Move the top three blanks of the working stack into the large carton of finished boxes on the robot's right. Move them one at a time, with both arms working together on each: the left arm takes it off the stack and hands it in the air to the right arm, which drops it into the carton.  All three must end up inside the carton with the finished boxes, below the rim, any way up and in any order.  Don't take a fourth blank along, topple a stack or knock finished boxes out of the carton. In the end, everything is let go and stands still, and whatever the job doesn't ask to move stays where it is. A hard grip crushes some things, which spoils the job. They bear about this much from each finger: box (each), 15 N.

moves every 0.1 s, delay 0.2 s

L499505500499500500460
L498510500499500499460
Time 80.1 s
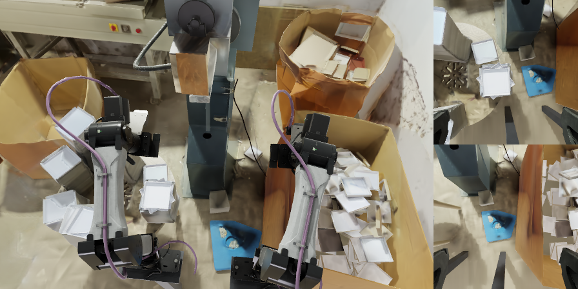C556 R559672354503587550600501493090 L446671363507588547599498490090

L495523500497500498460
L492531502497501497467
L492535504499502497476
L492534506500503496492
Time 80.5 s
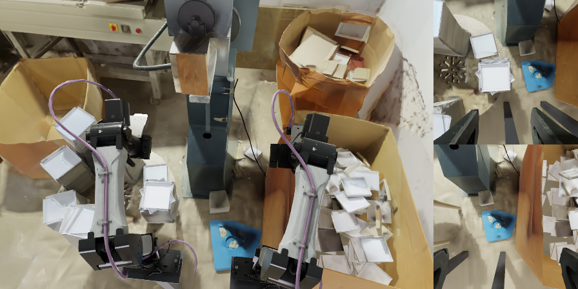C556 R559672354503587550600501493090 L444677362507590542600496492034

L493534507501504496500
L493533509502504496500
L493535509502505496500
L493537510501505496500
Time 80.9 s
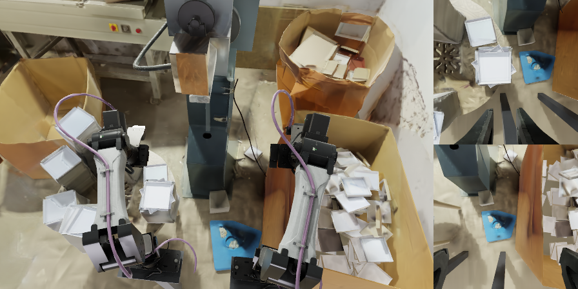C556 R559672354503587550600501493090 L441691361510593536599492493018

L492538510500504495500
L492540511500504495500
L492540510500504495500
L492539510500504496500
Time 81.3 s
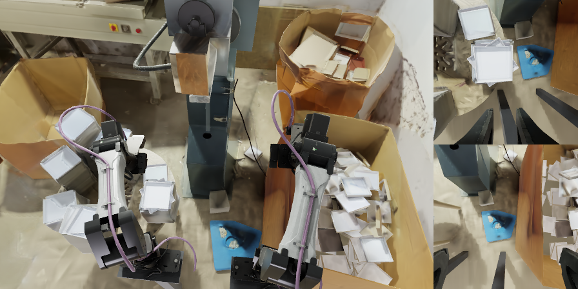C556 R559672354503587550600501493090 L438704361514594531599488493018

L492539509500504496500
L492540509500504495500
L492541508500504495500
L492541508500504495500
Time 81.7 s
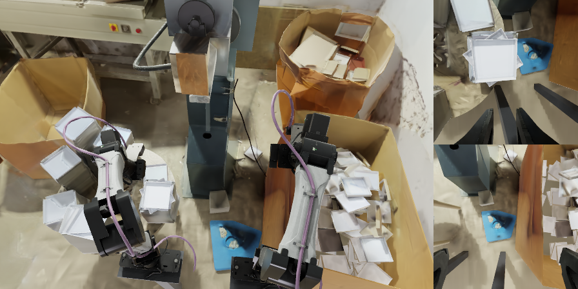C556 R559672354503587550600501493090 L434718362518595525598484493018

L492541508500504495500
L492541508500504495500
L492541508500503496500
L492542507501503496500
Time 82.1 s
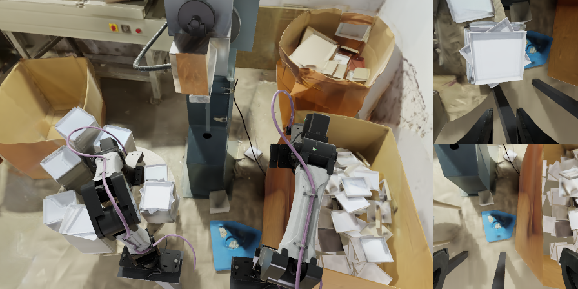C556 R559672354503587550600501493090 L431733362522596520597479492018

L492540506502503497500
L493537506503502498500
L495528506503502498500
L496523506504502498500
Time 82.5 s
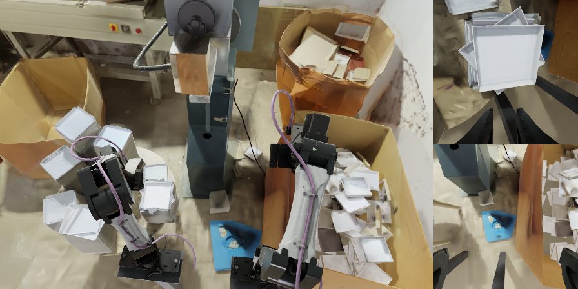C556 R559672354503587550600501493090 L428747362525596516597476492018

L497519505504502498500
L498518503503502498500
L500516502502502498500
L501513501502502497500
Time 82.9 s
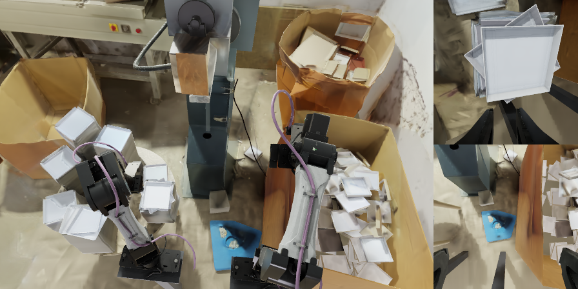C556 R559672354503587550600501493090 L425754364524595517597477492018

L502511500502501497500
L503510499501501497500
L504511499501501497500
L503511499500501497500
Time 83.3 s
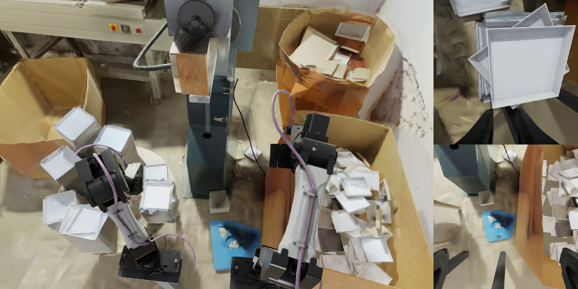C556 R559672354503587550600501493090 L424758364524595518597477491018

L504510498500501497500
L504507498500501497500
L504504498501501497500
L504503497500501497500
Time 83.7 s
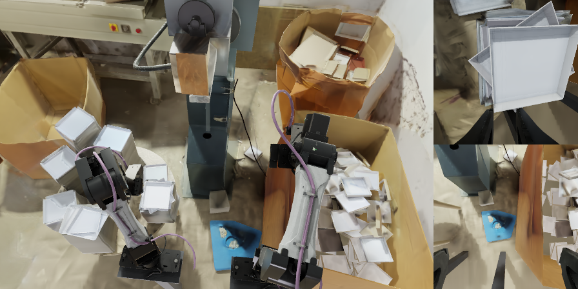C556 R559672354503587550600501493090 L424760364524595518597477491018

L505503497500501496500
L505503497500501496500
L505503497500501497500
L504501498
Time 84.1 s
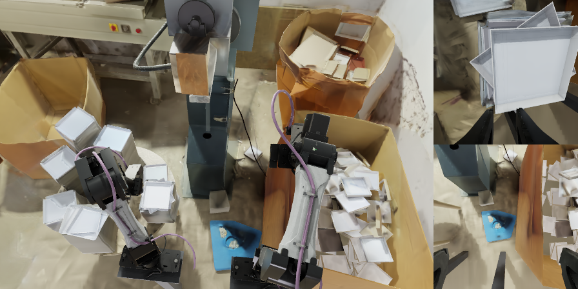C556 R559672354503587550600501493090 L424761365524595519597477490018

L503500499
hold
hold
hold
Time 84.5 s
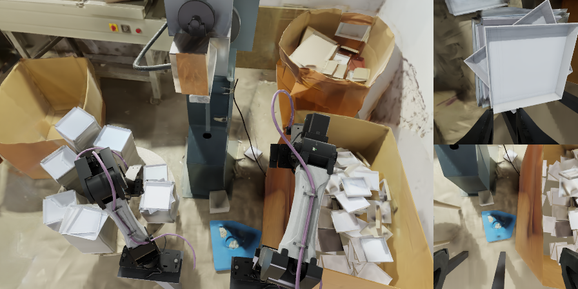C556 R559672354503587550600501493090 L425761364526595519596475490018

hold
L499507501
L498513503
L495524507500500499500
L492531513
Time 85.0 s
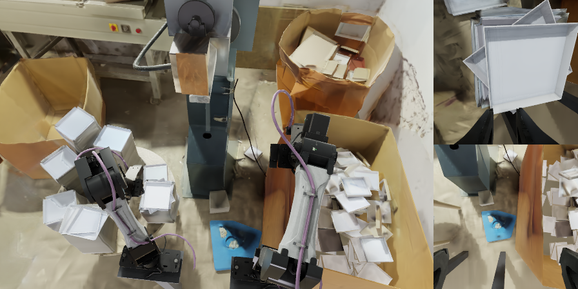C556 R559672354503587550600501493090 L425762364527595518596475490018

L491530517
L492526519504501501500
L494518518505500502500
L496513516505500502500
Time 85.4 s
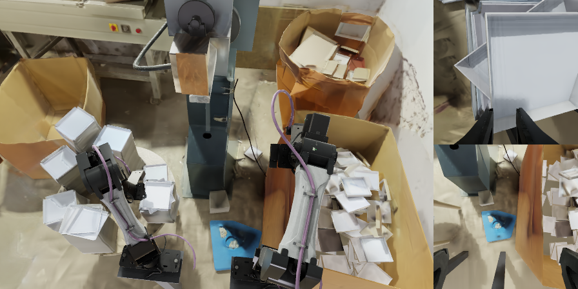C556 R559672354503587550600501493090 L425773364530594515595471491018

L497506513504500502500
L497501510503500502500
L497499509
L498499508
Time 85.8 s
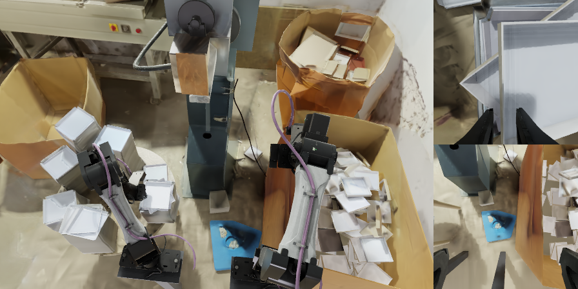C556 R559672354503587550600501493090 L424777366529594517595472490018

L498499507
L498499507
L498499506501499501487
L499499504501499500487
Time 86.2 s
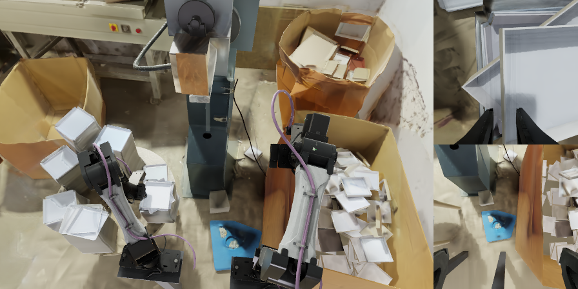C556 R559672354503587550600501493090 L424777367529594518596473489018

L499500501500499500495
hold
hold
hold
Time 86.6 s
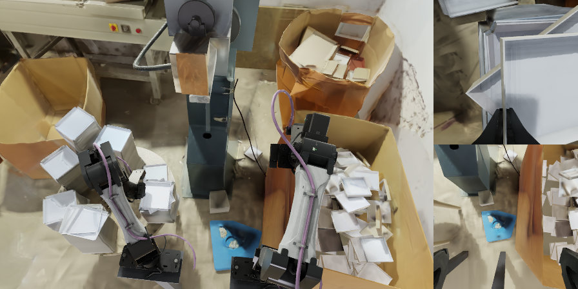C556 R559672354503587550600501493090 L424777368528594519596473489003

R499502501500499502460 L500496499
R498505501499498503460 L500492499
R494512503498496508474 L501481498
R491518505497493512494 L502470498
R488524506495491515500 L509463498500500498500
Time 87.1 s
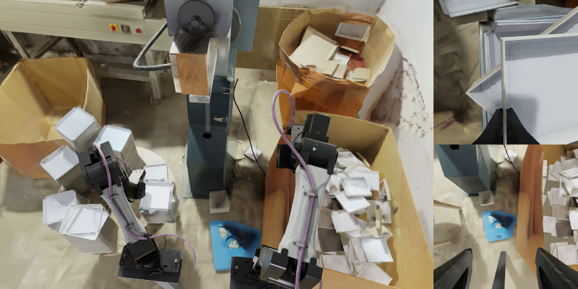C556 R560672354502587550600502493049 L424777368528594519596473489003

R485524507496490517500 L518462498500500497500
R483523507497489518500 L533471494499500493500
R482522507497489518500 L543477492498500491500
R482522508498488518500 L546480492497499490500
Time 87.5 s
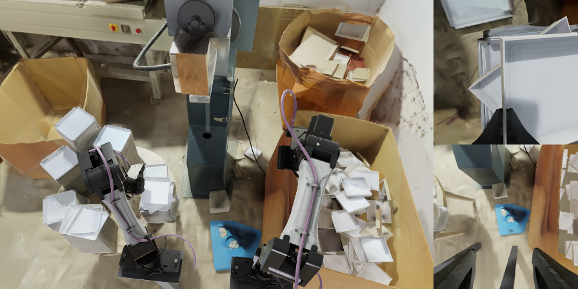C556 R558679355488589544599515497045 L425768370528594521596474489002

R482522508498488519500 L545480495498498490500
R482522507498489519500 L543478497499498490500
R482520506498489519500 L543478497500497490500
R481520506498489520500 L543478497500497490500
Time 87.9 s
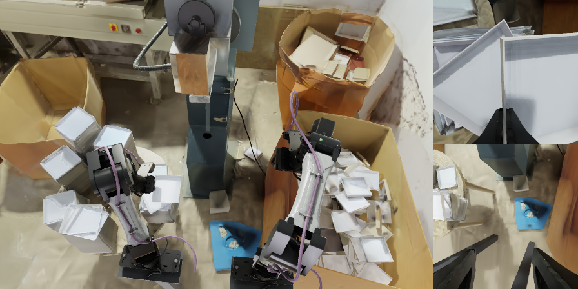C556 R555687358470587538595531505045 L439763369536591518593466488002

R481519505498489520500 L543479498500497490500
R481520504498489520500 L542479499500497490500
R481519503497489521500 L542479501501497490500
R481518503497490521500 L542478501501497490500
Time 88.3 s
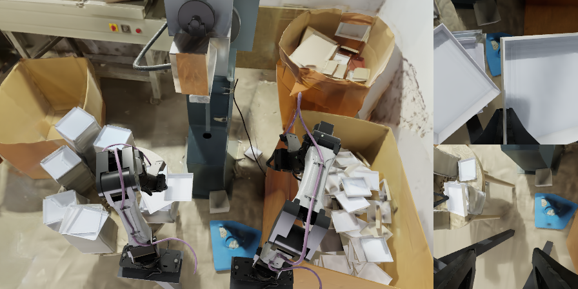C556 R552694360453582532588546511045 L453758368544588517590457489002

R482518502497490521500 L542478502502497490500
R481517501497490521500 L541478503502497490500
R481516499496491522500 L541478503502497490500
R481516499495491522500 L540478504502497490500
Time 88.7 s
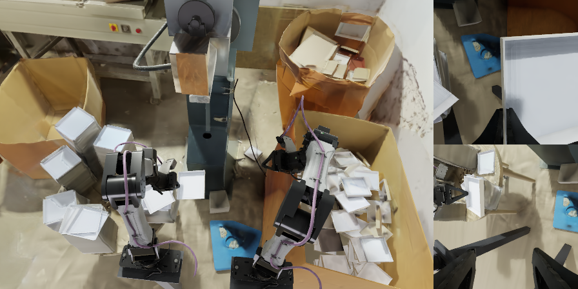C556 R549702363438575524578559518045 L467753368551584517586450489002

R481515499495491522500 L541478504502497490500
R481513500496491522500 L540478504502497490500
R482510502497492522500 L541477504502497490500
R483507504498494519500 L539477504503496491500
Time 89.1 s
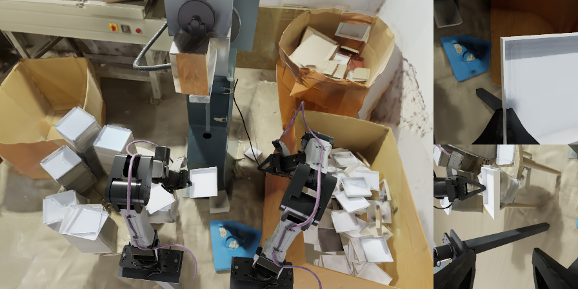C556 R545711364424564513565573520045 L480749368558580516581443490002

R483505503498495517500 L535478505503496493500
R484502502498496514500 L527481505503497494500
R485500502498498511500 L521483507503497496500
R487500501498500508500 L518484508504497498500
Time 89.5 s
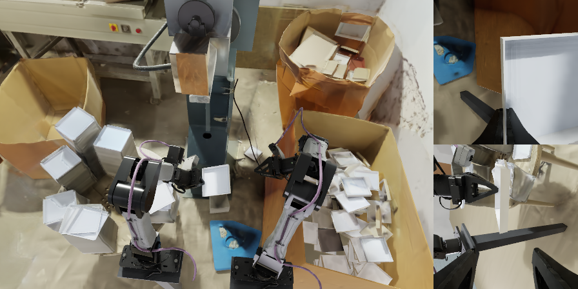C556 R543717366416553507553582523045 L492745367564576516577437491002

R488500501498501507500 L516484509505498498500
R489501501498501506500 L514483511506498499500
R490503500497501506500 L510483513507498500500
R490503498496501506500 L508484513507498500500
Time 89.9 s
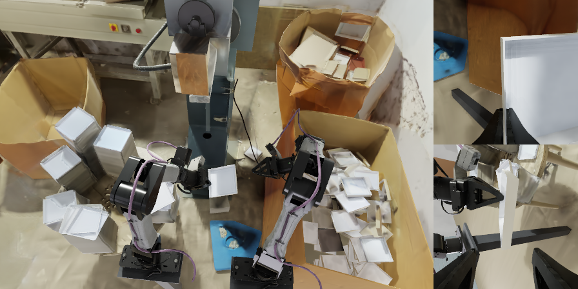C556 R541719367414551506550583526045 L498744366565574514576435494002

R490504497495501507500 L507484512507498500500
R490504497494502507500 L507485512507498500500
R490504497494502506500 L508484512507498500500
R490502497495502506500 L507485512508498500500
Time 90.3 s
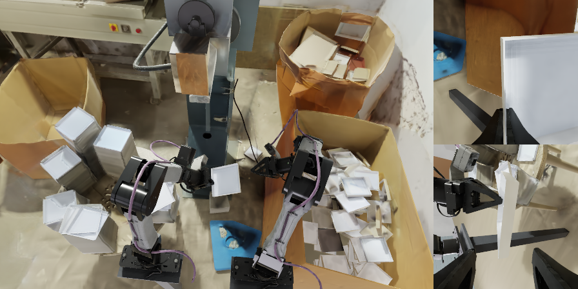C556 R540721368414550506550582527045 L501743366565574514576435494002

R491500497495502506500 L504485512508498500500
R492499496495502506500 L502486512508499500500
R492498496495502506500 L500487512507499500500
R492498495494501506500 L500487512507499500500
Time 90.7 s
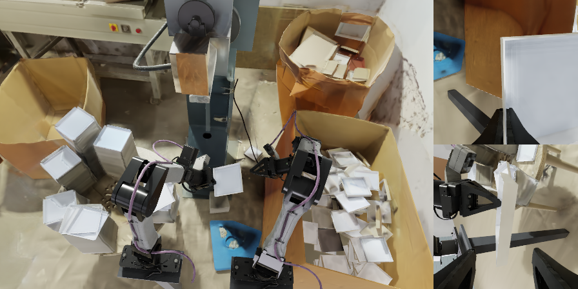C556 R540722368414550506550582527045 L503742366565574515576435495002

R492497495494501506500 L500488511507499500500
R493497495494501506500 L500490509506499500500
R495497496496501504500 L500493507505500500500
R497497497497501503500 L500497504
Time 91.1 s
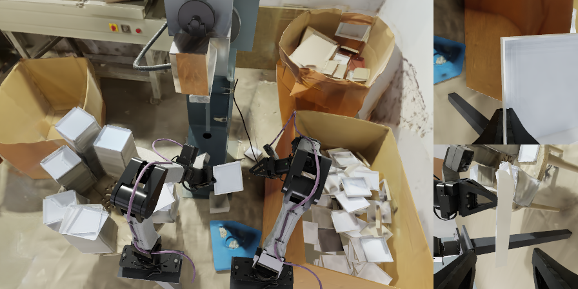C556 R539722368413548506548584525045 L503740368565574518576435493002

R498498498 L500499502
hold
hold
hold
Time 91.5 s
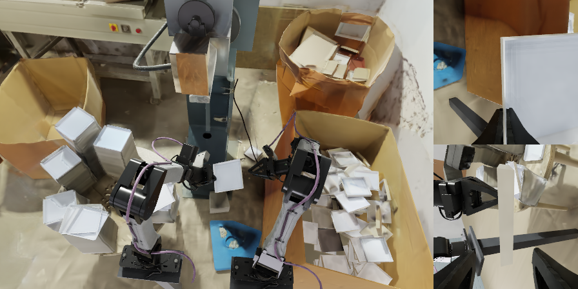C556 R538721367411546505546586522045 L503739369565573520576435492002

hold
R495504502500500499490
R489508504500500499490
R483511506501500499495
R483511509
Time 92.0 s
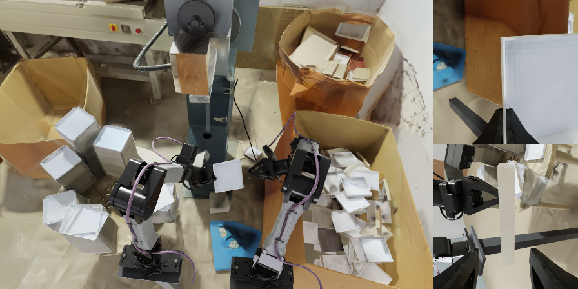C556 R536722367411545504545587521038 L503739369565573520576435491002

R486509510504501499500
R490507511505502499500
R492505511505502499500
R494503510505502499500
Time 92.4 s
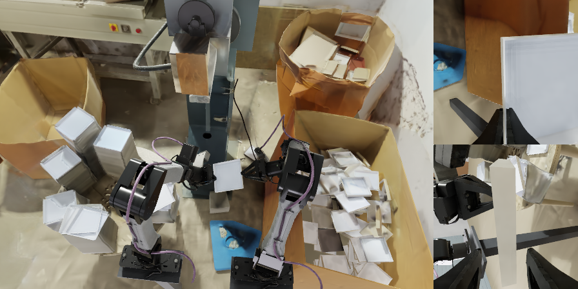C556 R530725367411545502544588519036 L503739369565573520576435491002

R494502509505501498500
R494501508506501498500
R494501508506501498500
R495499508506501499500
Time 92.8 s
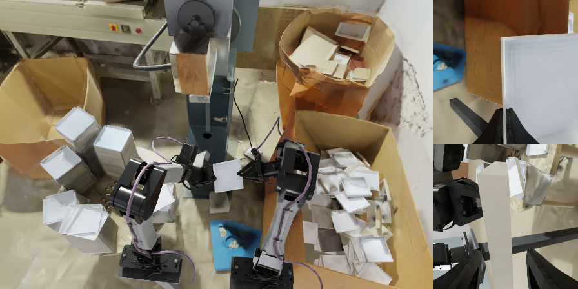C556 R527728368411545502544588518036 L503739369565573520576435491002

R498496509507501499477
R501494509507501499477
R502493508507501499488
R503494507506501498500
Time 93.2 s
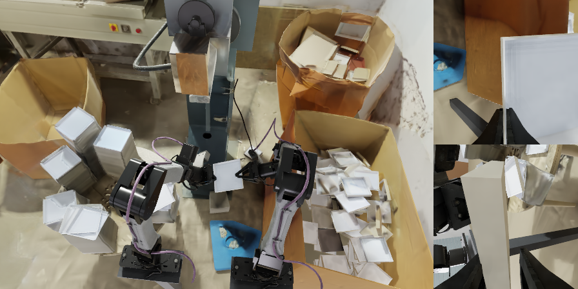C556 R525730368411545502544588518020 L503739369565573520576436491002

R502494507506501498500
R502494507506501498500
R502495505504500499500 L500501498
R502496504 L499502496
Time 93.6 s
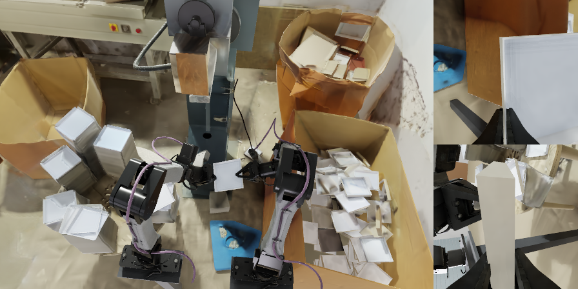C556 R525729368411545503545587520015 L503738370565573521576435490002

R501498503 L499504495
R501498503 L499504495
R501498502 L499503495
R501498502 L499504495
R501498502 L499504495
R500499502 L499504495
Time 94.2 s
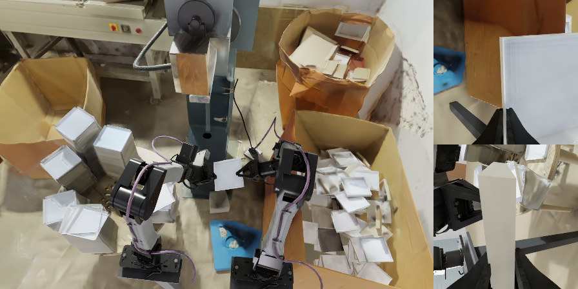C556 R525728369411546504546586521015 L504738371565572522575435490002

R500499502 L498504495
L498504496
L498504496
L498504496
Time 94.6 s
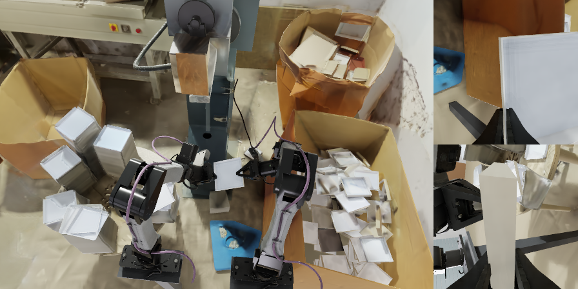C556 R525728369411546504546586522015 L504738370566572521575435490002

L498504496
L498504496
L498504496
L498503496
L499503497
L499503497
L499502498
L499502498
L499502499
L499502499
L499502499
L499501499
hold
L500501499499500500513
L500501499499500500513
L500500501500499500508
R500502498 L501497507
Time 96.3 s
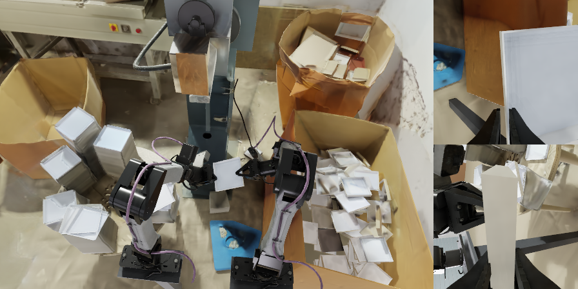C556 R525728370411546504545586523015 L503739368565573519576435491011

R500502498 L501497507503499500500
R500502497 L501497507
R500502497 L498493506
R500502497 L495490505
R505502498499501498500 L486485503503502501500
R511502498499502496500 L477481501503504502500
R524502499499503492500 L466488503504510505500
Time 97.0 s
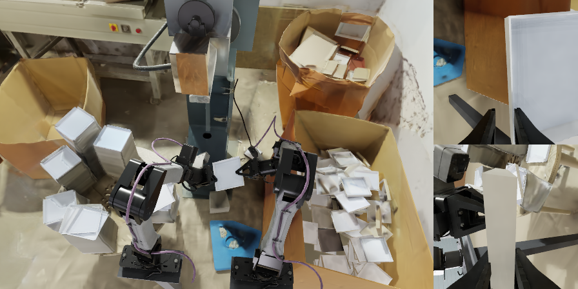C556 R525727370411545505545586524015 L503739367565574518576435492015

R537503499499505487500 L459500503503515509500
R550503500499506483500 L451514502502519514500
R561503501500506478500 L441528500501520519500
R570503503502506474500 L428539498500519525500
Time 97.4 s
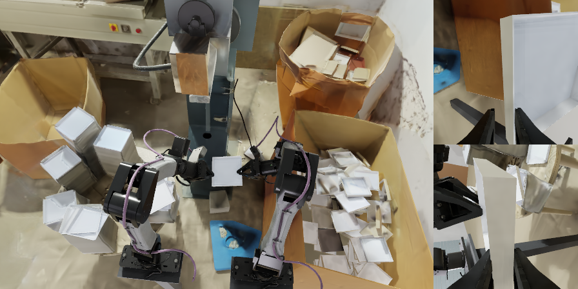C556 R527727370411544506545587521014 L500731370572568514570432477016

R563501498501505475500 L440529497502524521500
R546500491498501477500 L458514502506531515500
R541500490496500478500 L461510506508532512500
R545499492496501479500 L458512506507530511500
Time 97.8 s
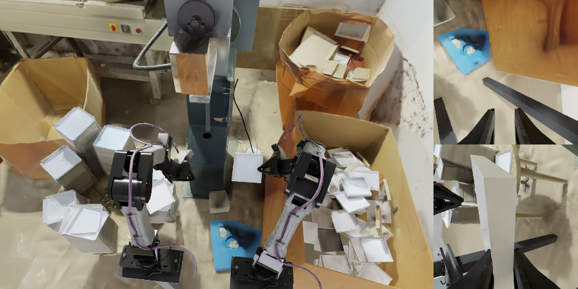C556 R548728374421559519562577517014 L479742370556583501579447469016

R548498492496502478500 L456514505506529511500
R548498491496502479500 L458513505505530511500
R546499491496502479500 L458513507505530511500
R546499491496502479500 L457513507505529511500
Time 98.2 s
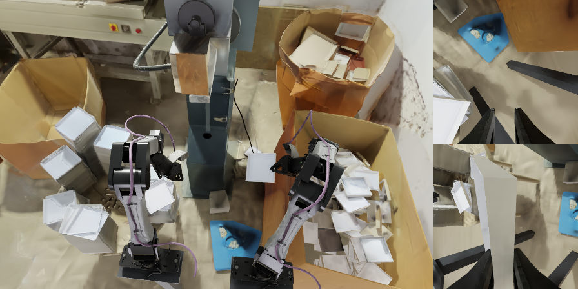C556 R562727374433570523574566513014 L466746372545589492573458446016

R547499492496502479500 L456513507505529512500
R548499493496503479500 L456514507504527511500
R549500494496503479500 L456515509504526510500
R550501494495503479500 L457517509503520507500
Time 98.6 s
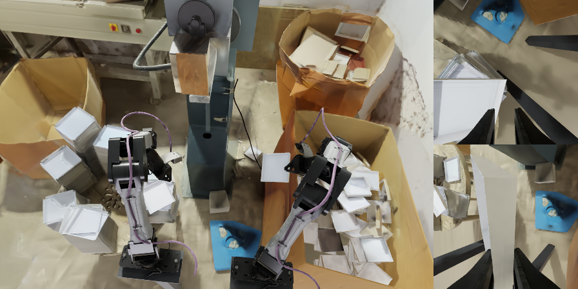C556 R576727374446580527584554509014 L453751374532594485561467427016

R551503495495504479500 L457519509503515505500
R550507495494504479500 L460519509502510503500
R550512494494504480500 L462519511502507502500
R548520493493504481500 L471515512503505501500
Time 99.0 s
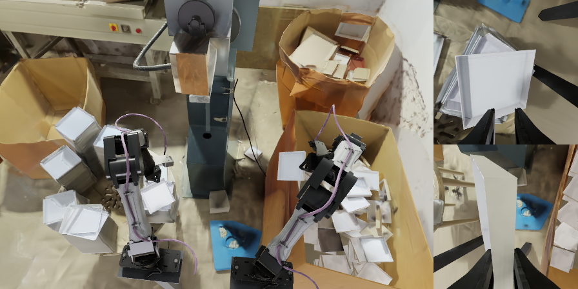C556 R591724375461587530592540504014 L440757376522596481550472418016

R547524493493504482500 L479511511503504500500
R546529493494504482500 L489505509503504500500
R546531494494504482500 L494502510503503500500
R545531494495504482500 L497501509503502500500
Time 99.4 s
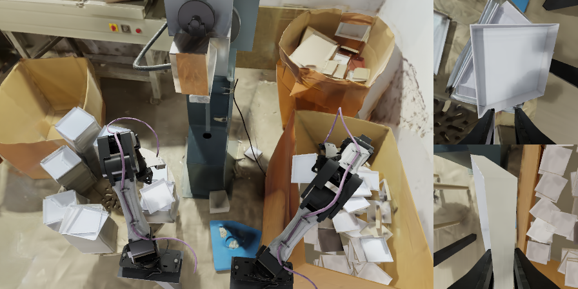C556 R603729374474592530596528498014 L431762376520596480547472416016

R542530493494503483500 L497501509503501500500
R534526493494503485500 L498501508
R528524493494502487500 L498501509
R524521493494502489500 L498501508
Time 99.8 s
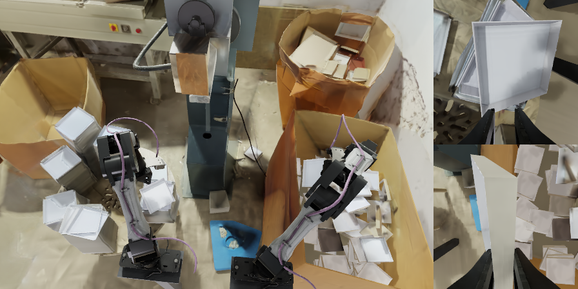C556 R615736373486594530598517494014 L431762377520596480546473415016

R521520492494502490500 L499501505
R518519491493502491500 L500501502
R516516491494502492500
R513514492494501492500
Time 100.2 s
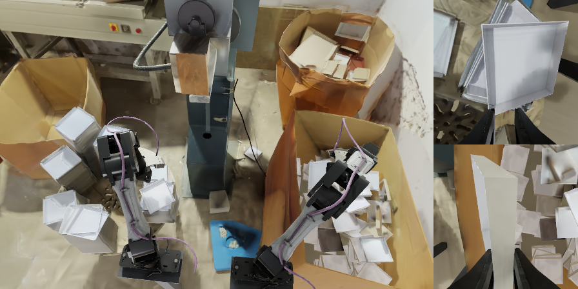C556 R621740373492595530599511492014 L430762379519596482545475415016

R512514492494501493530
R512515491493501493530
R512516491493502493517
R511515491493502494500
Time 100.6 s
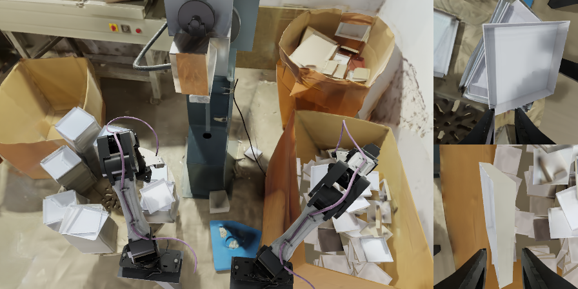C556 R624742373496595530599507491035 L430762379519596482545475415016

R509511491494502494500
R507509491494501495500
R506508492494501495500
R505508492494501495500
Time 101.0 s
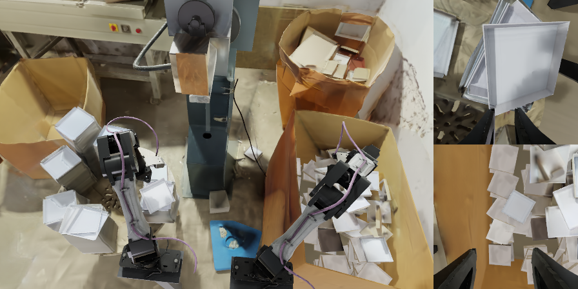C556 R625743373498595530599506490044 L430762379520596482545475415016

R505508492494501495500
R503508492495501496500
R502507493495501498500
R501505496497500499500
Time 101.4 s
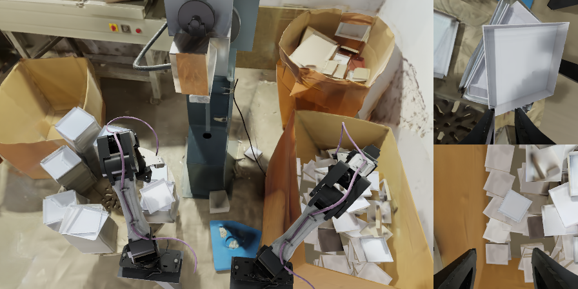C556 R626744372500596528599503490044 L430762379520596482545475415016

R501502499
R500499500
R500498501
R499498501
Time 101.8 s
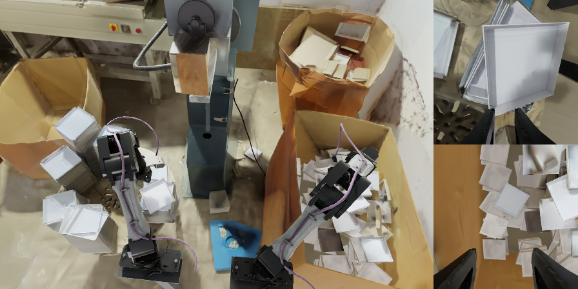C556 R627746370502597524599501489044 L430762379520596482545475415016

R499498501
R500498501
R500498501
R500498501
R500498501
R500498502
R500498502
R500498502
R501498501
R501498502
R500498502
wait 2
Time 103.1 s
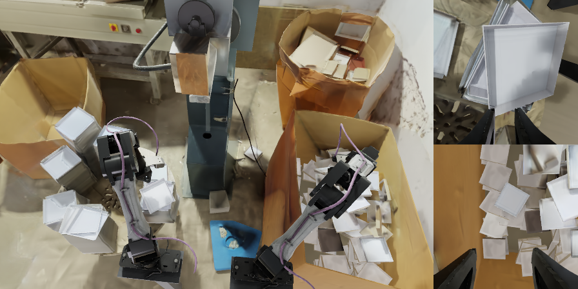C556 R627746370502597524599501489044 L430762379520596482545475415016

hold
L500506502
L499513503
L499524507501501500500
L498530513
L498530514504502501500
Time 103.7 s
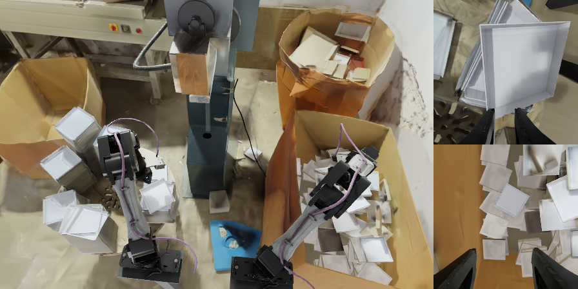C556 R627746371502597525599501489044 L430765378520596480545473415016

L499527514505502501500
L501519511505502501500
L501514509504502501500
L501509508504501501500
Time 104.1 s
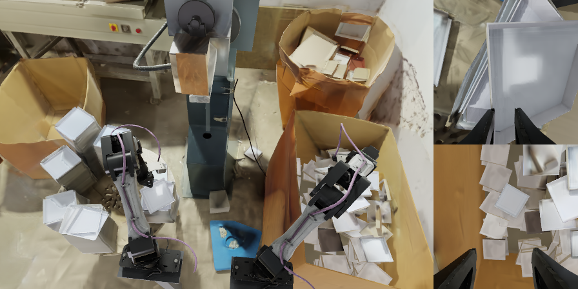C556 R627746371502597525599501489044 L430775379521596480545472415016

L500509507503501501500
L501508505
L502506502
L502503502
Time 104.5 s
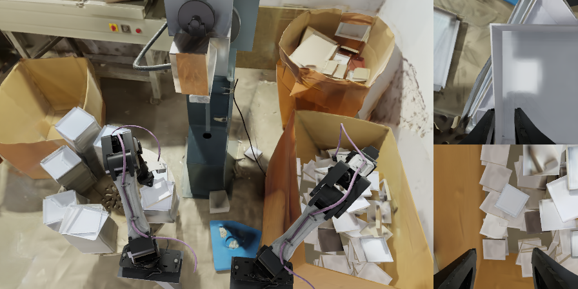C556 R627746371502597525599501489044 L430777380520596482545475414016

L502501502
L502501501500501500490
L502500501500501500490
hold
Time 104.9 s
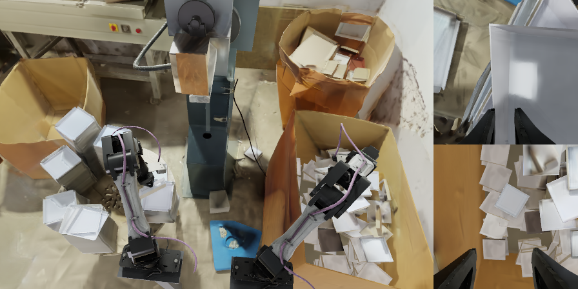C556 R627746371502597525599501489044 L430778380520596483545475414012

hold
hold
hold
R495499499500500502500 L500496500
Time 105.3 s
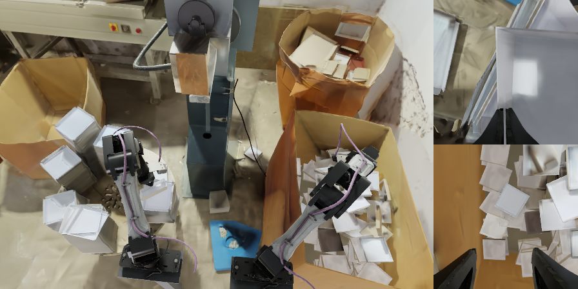C556 R627746371501597525599501489044 L430778380520596482545475414002

R490498499500499504500 L500492499
R477494498500497508500 L501480498
R466491498500495513500 L502469497
R456487498500493516500 L510461497500496497500
R450483498500492518500 L517456498500492495500
R448480498501491519500 L529460497499486492500
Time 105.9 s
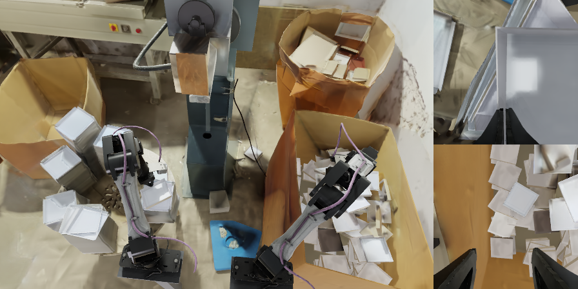C556 R622746370493597524599509491044 L431776380520596481545474414002

R447478497501491520500 L538467493496481489500
R446478496501491520500 L544471491495478487500
R446478496501491520500 L545471492495476486500
R445477496501491520500 L544469494496475486500
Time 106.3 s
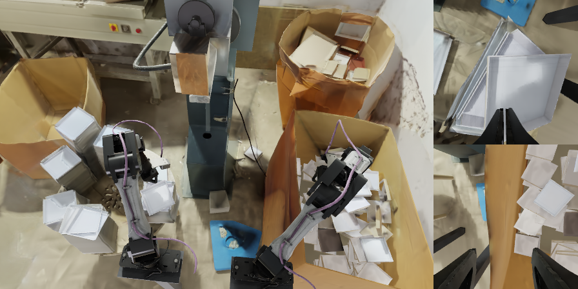C556 R608743370474594523596527498044 L439767379528594483551470419002

R444477495501491521500 L544468498497474486500
R444477494500491522500 L544469501498474486500
R444477493500492522500 L544470503498474486500
R445477493500492522500 L544471504498474486500
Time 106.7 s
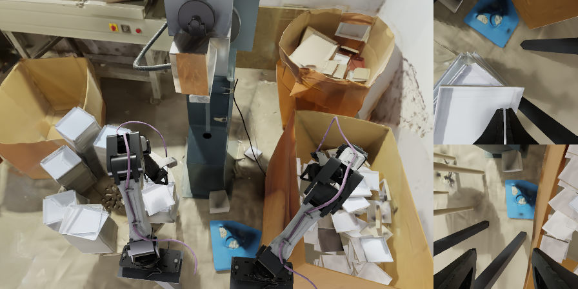C556 R594739370456587520590544506044 L452762374543589484562457434002

R444478492500492522500 L543471505499474486500
R445477493500492523500 L543471506499474485500
R445477492500492523500 L543471508500474485500
R445477492500492523500 L543470510500474485500
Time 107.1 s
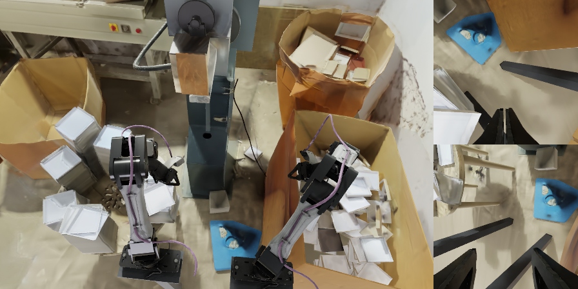C556 R580735370438577516579560513044 L466756371556582490569446451002

R445479491499493524500 L543470510500474485500
R445479491498493523500 L542469512500474485500
R446479492498493523500 L542469513501474484500
R449481492498495520500 L540469514502477486500
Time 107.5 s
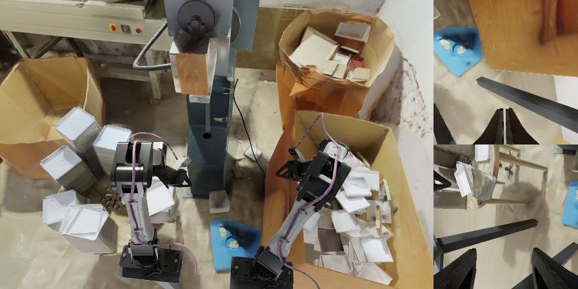C556 R565730369424564511565573520044 L479751368567575499571436469002

R454483492497496517500 L537470516503480488500
R463486492497498513500 L529472518504484490500
R470485495498500509500 L523474518505488492500
R475485495499501506500 L518477515505491494500
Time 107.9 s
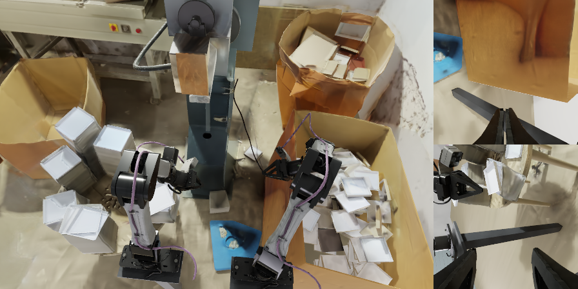C556 R551727369414551505551583524044 L492747366572568509569429485002

R479484497499501504500 L516479513505494496500
R482485499 L514481511505495497500
R485488500 L510483511506496499500
R487490498 L507484511506496499500
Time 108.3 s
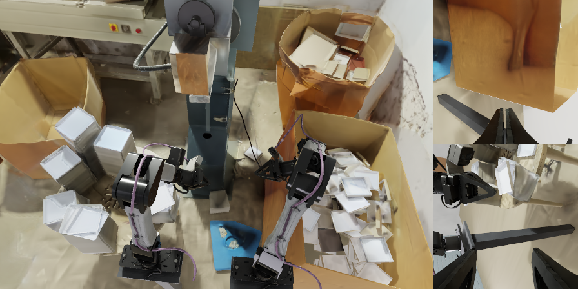C556 R544725368412547504547585523044 L498744367575565512566426490002

R488491498 L506484511507496500500
R488490498 L506484511507496499500
R487490498 L507484510507497499500
R489490498 L505485510507497499500
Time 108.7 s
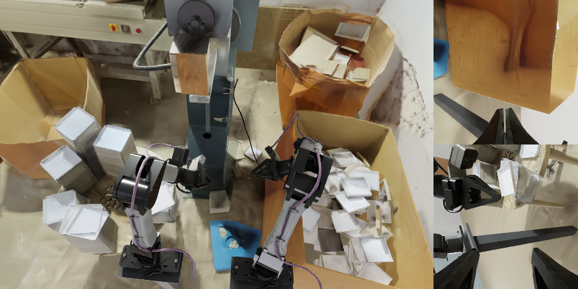C556 R541724368412547504546586523044 L501742367575565513566425491002

R492491498 L503487510507497500500
R495492499 L501487511507497500500
R496493498 L500487511507497500500
R496492498 L500487511507497499500
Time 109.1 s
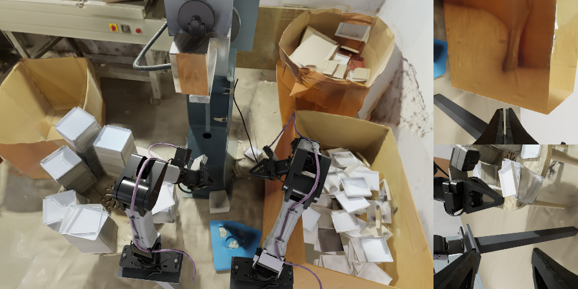C556 R539723368412547504547586523044 L503742366575565513566425491002

R496493498 L500487511507497499500
R497495498 L500489510506498499500
R498497498 L500494506504498500500
R499499498 L499498503
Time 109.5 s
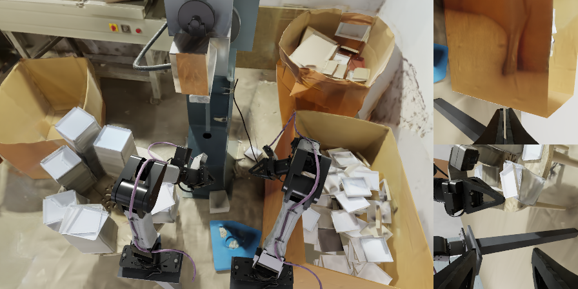C556 R538722368412546505546586523044 L503740368575564516566425490002

hold
hold
hold
hold
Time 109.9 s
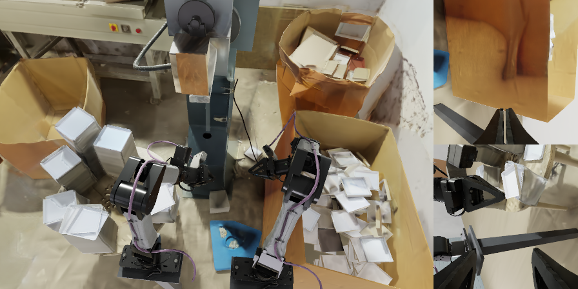C556 R538721367411546505546586522044 L503739369575564519566426489002

hold
hold
L496502499500503501513
L492503500501505502513
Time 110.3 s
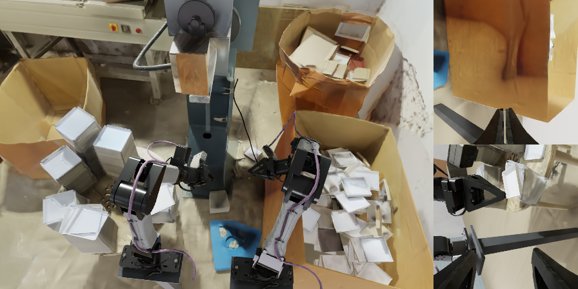C556 R537721367411546505545586522044 L503738369575564519566426489002

L481507500501511506508
L473508502502516509500
L466511501502520511500
L464518493501524512500
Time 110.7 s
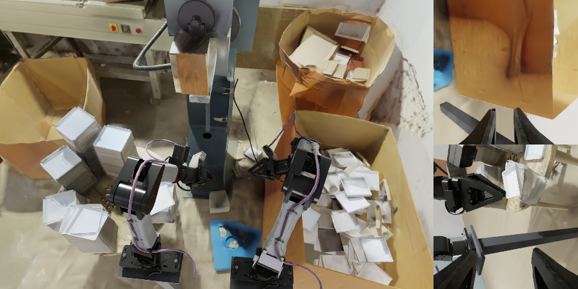C556 R537721367411545505545586522044 L500739370573566518568429484014

L462521486499526513500
L462522485498527514500
L461520486499528514500
L460519486499528515500
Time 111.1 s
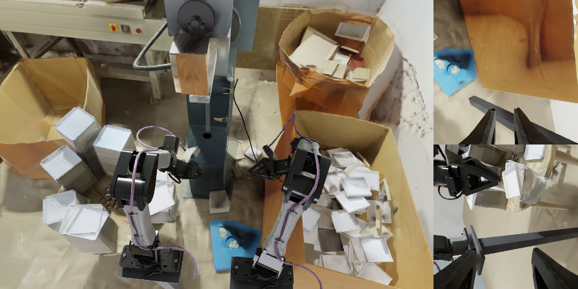C556 R537721367411545505545586522044 L488741374567574510572439468014

L459519485499527515500
L458519485498527515500
L458519486498527514500
L458518487498527514500
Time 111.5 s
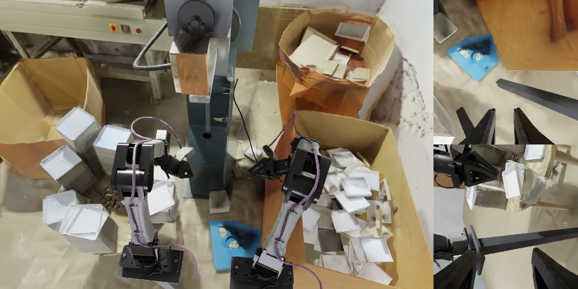C556 R537721367411545505545586522044 L476745376556583500571452448014

L458518486497526514500
L458517487497526514500
L457517488497526514500
L457517488497526514500
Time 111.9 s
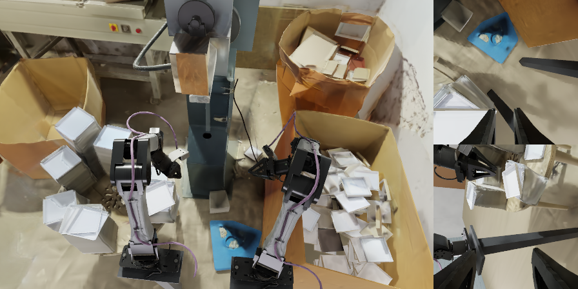C556 R537721367411545505545586522044 L464749377542590493564465431014

L457517488496524513500
L457518489496523512500
L459519490495518508500
L463519490494513505500
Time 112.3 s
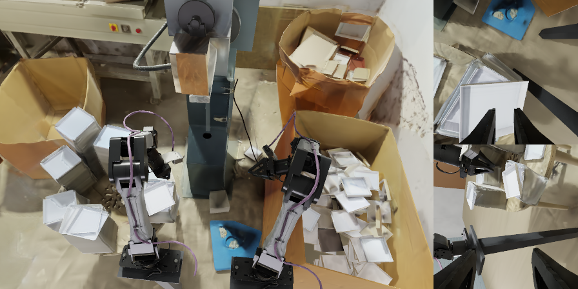C556 R537721367411545505545586522044 L451753378526596489552477418014

L471517490494509503500
L478515490494506501500
L483514492494505499500
L485513494495504499500
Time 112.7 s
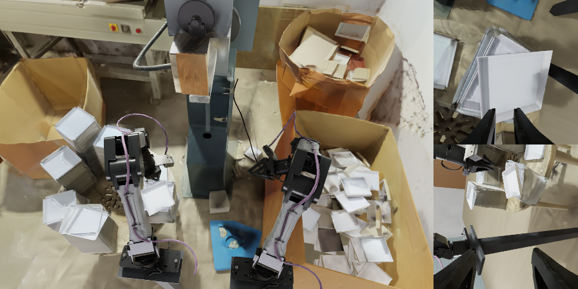C556 R537721367411545505545586522044 L440757378518598487545480413014

L487512493495503498500
L490511491494502498500
L493510492494502498500
L494510492494502498500
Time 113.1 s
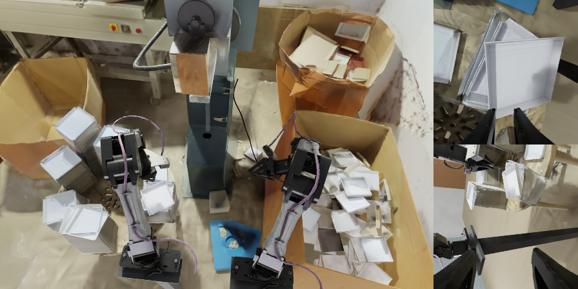C556 R537721367411545505545586522044 L435759378517598487543481412014

L494510491494502498500
L492511491494501498500
L494510491494501498500
L497508491494501498500
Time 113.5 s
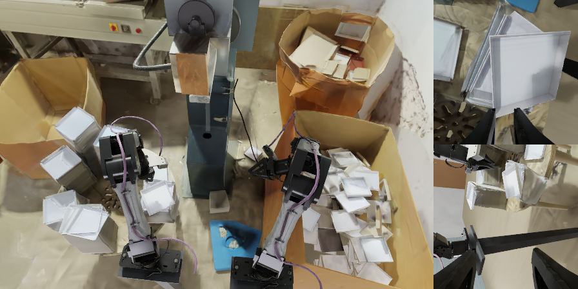C556 R537721367411545505545586522044 L433760379516598487543481412014

L500507490495502498500
L501506490495502497500
L501506490494501497500
L501506489494501497500
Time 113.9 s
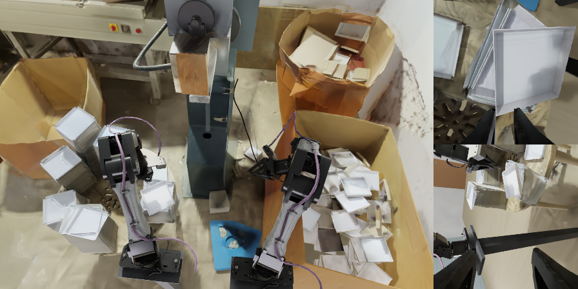C556 R537721367411545505545586522044 L431761379516598487543481411014

L502505490494501497500
L502503491495501498500
L502500494497500499500
L501499497
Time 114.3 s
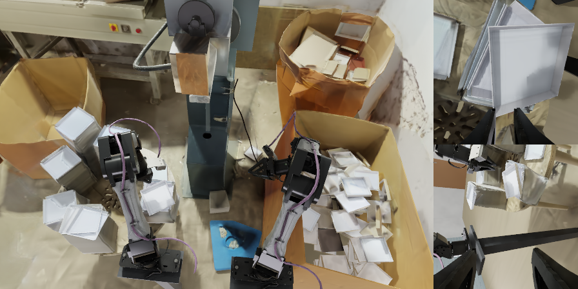C556 R537721367411545505545586522044 L431763378517597484541478412014

hold
hold
hold
hold
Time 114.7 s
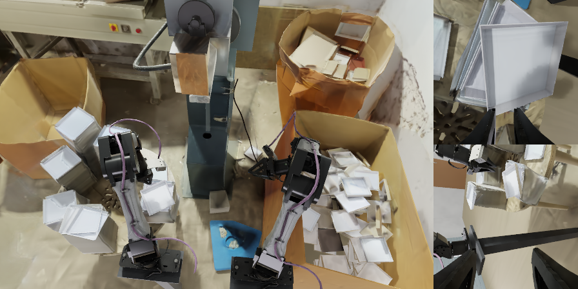C556 R537721367411545505545586522044 L431763376518597482541476412014

hold
L500506503
L499512505
L499522508501501500500
L498527511
L498526512
L498517511503501501500
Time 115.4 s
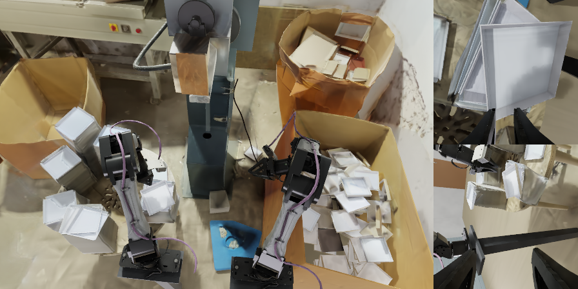C556 R537721367411545505545586522044 L431766377518596480541474413014

L499514510503501501500
L500513508503501501500
L501514507503501501500
L501514504
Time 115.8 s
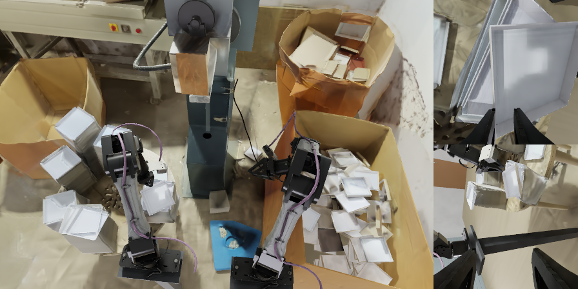C556 R537721367411545505545586522044 L431772378518596480541474412014

L501513504
L502513502
L503513500
L503512500
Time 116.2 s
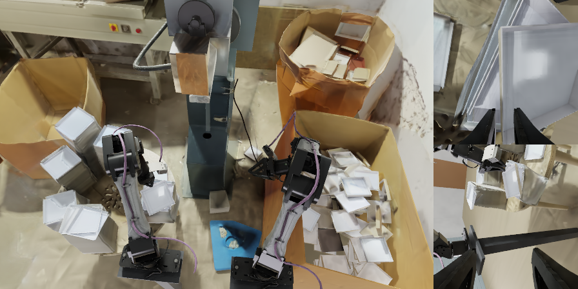C556 R537721367411545505545586522044 L431775379518597481541476412014

L502510499
L503508498
L503507498
L503506498
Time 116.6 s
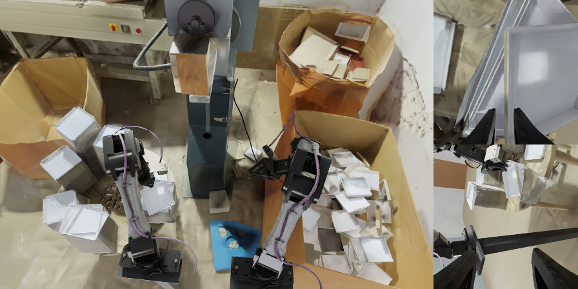C556 R537721367411545505545586522044 L431777379517597482541477412014

L503506497
L503506497
L503505498499501500491
L502503499500501500491
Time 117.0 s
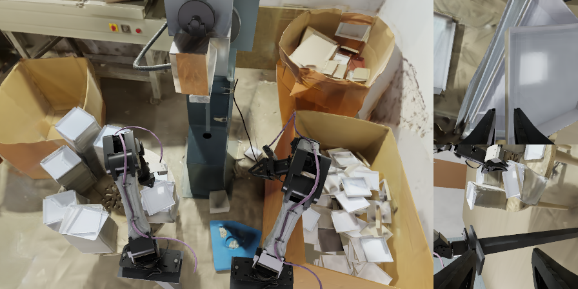C556 R537721367411545505545586522044 L431777379517597483541477412014

hold
hold
hold
hold
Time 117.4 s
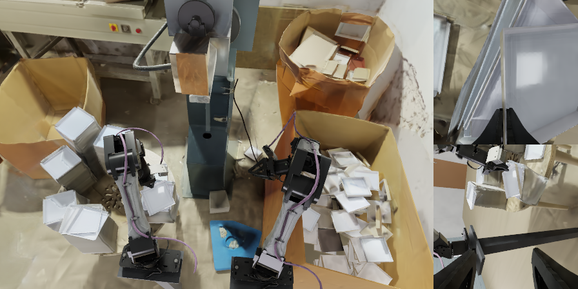C556 R537721367411545505545586522044 L431778379517597482541476412003

hold
hold
hold
hold
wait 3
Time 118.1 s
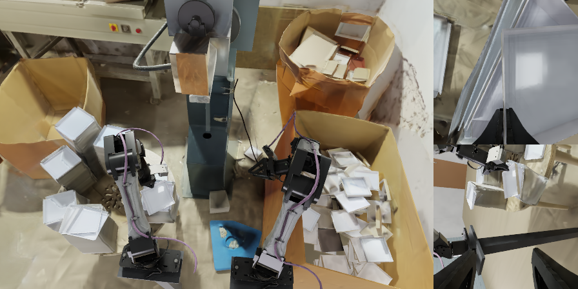C556 R537721367411546505545586522044 L431779379517597482541477412002

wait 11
L500499500500500500509
L500499501500500500509
L500499501500499500506
hold
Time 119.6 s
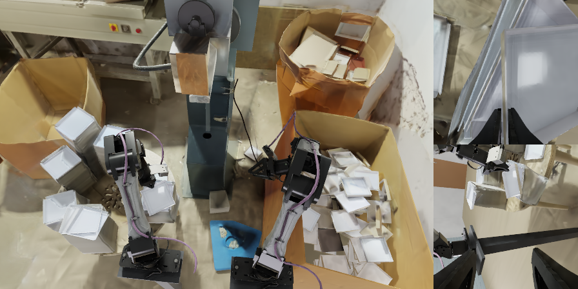C556 R537721367411546505545586522044 L431779379517597482540476412008

hold
L499499501
L499499501500499500494
L499499501500499500494
L499499501
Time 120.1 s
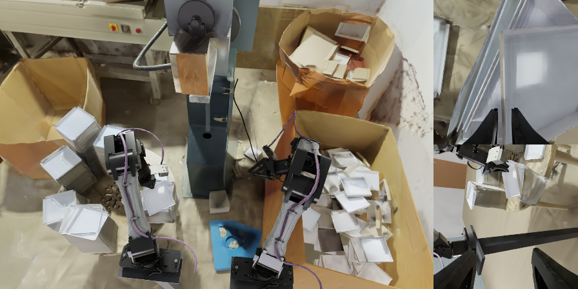C556 R537721367411546505545586522044 L431779378517597482540476412009

L499499502
L499499502
hold
hold
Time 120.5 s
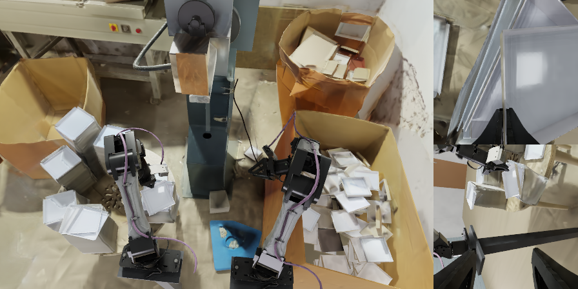C556 R537721367411546505545586522044 L431779379517597482540476412002

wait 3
L500496499
L500492499
L501481498
L502471498
L510466496499496497500
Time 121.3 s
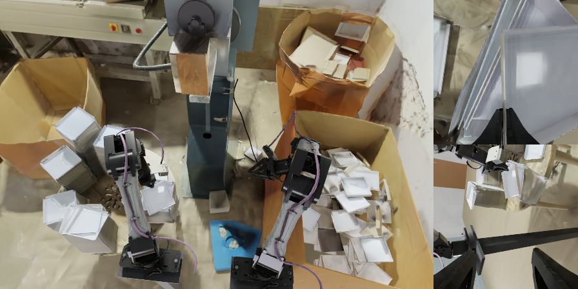C556 R538721367411546505545586522044 L431778379517597481540476412002

L519468493497492494500
L531476488495486490500
L542482485493482487500
L547484485493480485500
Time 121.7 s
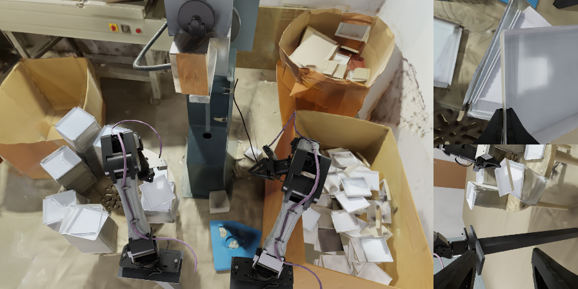C556 R538721367411546505545586522044 L433767380520597485544477413002

L548484489494478485500
L547482492494477485500
L547481494495476485500
L547481496496476485500
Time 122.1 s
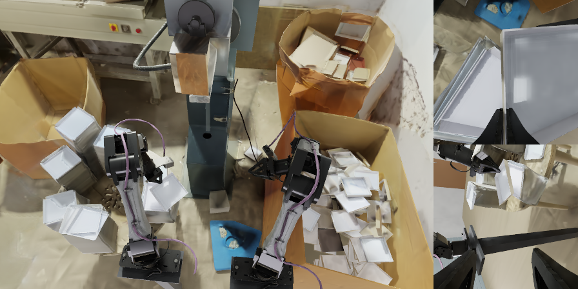C556 R538721367411546505545586522044 L445762376534592483555466424002

L547482497496475484500
L547483500497475484500
L546483503497475484500
L546482504498476485500
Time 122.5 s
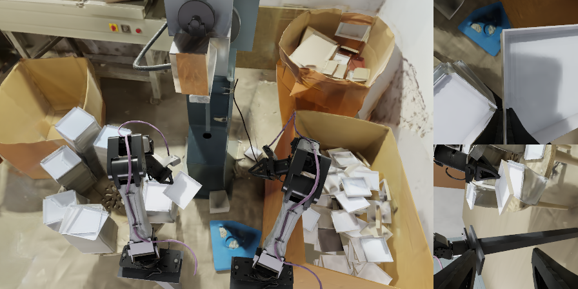C556 R538721367411546505545586522044 L459756373549586487566454441002

L546481505499476485500
L545481506499475484500
L545481507499475484500
L544481509499475484500
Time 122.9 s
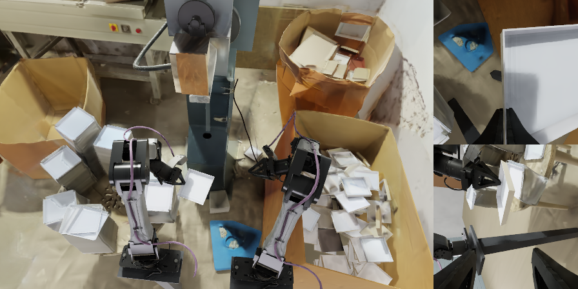C556 R538721367411546505545586522044 L472751370561579495571443459002

L544480510499475484500
L542479512501478485500
L538479514502482487500
L531481516503486490500
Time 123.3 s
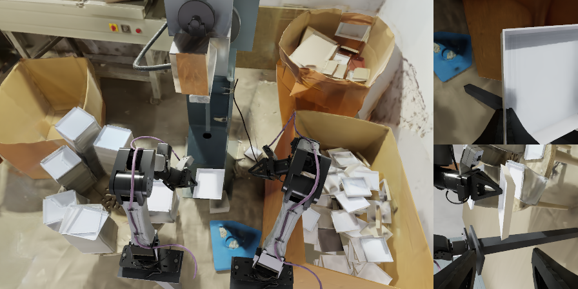C556 R538721367411546505545586522044 L485747367570571506571432479002

L525483515504490492500
L521486512505494495500
L518489509505496497500
L515491508505497498500
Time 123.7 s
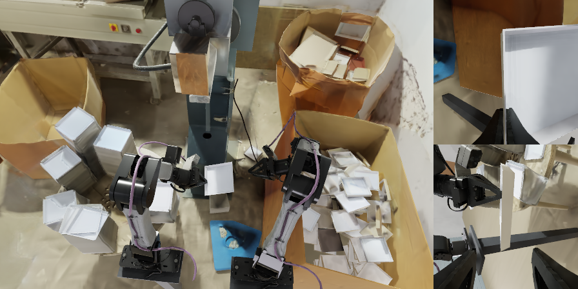C556 R538721367411546505545586522044 L495743368574566514567427490002

L511493507505497499500
L508495507505498500500
L507496507506498500500
L508495507506499500500
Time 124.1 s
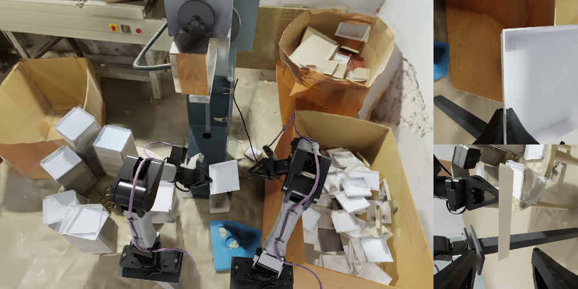C556 R538721367411546505545586522044 L500740368575564514566425492002

L509495508507499500500
L507495508507499500500
L504495509507499500500
L502496509507499500500
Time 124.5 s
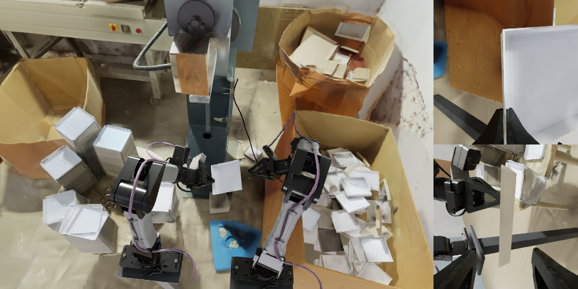C556 R538721367411546505545586522044 L502740367575565514566425492002

L501496509507499500500
L501497509507499500500
L502497509507499500500
L502497507506500500500
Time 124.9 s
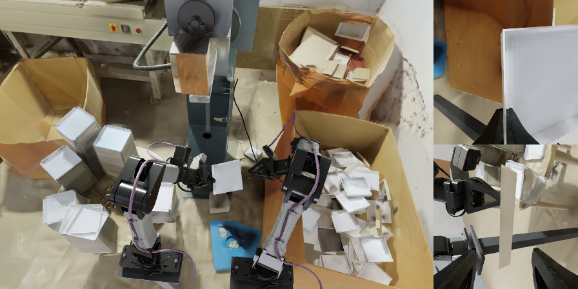C556 R538721367411546505545586522044 L502739367575565515566425493002

L501498505505500500500
L500498503503500500500
hold
hold
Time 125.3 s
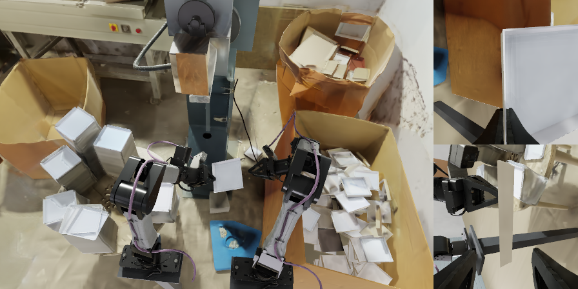C556 R538721367411546505545586522044 L503739369575564518566426490002

hold
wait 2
R494503502500500500491
R488506504500500500491
R481509505500500500495
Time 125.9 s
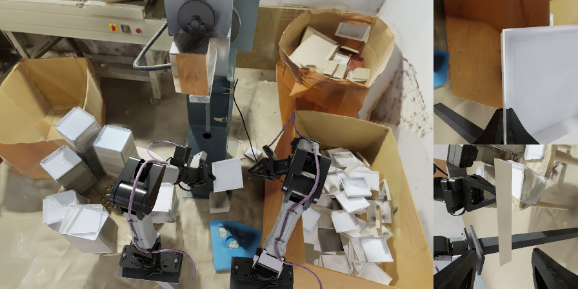C556 R537721367411546505545586522042 L503738369575564519566426489002

R478511504
R479510503499502502500
R483506504500504502500
R487503505500504502500
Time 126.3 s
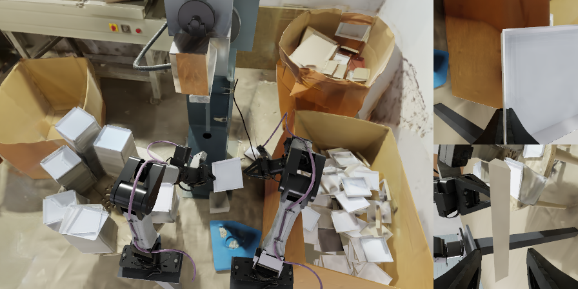C556 R532725368412547502546585524036 L503738369575564519566426489002

R489500504501504502500
R490497504501503502500
R489496502501503502500
R489495502501502502500
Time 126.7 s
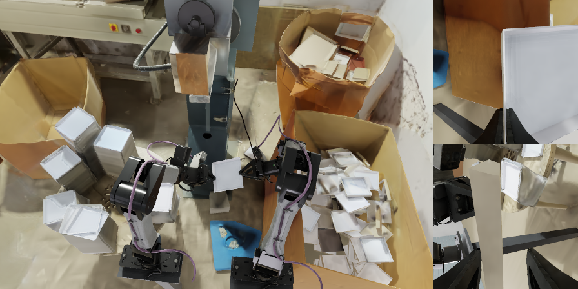C556 R529728369412548502547585522036 L503738369575564519566426489002

R489495501502502503500
R492492502502502503476
R494492501502503503476
R497491501502502502487
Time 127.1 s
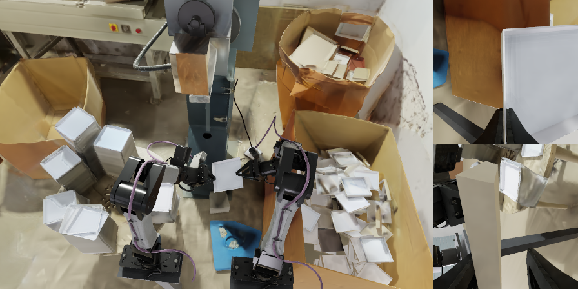C556 R526730370412548502547586522030 L503739369575564519566426489002

R499492501502502501500
R499491501502502501500 L502499500
R499491501502502501500 L502499500
R499491501502502501500 L502499501
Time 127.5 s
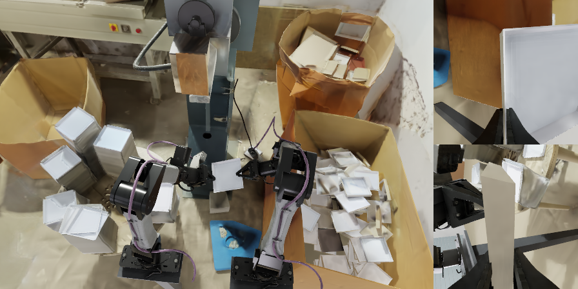C556 R525730370412547502546586522014 L502739369574564519567426490002

R499492501 L501499500
R499495501
R498496500
R498497500
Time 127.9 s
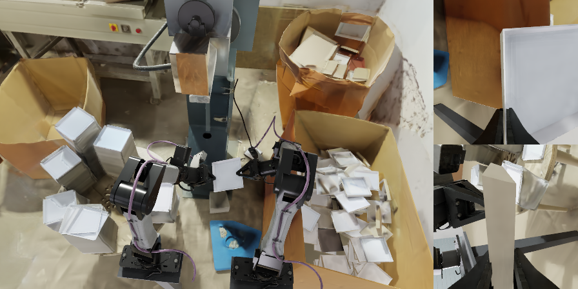C556 R525729370412548504547585523014 L503738369575564519566426489002

R499497500
R499497501
R498498501
R498498500
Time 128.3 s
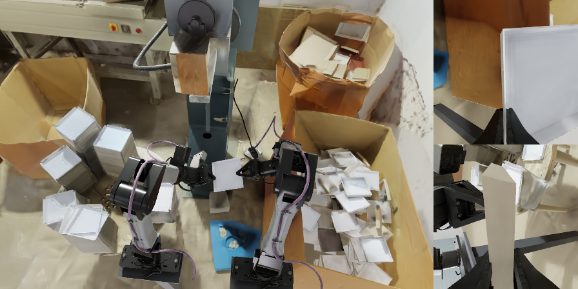C556 R525728370412548504547585523014 L503738369575563519566426489002

R499498501
R499498501
R499498501
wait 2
L500501499500500500511
L500501499500500500511
L500501500500500500507
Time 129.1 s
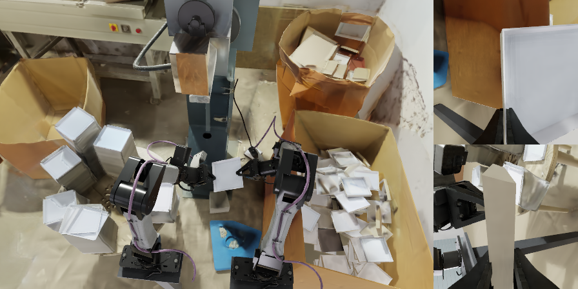C556 R525728370412546505546586522014 L503738369575563519566426489004

R502504498
R502504498
R502504498
R502504498 L497498500
R502504498 L493495499
R507504498500499496500 L483491497500499502500
R512504499500500495500 L475488495500499504500
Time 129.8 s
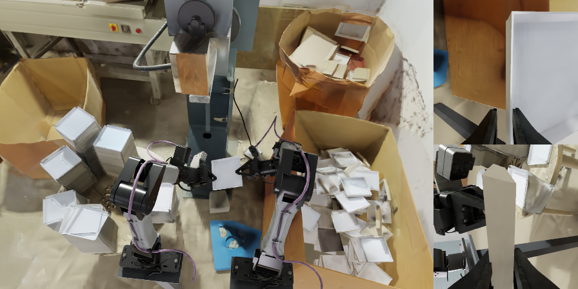C556 R525727370410544506544587522014 L503738369575563518566425488012

R524504501501502491500 L466494496501498509500
R536503502502503487500 L461504496500498515500
R548502504503504483500 L457516496499498521500
R550501503503503482500 L456520497500498524500
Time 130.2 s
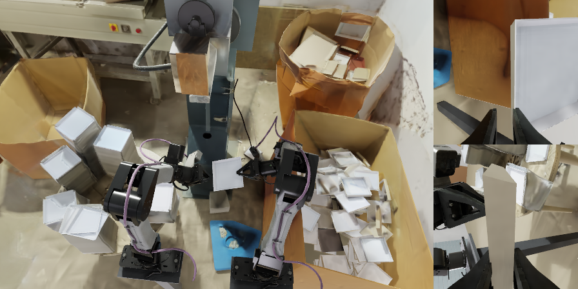C556 R527727370412546506547586520014 L496735368573565519568427488013

R548502501502503481500 L454518501502498525500
R548504500501502481500 L453517503503498526500
R548504499500503481500 L452516504503498526500
R550503500500503481500 L451516504503498527500
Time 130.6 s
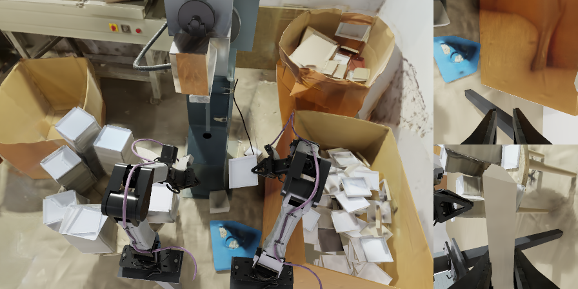C556 R542726371420558514560578517014 L485742365559579518581442491013

R550503500500503481500 L450517505502497527500
R551502500500503481500 L449518504502497527500
R551502500500503480500 L449519502501497527500
R551502500500503480500 L448521500500497527500
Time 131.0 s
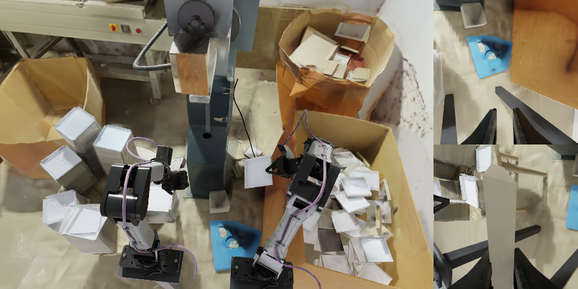C556 R557727372430569518572569513014 L472747366540590520592461491013

R552503500500503480500 L448524497499496528500
R552502501500503480500 L447524497500496528500
R553503501500504481500 L448523500501496526500
R554504501500504481500 L447521502501497525500
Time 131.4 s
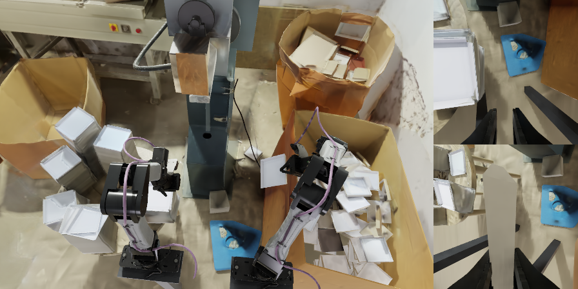C556 R571726372443579522582556509014 L460753366518596521598483493013

R555506502499504481500 L449522504502497520500
R556507503499504480500 L451522503502498516500
R555511504499504480500 L454523503502499511500
R555517503498504481500 L457522504502500508500
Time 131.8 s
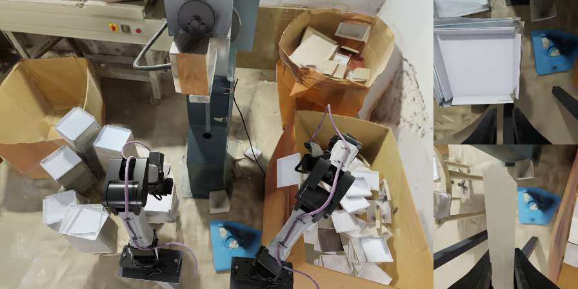C556 R585724372458587526590543504014 L447760365500598520600501495013

R554525501498504482500 L466517505503500506500
R554530502498504483500 L474512505503501505500
R553535501498504483500 L484506505503501504500
R553537502498504483500 L490503504502501504500
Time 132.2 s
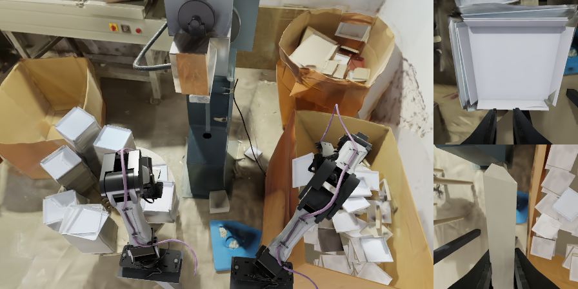C556 R599725372472592527596530499014 L436767364495598520600506496013

R552537502499504483500 L493502502501500503500
R548535502499503484500 L494502500500499503500
R541530502499503486500 L494502499500498503500
R535528501498502488500 L494502499500498502500
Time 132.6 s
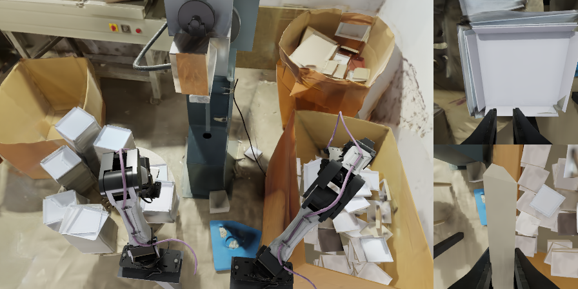C556 R611733372484595527598519494014 L434767366494597523600507494013

R530526501498502489500 L495502499
R528524500498502490500 L495502498
R526522500498502490500 L497501498
R524520499498501491500 L498500499
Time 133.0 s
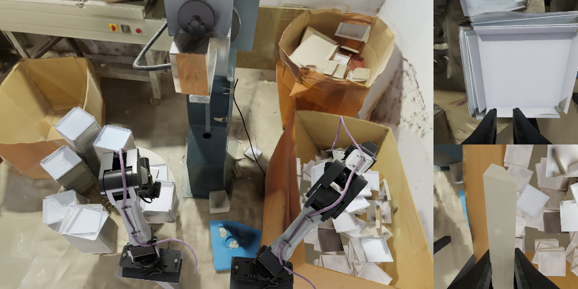C556 R617738371491596526599512492014 L433768366494597523600508495013

R521520499498501493500
R519520498498501494531
R519520498498501494531
R520519499498501493517
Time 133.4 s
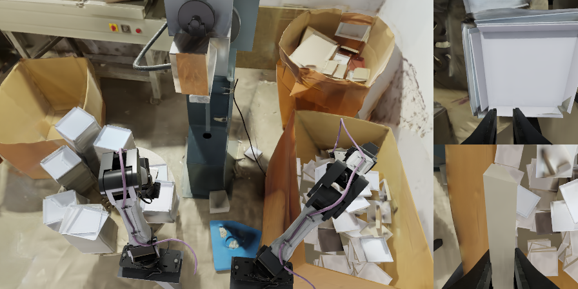C556 R621740371495596526599507491021 L433768365492597523599509495013

R518518499498501493500
R516516499498501494500
R514515499499501495500
R513514499498501496500
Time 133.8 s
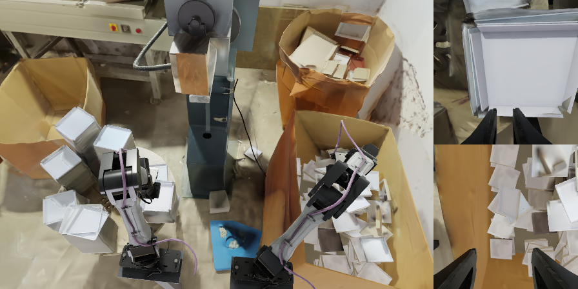C556 R623742371498597526599505490044 L433768365492597523599509495013

R512515498498501496500
R511515498498501496500
R510511499499501496500
R507506499499500497500
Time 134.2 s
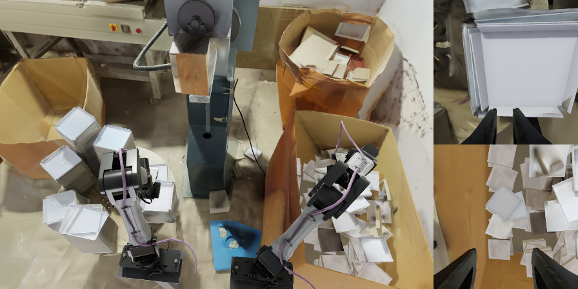C556 R624743371499597526599504490044 L433768365492597523599509495013

R503503499
R500503499
R498503499
R498502499
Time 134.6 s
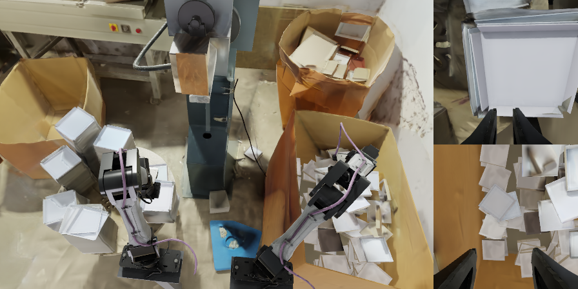C556 R627745371502597525599500489044 L433768365492597523599509495013

R497501499
R497501500
R498501500
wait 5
L496504501
L492509502
L484518503499499500500
L481523505
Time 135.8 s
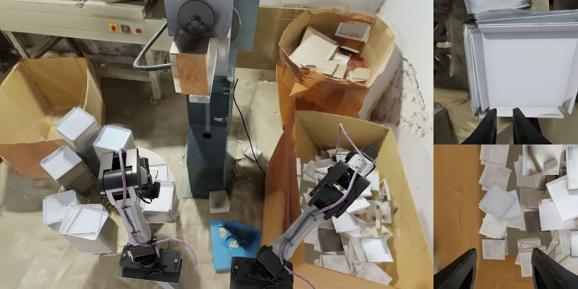C556 R627746371502597524599501489044 L432768366492597522600509496013

L485518507
L488515508502503501500
L491513509502504501500
L491514509502503500500
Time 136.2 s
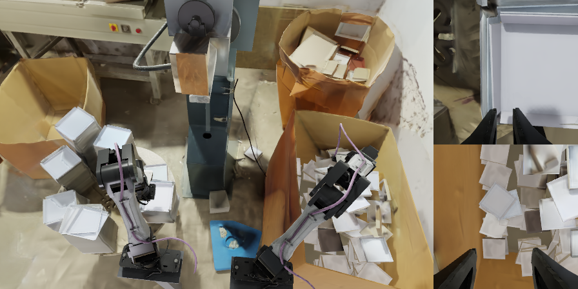C556 R627746371502597524599501489044 L426775365491598519600509500013

L494511506502503500500
L497510506502503500500
L500509505502504500500
L501510506502504499500
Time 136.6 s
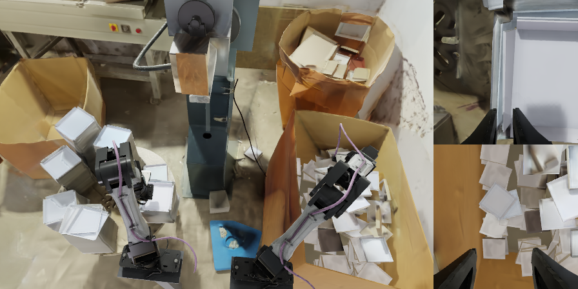C556 R627746370502597524599501489044 L423778367491598519600510500013

L501510505502503499500
L500510505502503499500
L501510505501503499500
L501507504501503500500
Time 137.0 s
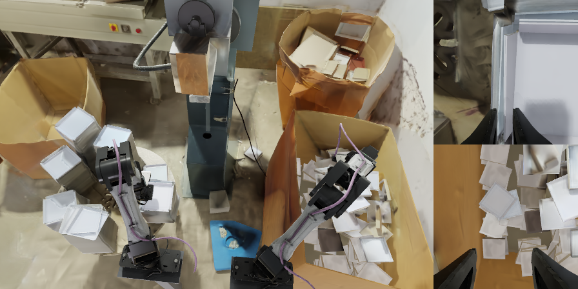C556 R627746370502597524599501489044 L423781368491598520600509499013

L502505503501503500500
L502503502501503500500
L503503501
L503503501
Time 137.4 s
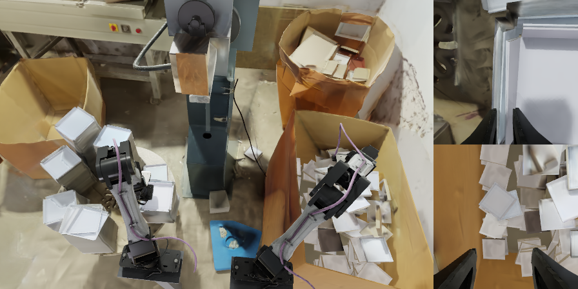C556 R627746371502597524599501489044 L422782368491598520600509499013

L503503500
L502503500
L502502500
L502501499
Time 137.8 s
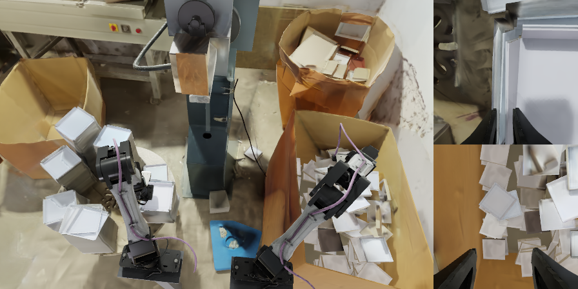C556 R627746371502597524599501489044 L422783369491597520600510498013

L502500499
hold
L501500498
L501500498
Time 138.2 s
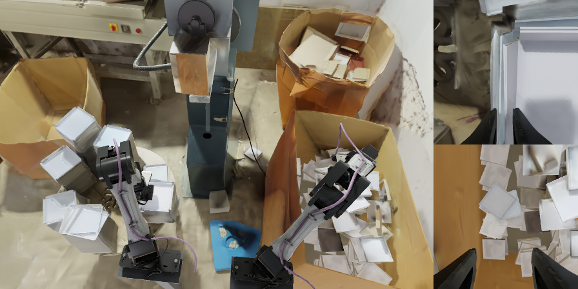C556 R627746371502597524599501489044 L422783369491597521600510497013

L501500498
hold
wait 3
L499500500500499500492
L499500500500499500492
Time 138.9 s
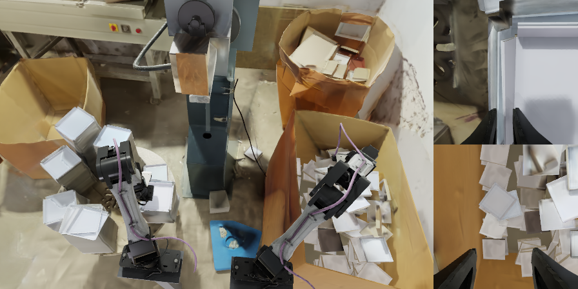C556 R627746371502597524599501489044 L423783368491597521600509497013

hold
hold
hold
hold
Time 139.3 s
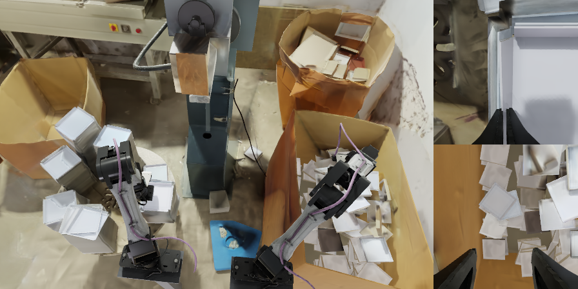C556 R627746371502597524599501489044 L423783368492597521600509497002

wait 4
R495499499500500502500 L500496500
R490497499500499504500 L500492499
R479494498500497508500 L501480498
R469491497500495512500 L502469498501500499500
R460488497500494515500 L509462500501500498500
R454484497500493517500 L517464501501500496500
R451481498500492518500 L530472497499500492500
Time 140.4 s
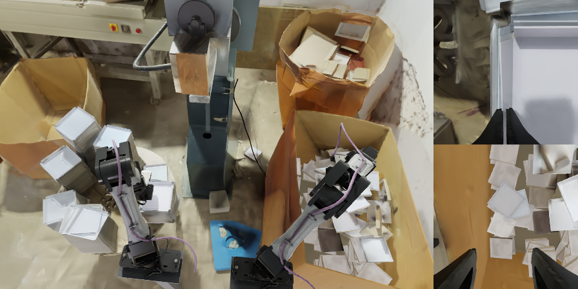C556 R622746370494597524599508491044 L423778368491597521600509497002

R450478497501491518500 L541479494498500490500
R450475497501491518500 L545481494497499488500
R451473497502492518500 L546481495498499488500
R450472497502492518500 L544479497499498488500
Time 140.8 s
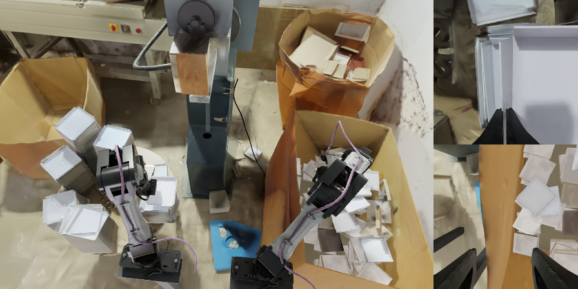C556 R609745370475594522596526497044 L431769369496597522600505496002

R450471497502492518500 L544478497499498488500
R449471496502492518500 L544478497499497488500
R449471495502492519500 L544479496499497488500
R448471494502492519500 L544479497499497488500
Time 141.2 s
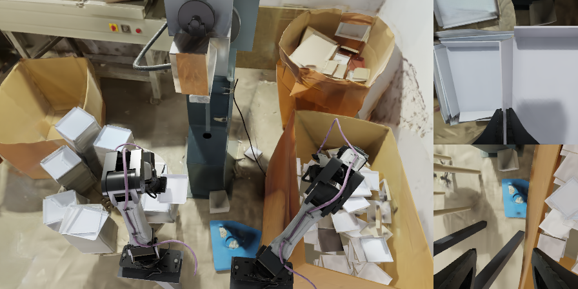C556 R597741370458588520590543504044 L444763369506597522600495495002

R447472492501492520500 L543478497499497488500
R446473491501492520500 L543478498499497488500
R446473490500492521500 L543477499500498488500
R446473489500493521500 L544476502500498488500
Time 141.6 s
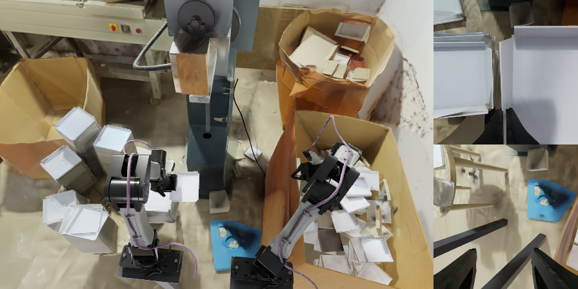C556 R584737371442580518582557511044 L458758368516596521599485495002

R447473489500493521500 L544474504501498488500
R447474488499493521500 L544473506501497488500
R448474489499493521500 L544472506501497488500
R448474490499493521500 L544472505501497488500
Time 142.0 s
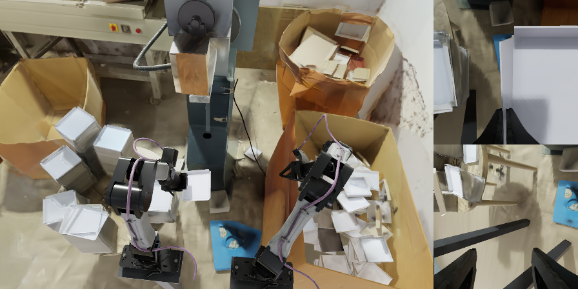C556 R570733370428568513569570517044 L471753367525595520597475495002

R448476489498494521500 L544472505501498488500
R450478488497495518500 L542472505501498489500
R454480488497497515500 L539473506501498491500
R464482490497499511500 L531477506501498493500
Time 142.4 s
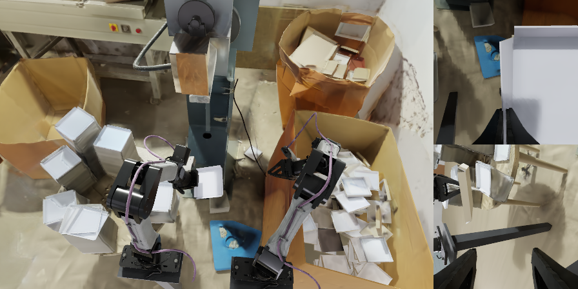C556 R556728370417555508556580524044 L484748367534592520594466496002

R471481492498500507500 L526479505501498495500
R476479494500501504500 L522481505502498496500
R479479494500501503500 L520482505502498497500
R481482495 L517482506502498498500
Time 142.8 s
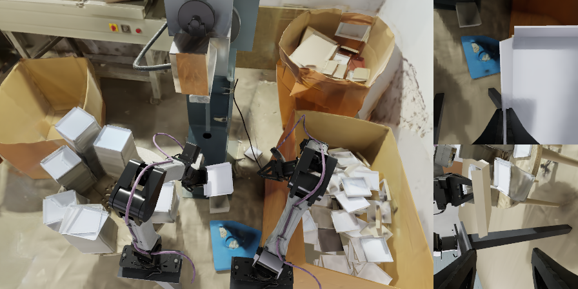C556 R546727369412548504547585523044 L493744368538590520592462497002

R484485495 L513483507503498498500
R487488495 L510485507503499499500
R487488494 L509486506503499499500
R487487495 L510485506503499499500
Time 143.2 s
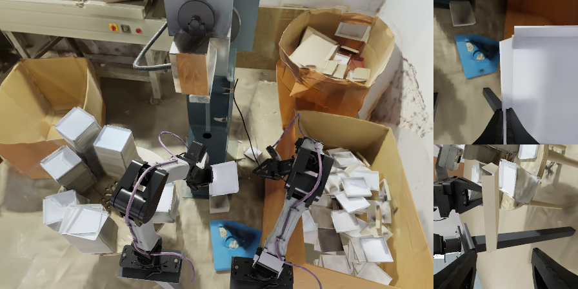C556 R542725368412547504546585523044 L498742367540590519592460498002

R486486494 L511485507503499499500
R488486495 L509486507503500500500
R491488494 L506488507503500500500
R494489494 L504490506503500500500
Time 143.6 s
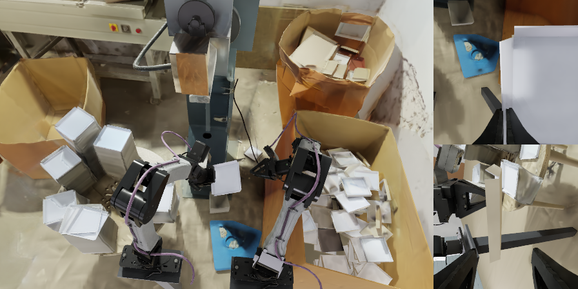C556 R539724369412547504546585523044 L500740367540590519592460498002

R494490494 L503492504
R494489494 L503492505
R494489494 L503492505
R495490495 L502492505
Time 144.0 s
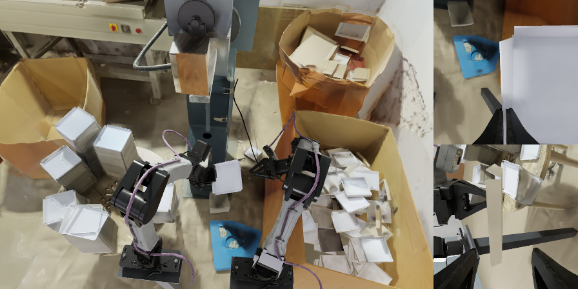C556 R539724369412547505546586523044 L501740368540590520592460498002

R497493496 L502493504
R498497497 L501495502
R499499497 L501496501
R499500498 L501498501
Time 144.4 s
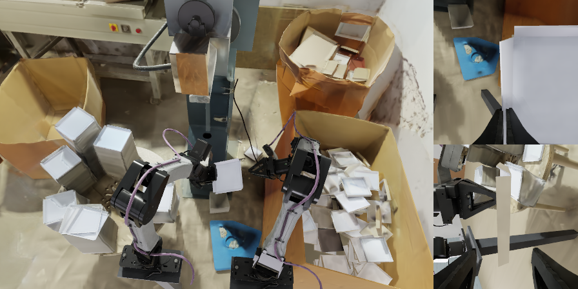C556 R538721368411546506546585524044 L501738369540589521592460497002

hold
hold
hold
hold
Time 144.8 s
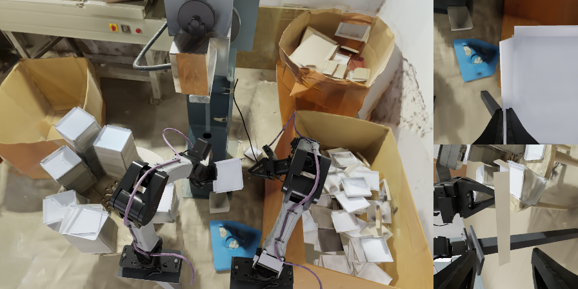C556 R537721367411546505545586522044 L501738369540589522592460497002

R494504500500500500491
R487507501500500500491
R481510503501500499495
R481510507503501499500
R484508509504502498500
R489507511505502499500
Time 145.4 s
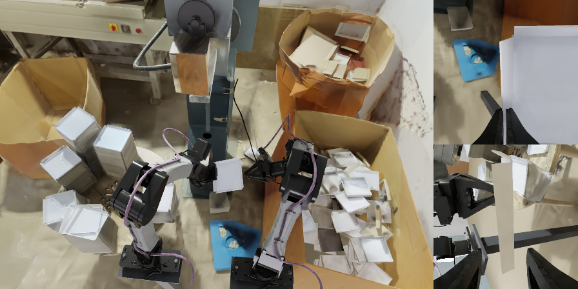C556 R532723366411545502544588520036 L501738369540589522592460497002

R492506511505502499500
R494506510505502499500
R494505508504502499500
R494504508504501499500
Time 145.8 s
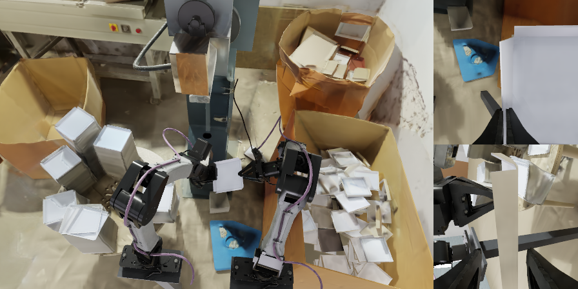C556 R527725366411545502544587520036 L501738369540589522592460497002

R494503509504501499500
R495503509505501499500
R497503507504501499475
R500501507505501499475
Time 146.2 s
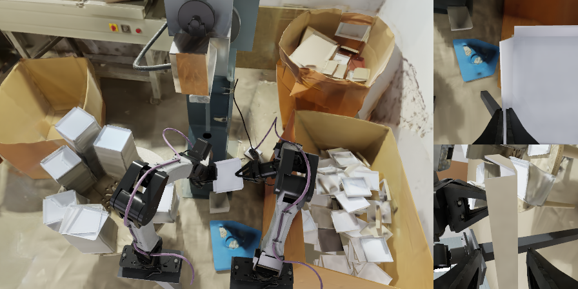C556 R525727367411545502545587519036 L501738369540589522592460497002

R502500507505501499487
R501498506504501500500
R501498506504501500500
R501498506503501500500
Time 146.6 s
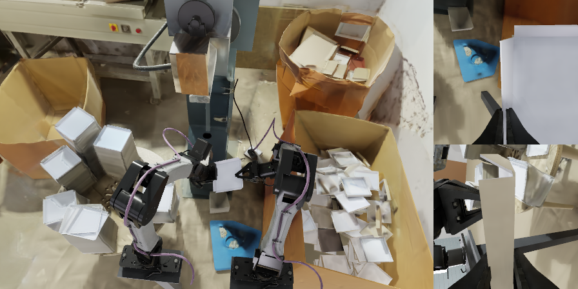C556 R524728367411546503545587520013 L501738369540589522592460497002

R501498506503501500500
R501498505503501500500
R501498505 L500501498
R501498504 L500501497
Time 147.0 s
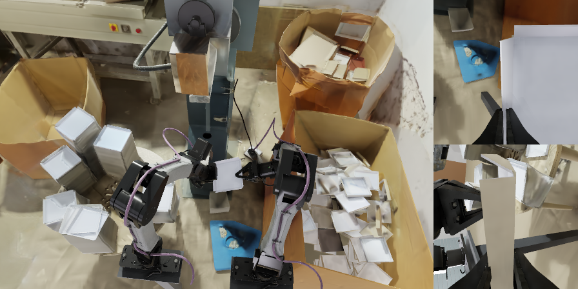C556 R524728368411546504546586521013 L501737370540589523592460497002

R500499503 L500501497
R500499502 L499502496
R500499502 L499502496
R500498502 L499501496
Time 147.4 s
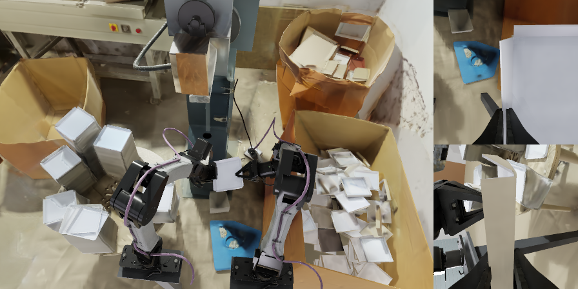C556 R525728368412546504546586521013 L501737370540589523592460497002

R500498501 L499501496
R500498501 L499502496
L499502496
L499501497
L499501497
L499502497
L499502497
L499502497
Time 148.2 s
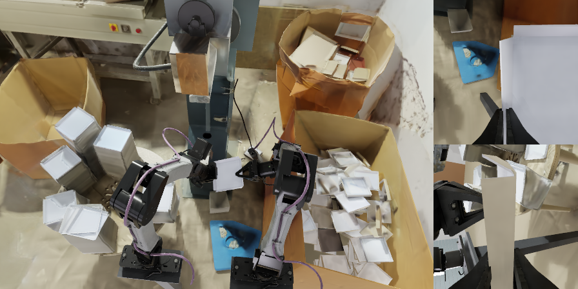C556 R525728368412546505546586521013 L501737370540589523591459497002

L499502497
L499502497
L499502497
L500502497
L500502498
L500501498
L500501498
L500501498
L500501498
L500501498500500500511
L500501498500500500511
L499500501501499501507
R501504498 L499497509503498501500
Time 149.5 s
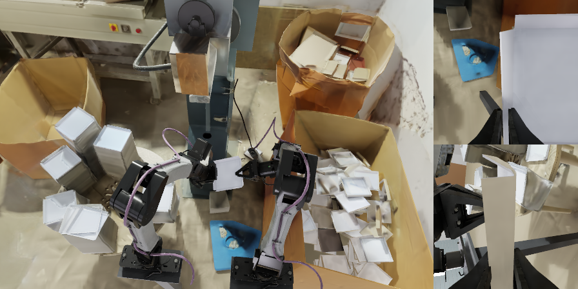C556 R524727369411545506545586522013 L501738368541589520591459497009

R501505497498499498500 L498496510504498501500
R502505497498499497500 L498496510504498501500
R502505497498499498500 L497493509504498501532
R502504497498499498500 L496489508503498500532
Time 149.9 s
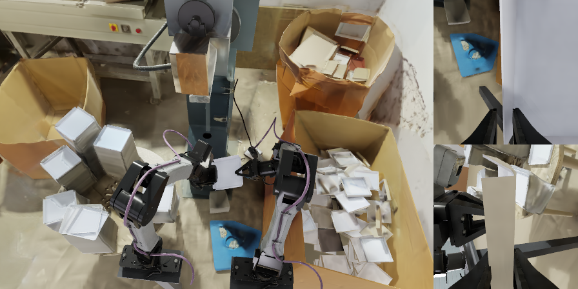C556 R524726369410544507544587523013 L502739366541589518591459497012

R506504498498499496500 L494480504503499499517
R511504498498500495500 L492471502504499499500
R524504499498502491500 L490464501504500498500
R536505499498503487500 L488462500503500499500
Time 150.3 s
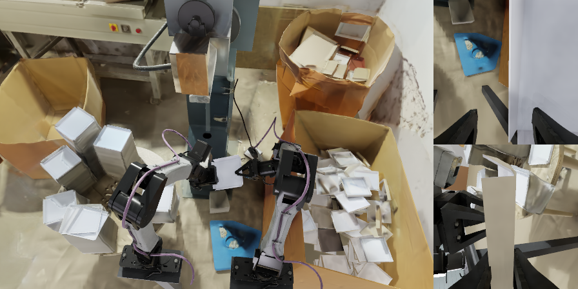C556 R524726369411544507544586524013 L500737366539590519592461498044

R545504499498504484500 L488464499
R547503499498504482500 L489467497
R547504497498503482500 L492474496
R547505496497503482500 L494480497
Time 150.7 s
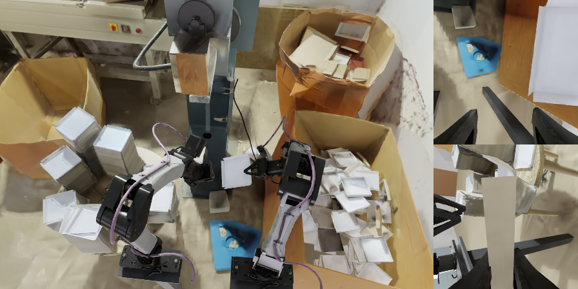C556 R535726371415552512553582521013 L496726365539590522592461498044

R548505496496503482500 L498487500
R548505495496504482500 L501490503501501497500
R548504496496504482500 L504491505502501497500
R549505495496504482500 L505491507503501496500
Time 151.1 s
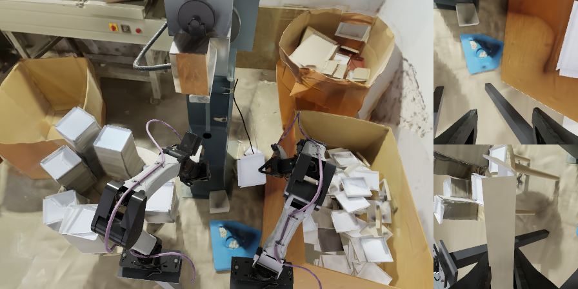C556 R549726372425564518566573518013 L493722363537591520593462498044

R549504496496504481500 L505490507503501496500
R550504496496504482500 L505490508503500496500
R550505496496504482500 L505491507503500497500
R550505497496505482500 L504493506503500498500
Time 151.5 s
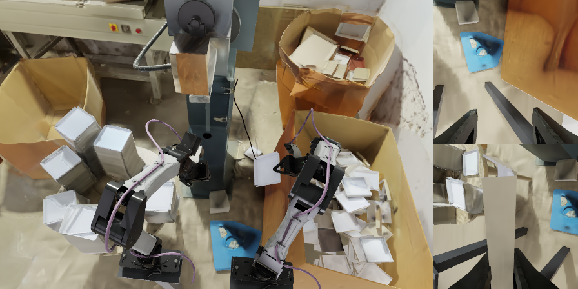C556 R564726373437575522578561514013 L493722362538590519592462498044

R550507497496505482500 L502496504
R551509497495505482500 L502498503
R553510499496505482500 L501499502
R554511500496506482500 L501500502
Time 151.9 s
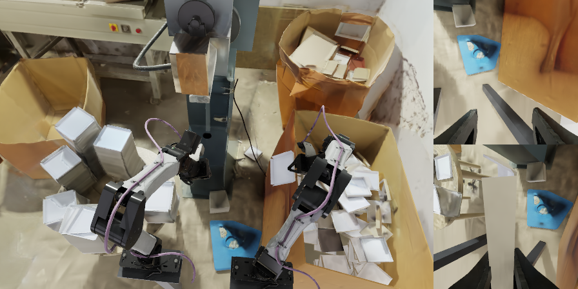C556 R578724373451583526587548509013 L493720364540589521592460497044

R554516499495506483500
R553520499495506484500
R552527498494506484500
R550532497495506485500
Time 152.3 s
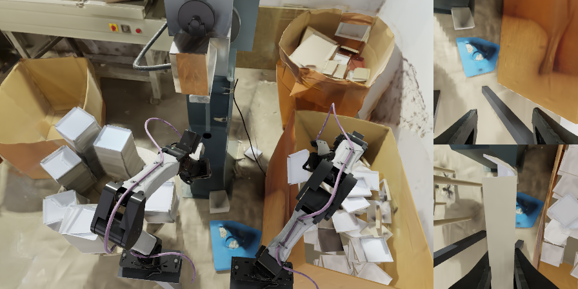C556 R593723374466589529594534504013 L494720364540589522591459497044

R549537497495505485500
R549540497495505485500
R549542497495505485500
R549543496495506485500
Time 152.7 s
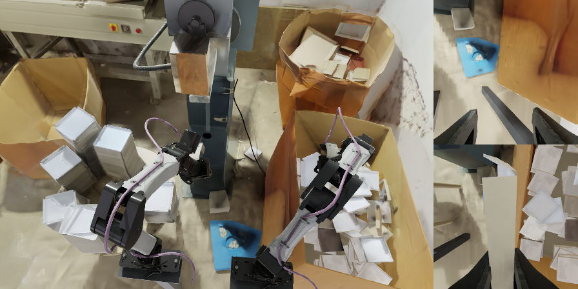C556 R605728373479593529597523498013 L494720364540589522591459497044

R548542496495506485500
R547541496496506485500
R539536496496504487532
R531531495496504490532
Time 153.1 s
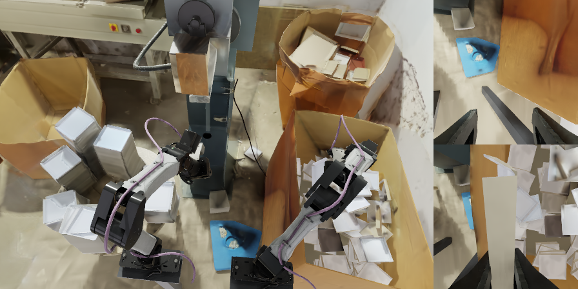C556 R617737372491595528599512493013 L494720364540589522591459497044

R521525495495503493517
R514522495495502495500
R510513495495502496500
R508505495496502497500
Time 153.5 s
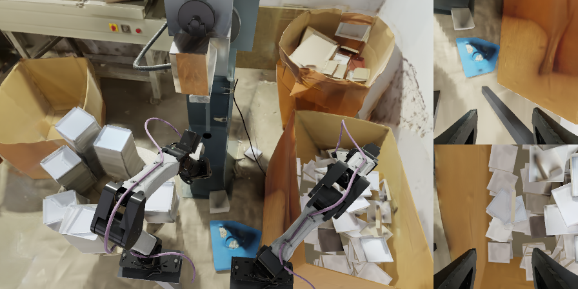C556 R624741372499596528599504491044 L494720364540589522591459497044

R508498495496502497500
R508492495496502498500
R508488496497502497500
R508488496497502497500
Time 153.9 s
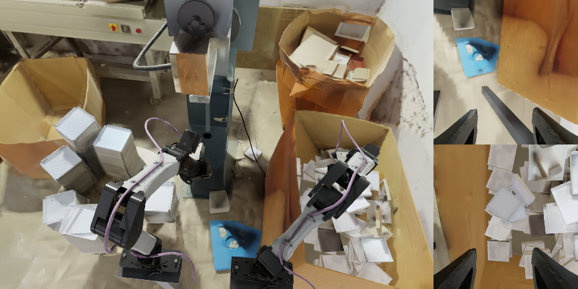C556 R624741372499596527599504491044 L494720364540589522591459497044

R507490495497502497500
R508489495497502497500
R508488496498502496500
R509487497498502496500
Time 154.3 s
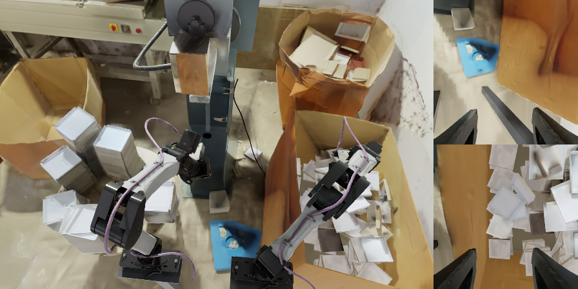C556 R624738372498596526599505491044 L494720364540589522591459497044

R509486497498502495500
R509487497498502495500
R509491497498502495500
R509493497498502495500
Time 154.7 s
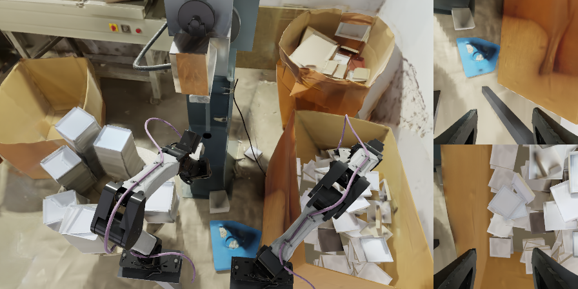C556 R624735372498596526599505491044 L494720364540589522591460497044

R509495497498502495500
R509495497498502495500
R510495498499502495500
R509495499499501496500
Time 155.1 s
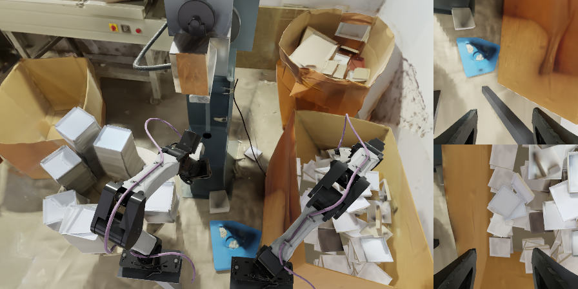C556 R624734372498597526599505491044 L494720364540589522591460497044

R506496499500501497500
R504498499
R502500499
R501503499
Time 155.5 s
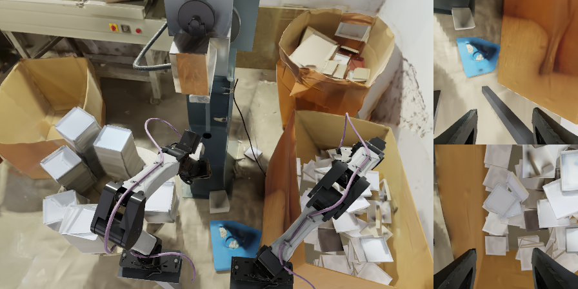C556 R626733371501597525599501490044 L494720364540589522591460497044

R500503500
R499503500
R499503500
R499503500
R498503500
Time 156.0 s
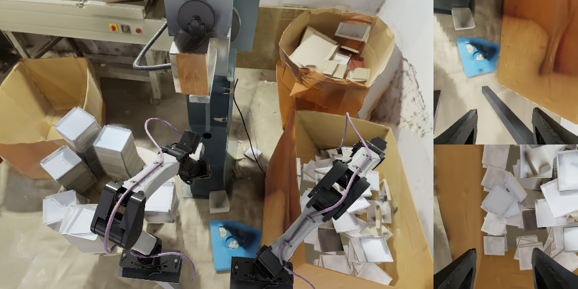C556 R627732371502597525599500490044 L494720364540589522591460497044

R498503499
R498503499
R498503499
R498503499
R498502500
R499502500
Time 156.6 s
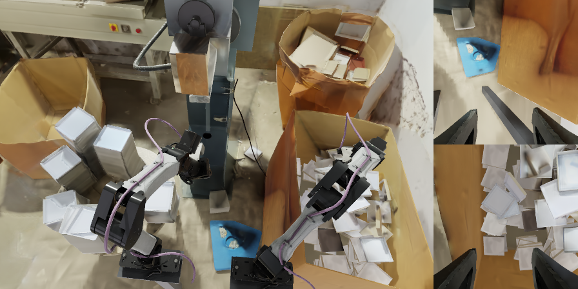C556 R627733371502597525599500490044 L494720364540589522591460497044

hold
hold
hold
hold
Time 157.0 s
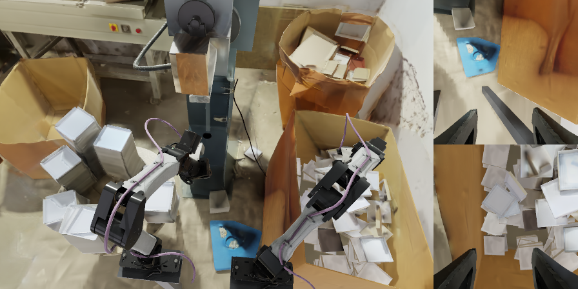C556 R627733371502597525599500490044 L494720364540589522591460497044

hold
hold
hold
hold
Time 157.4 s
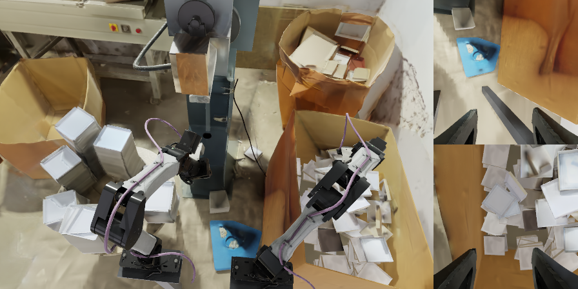C556 R627733371502597525599500490044 L494720364540589522591460497044

hold
hold
hold
hold
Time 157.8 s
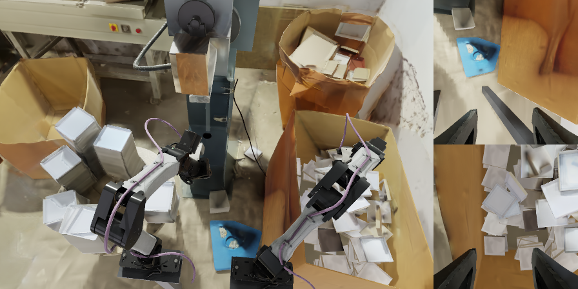C556 R627733371502597525599501490044 L494720364540589522591460497044

done
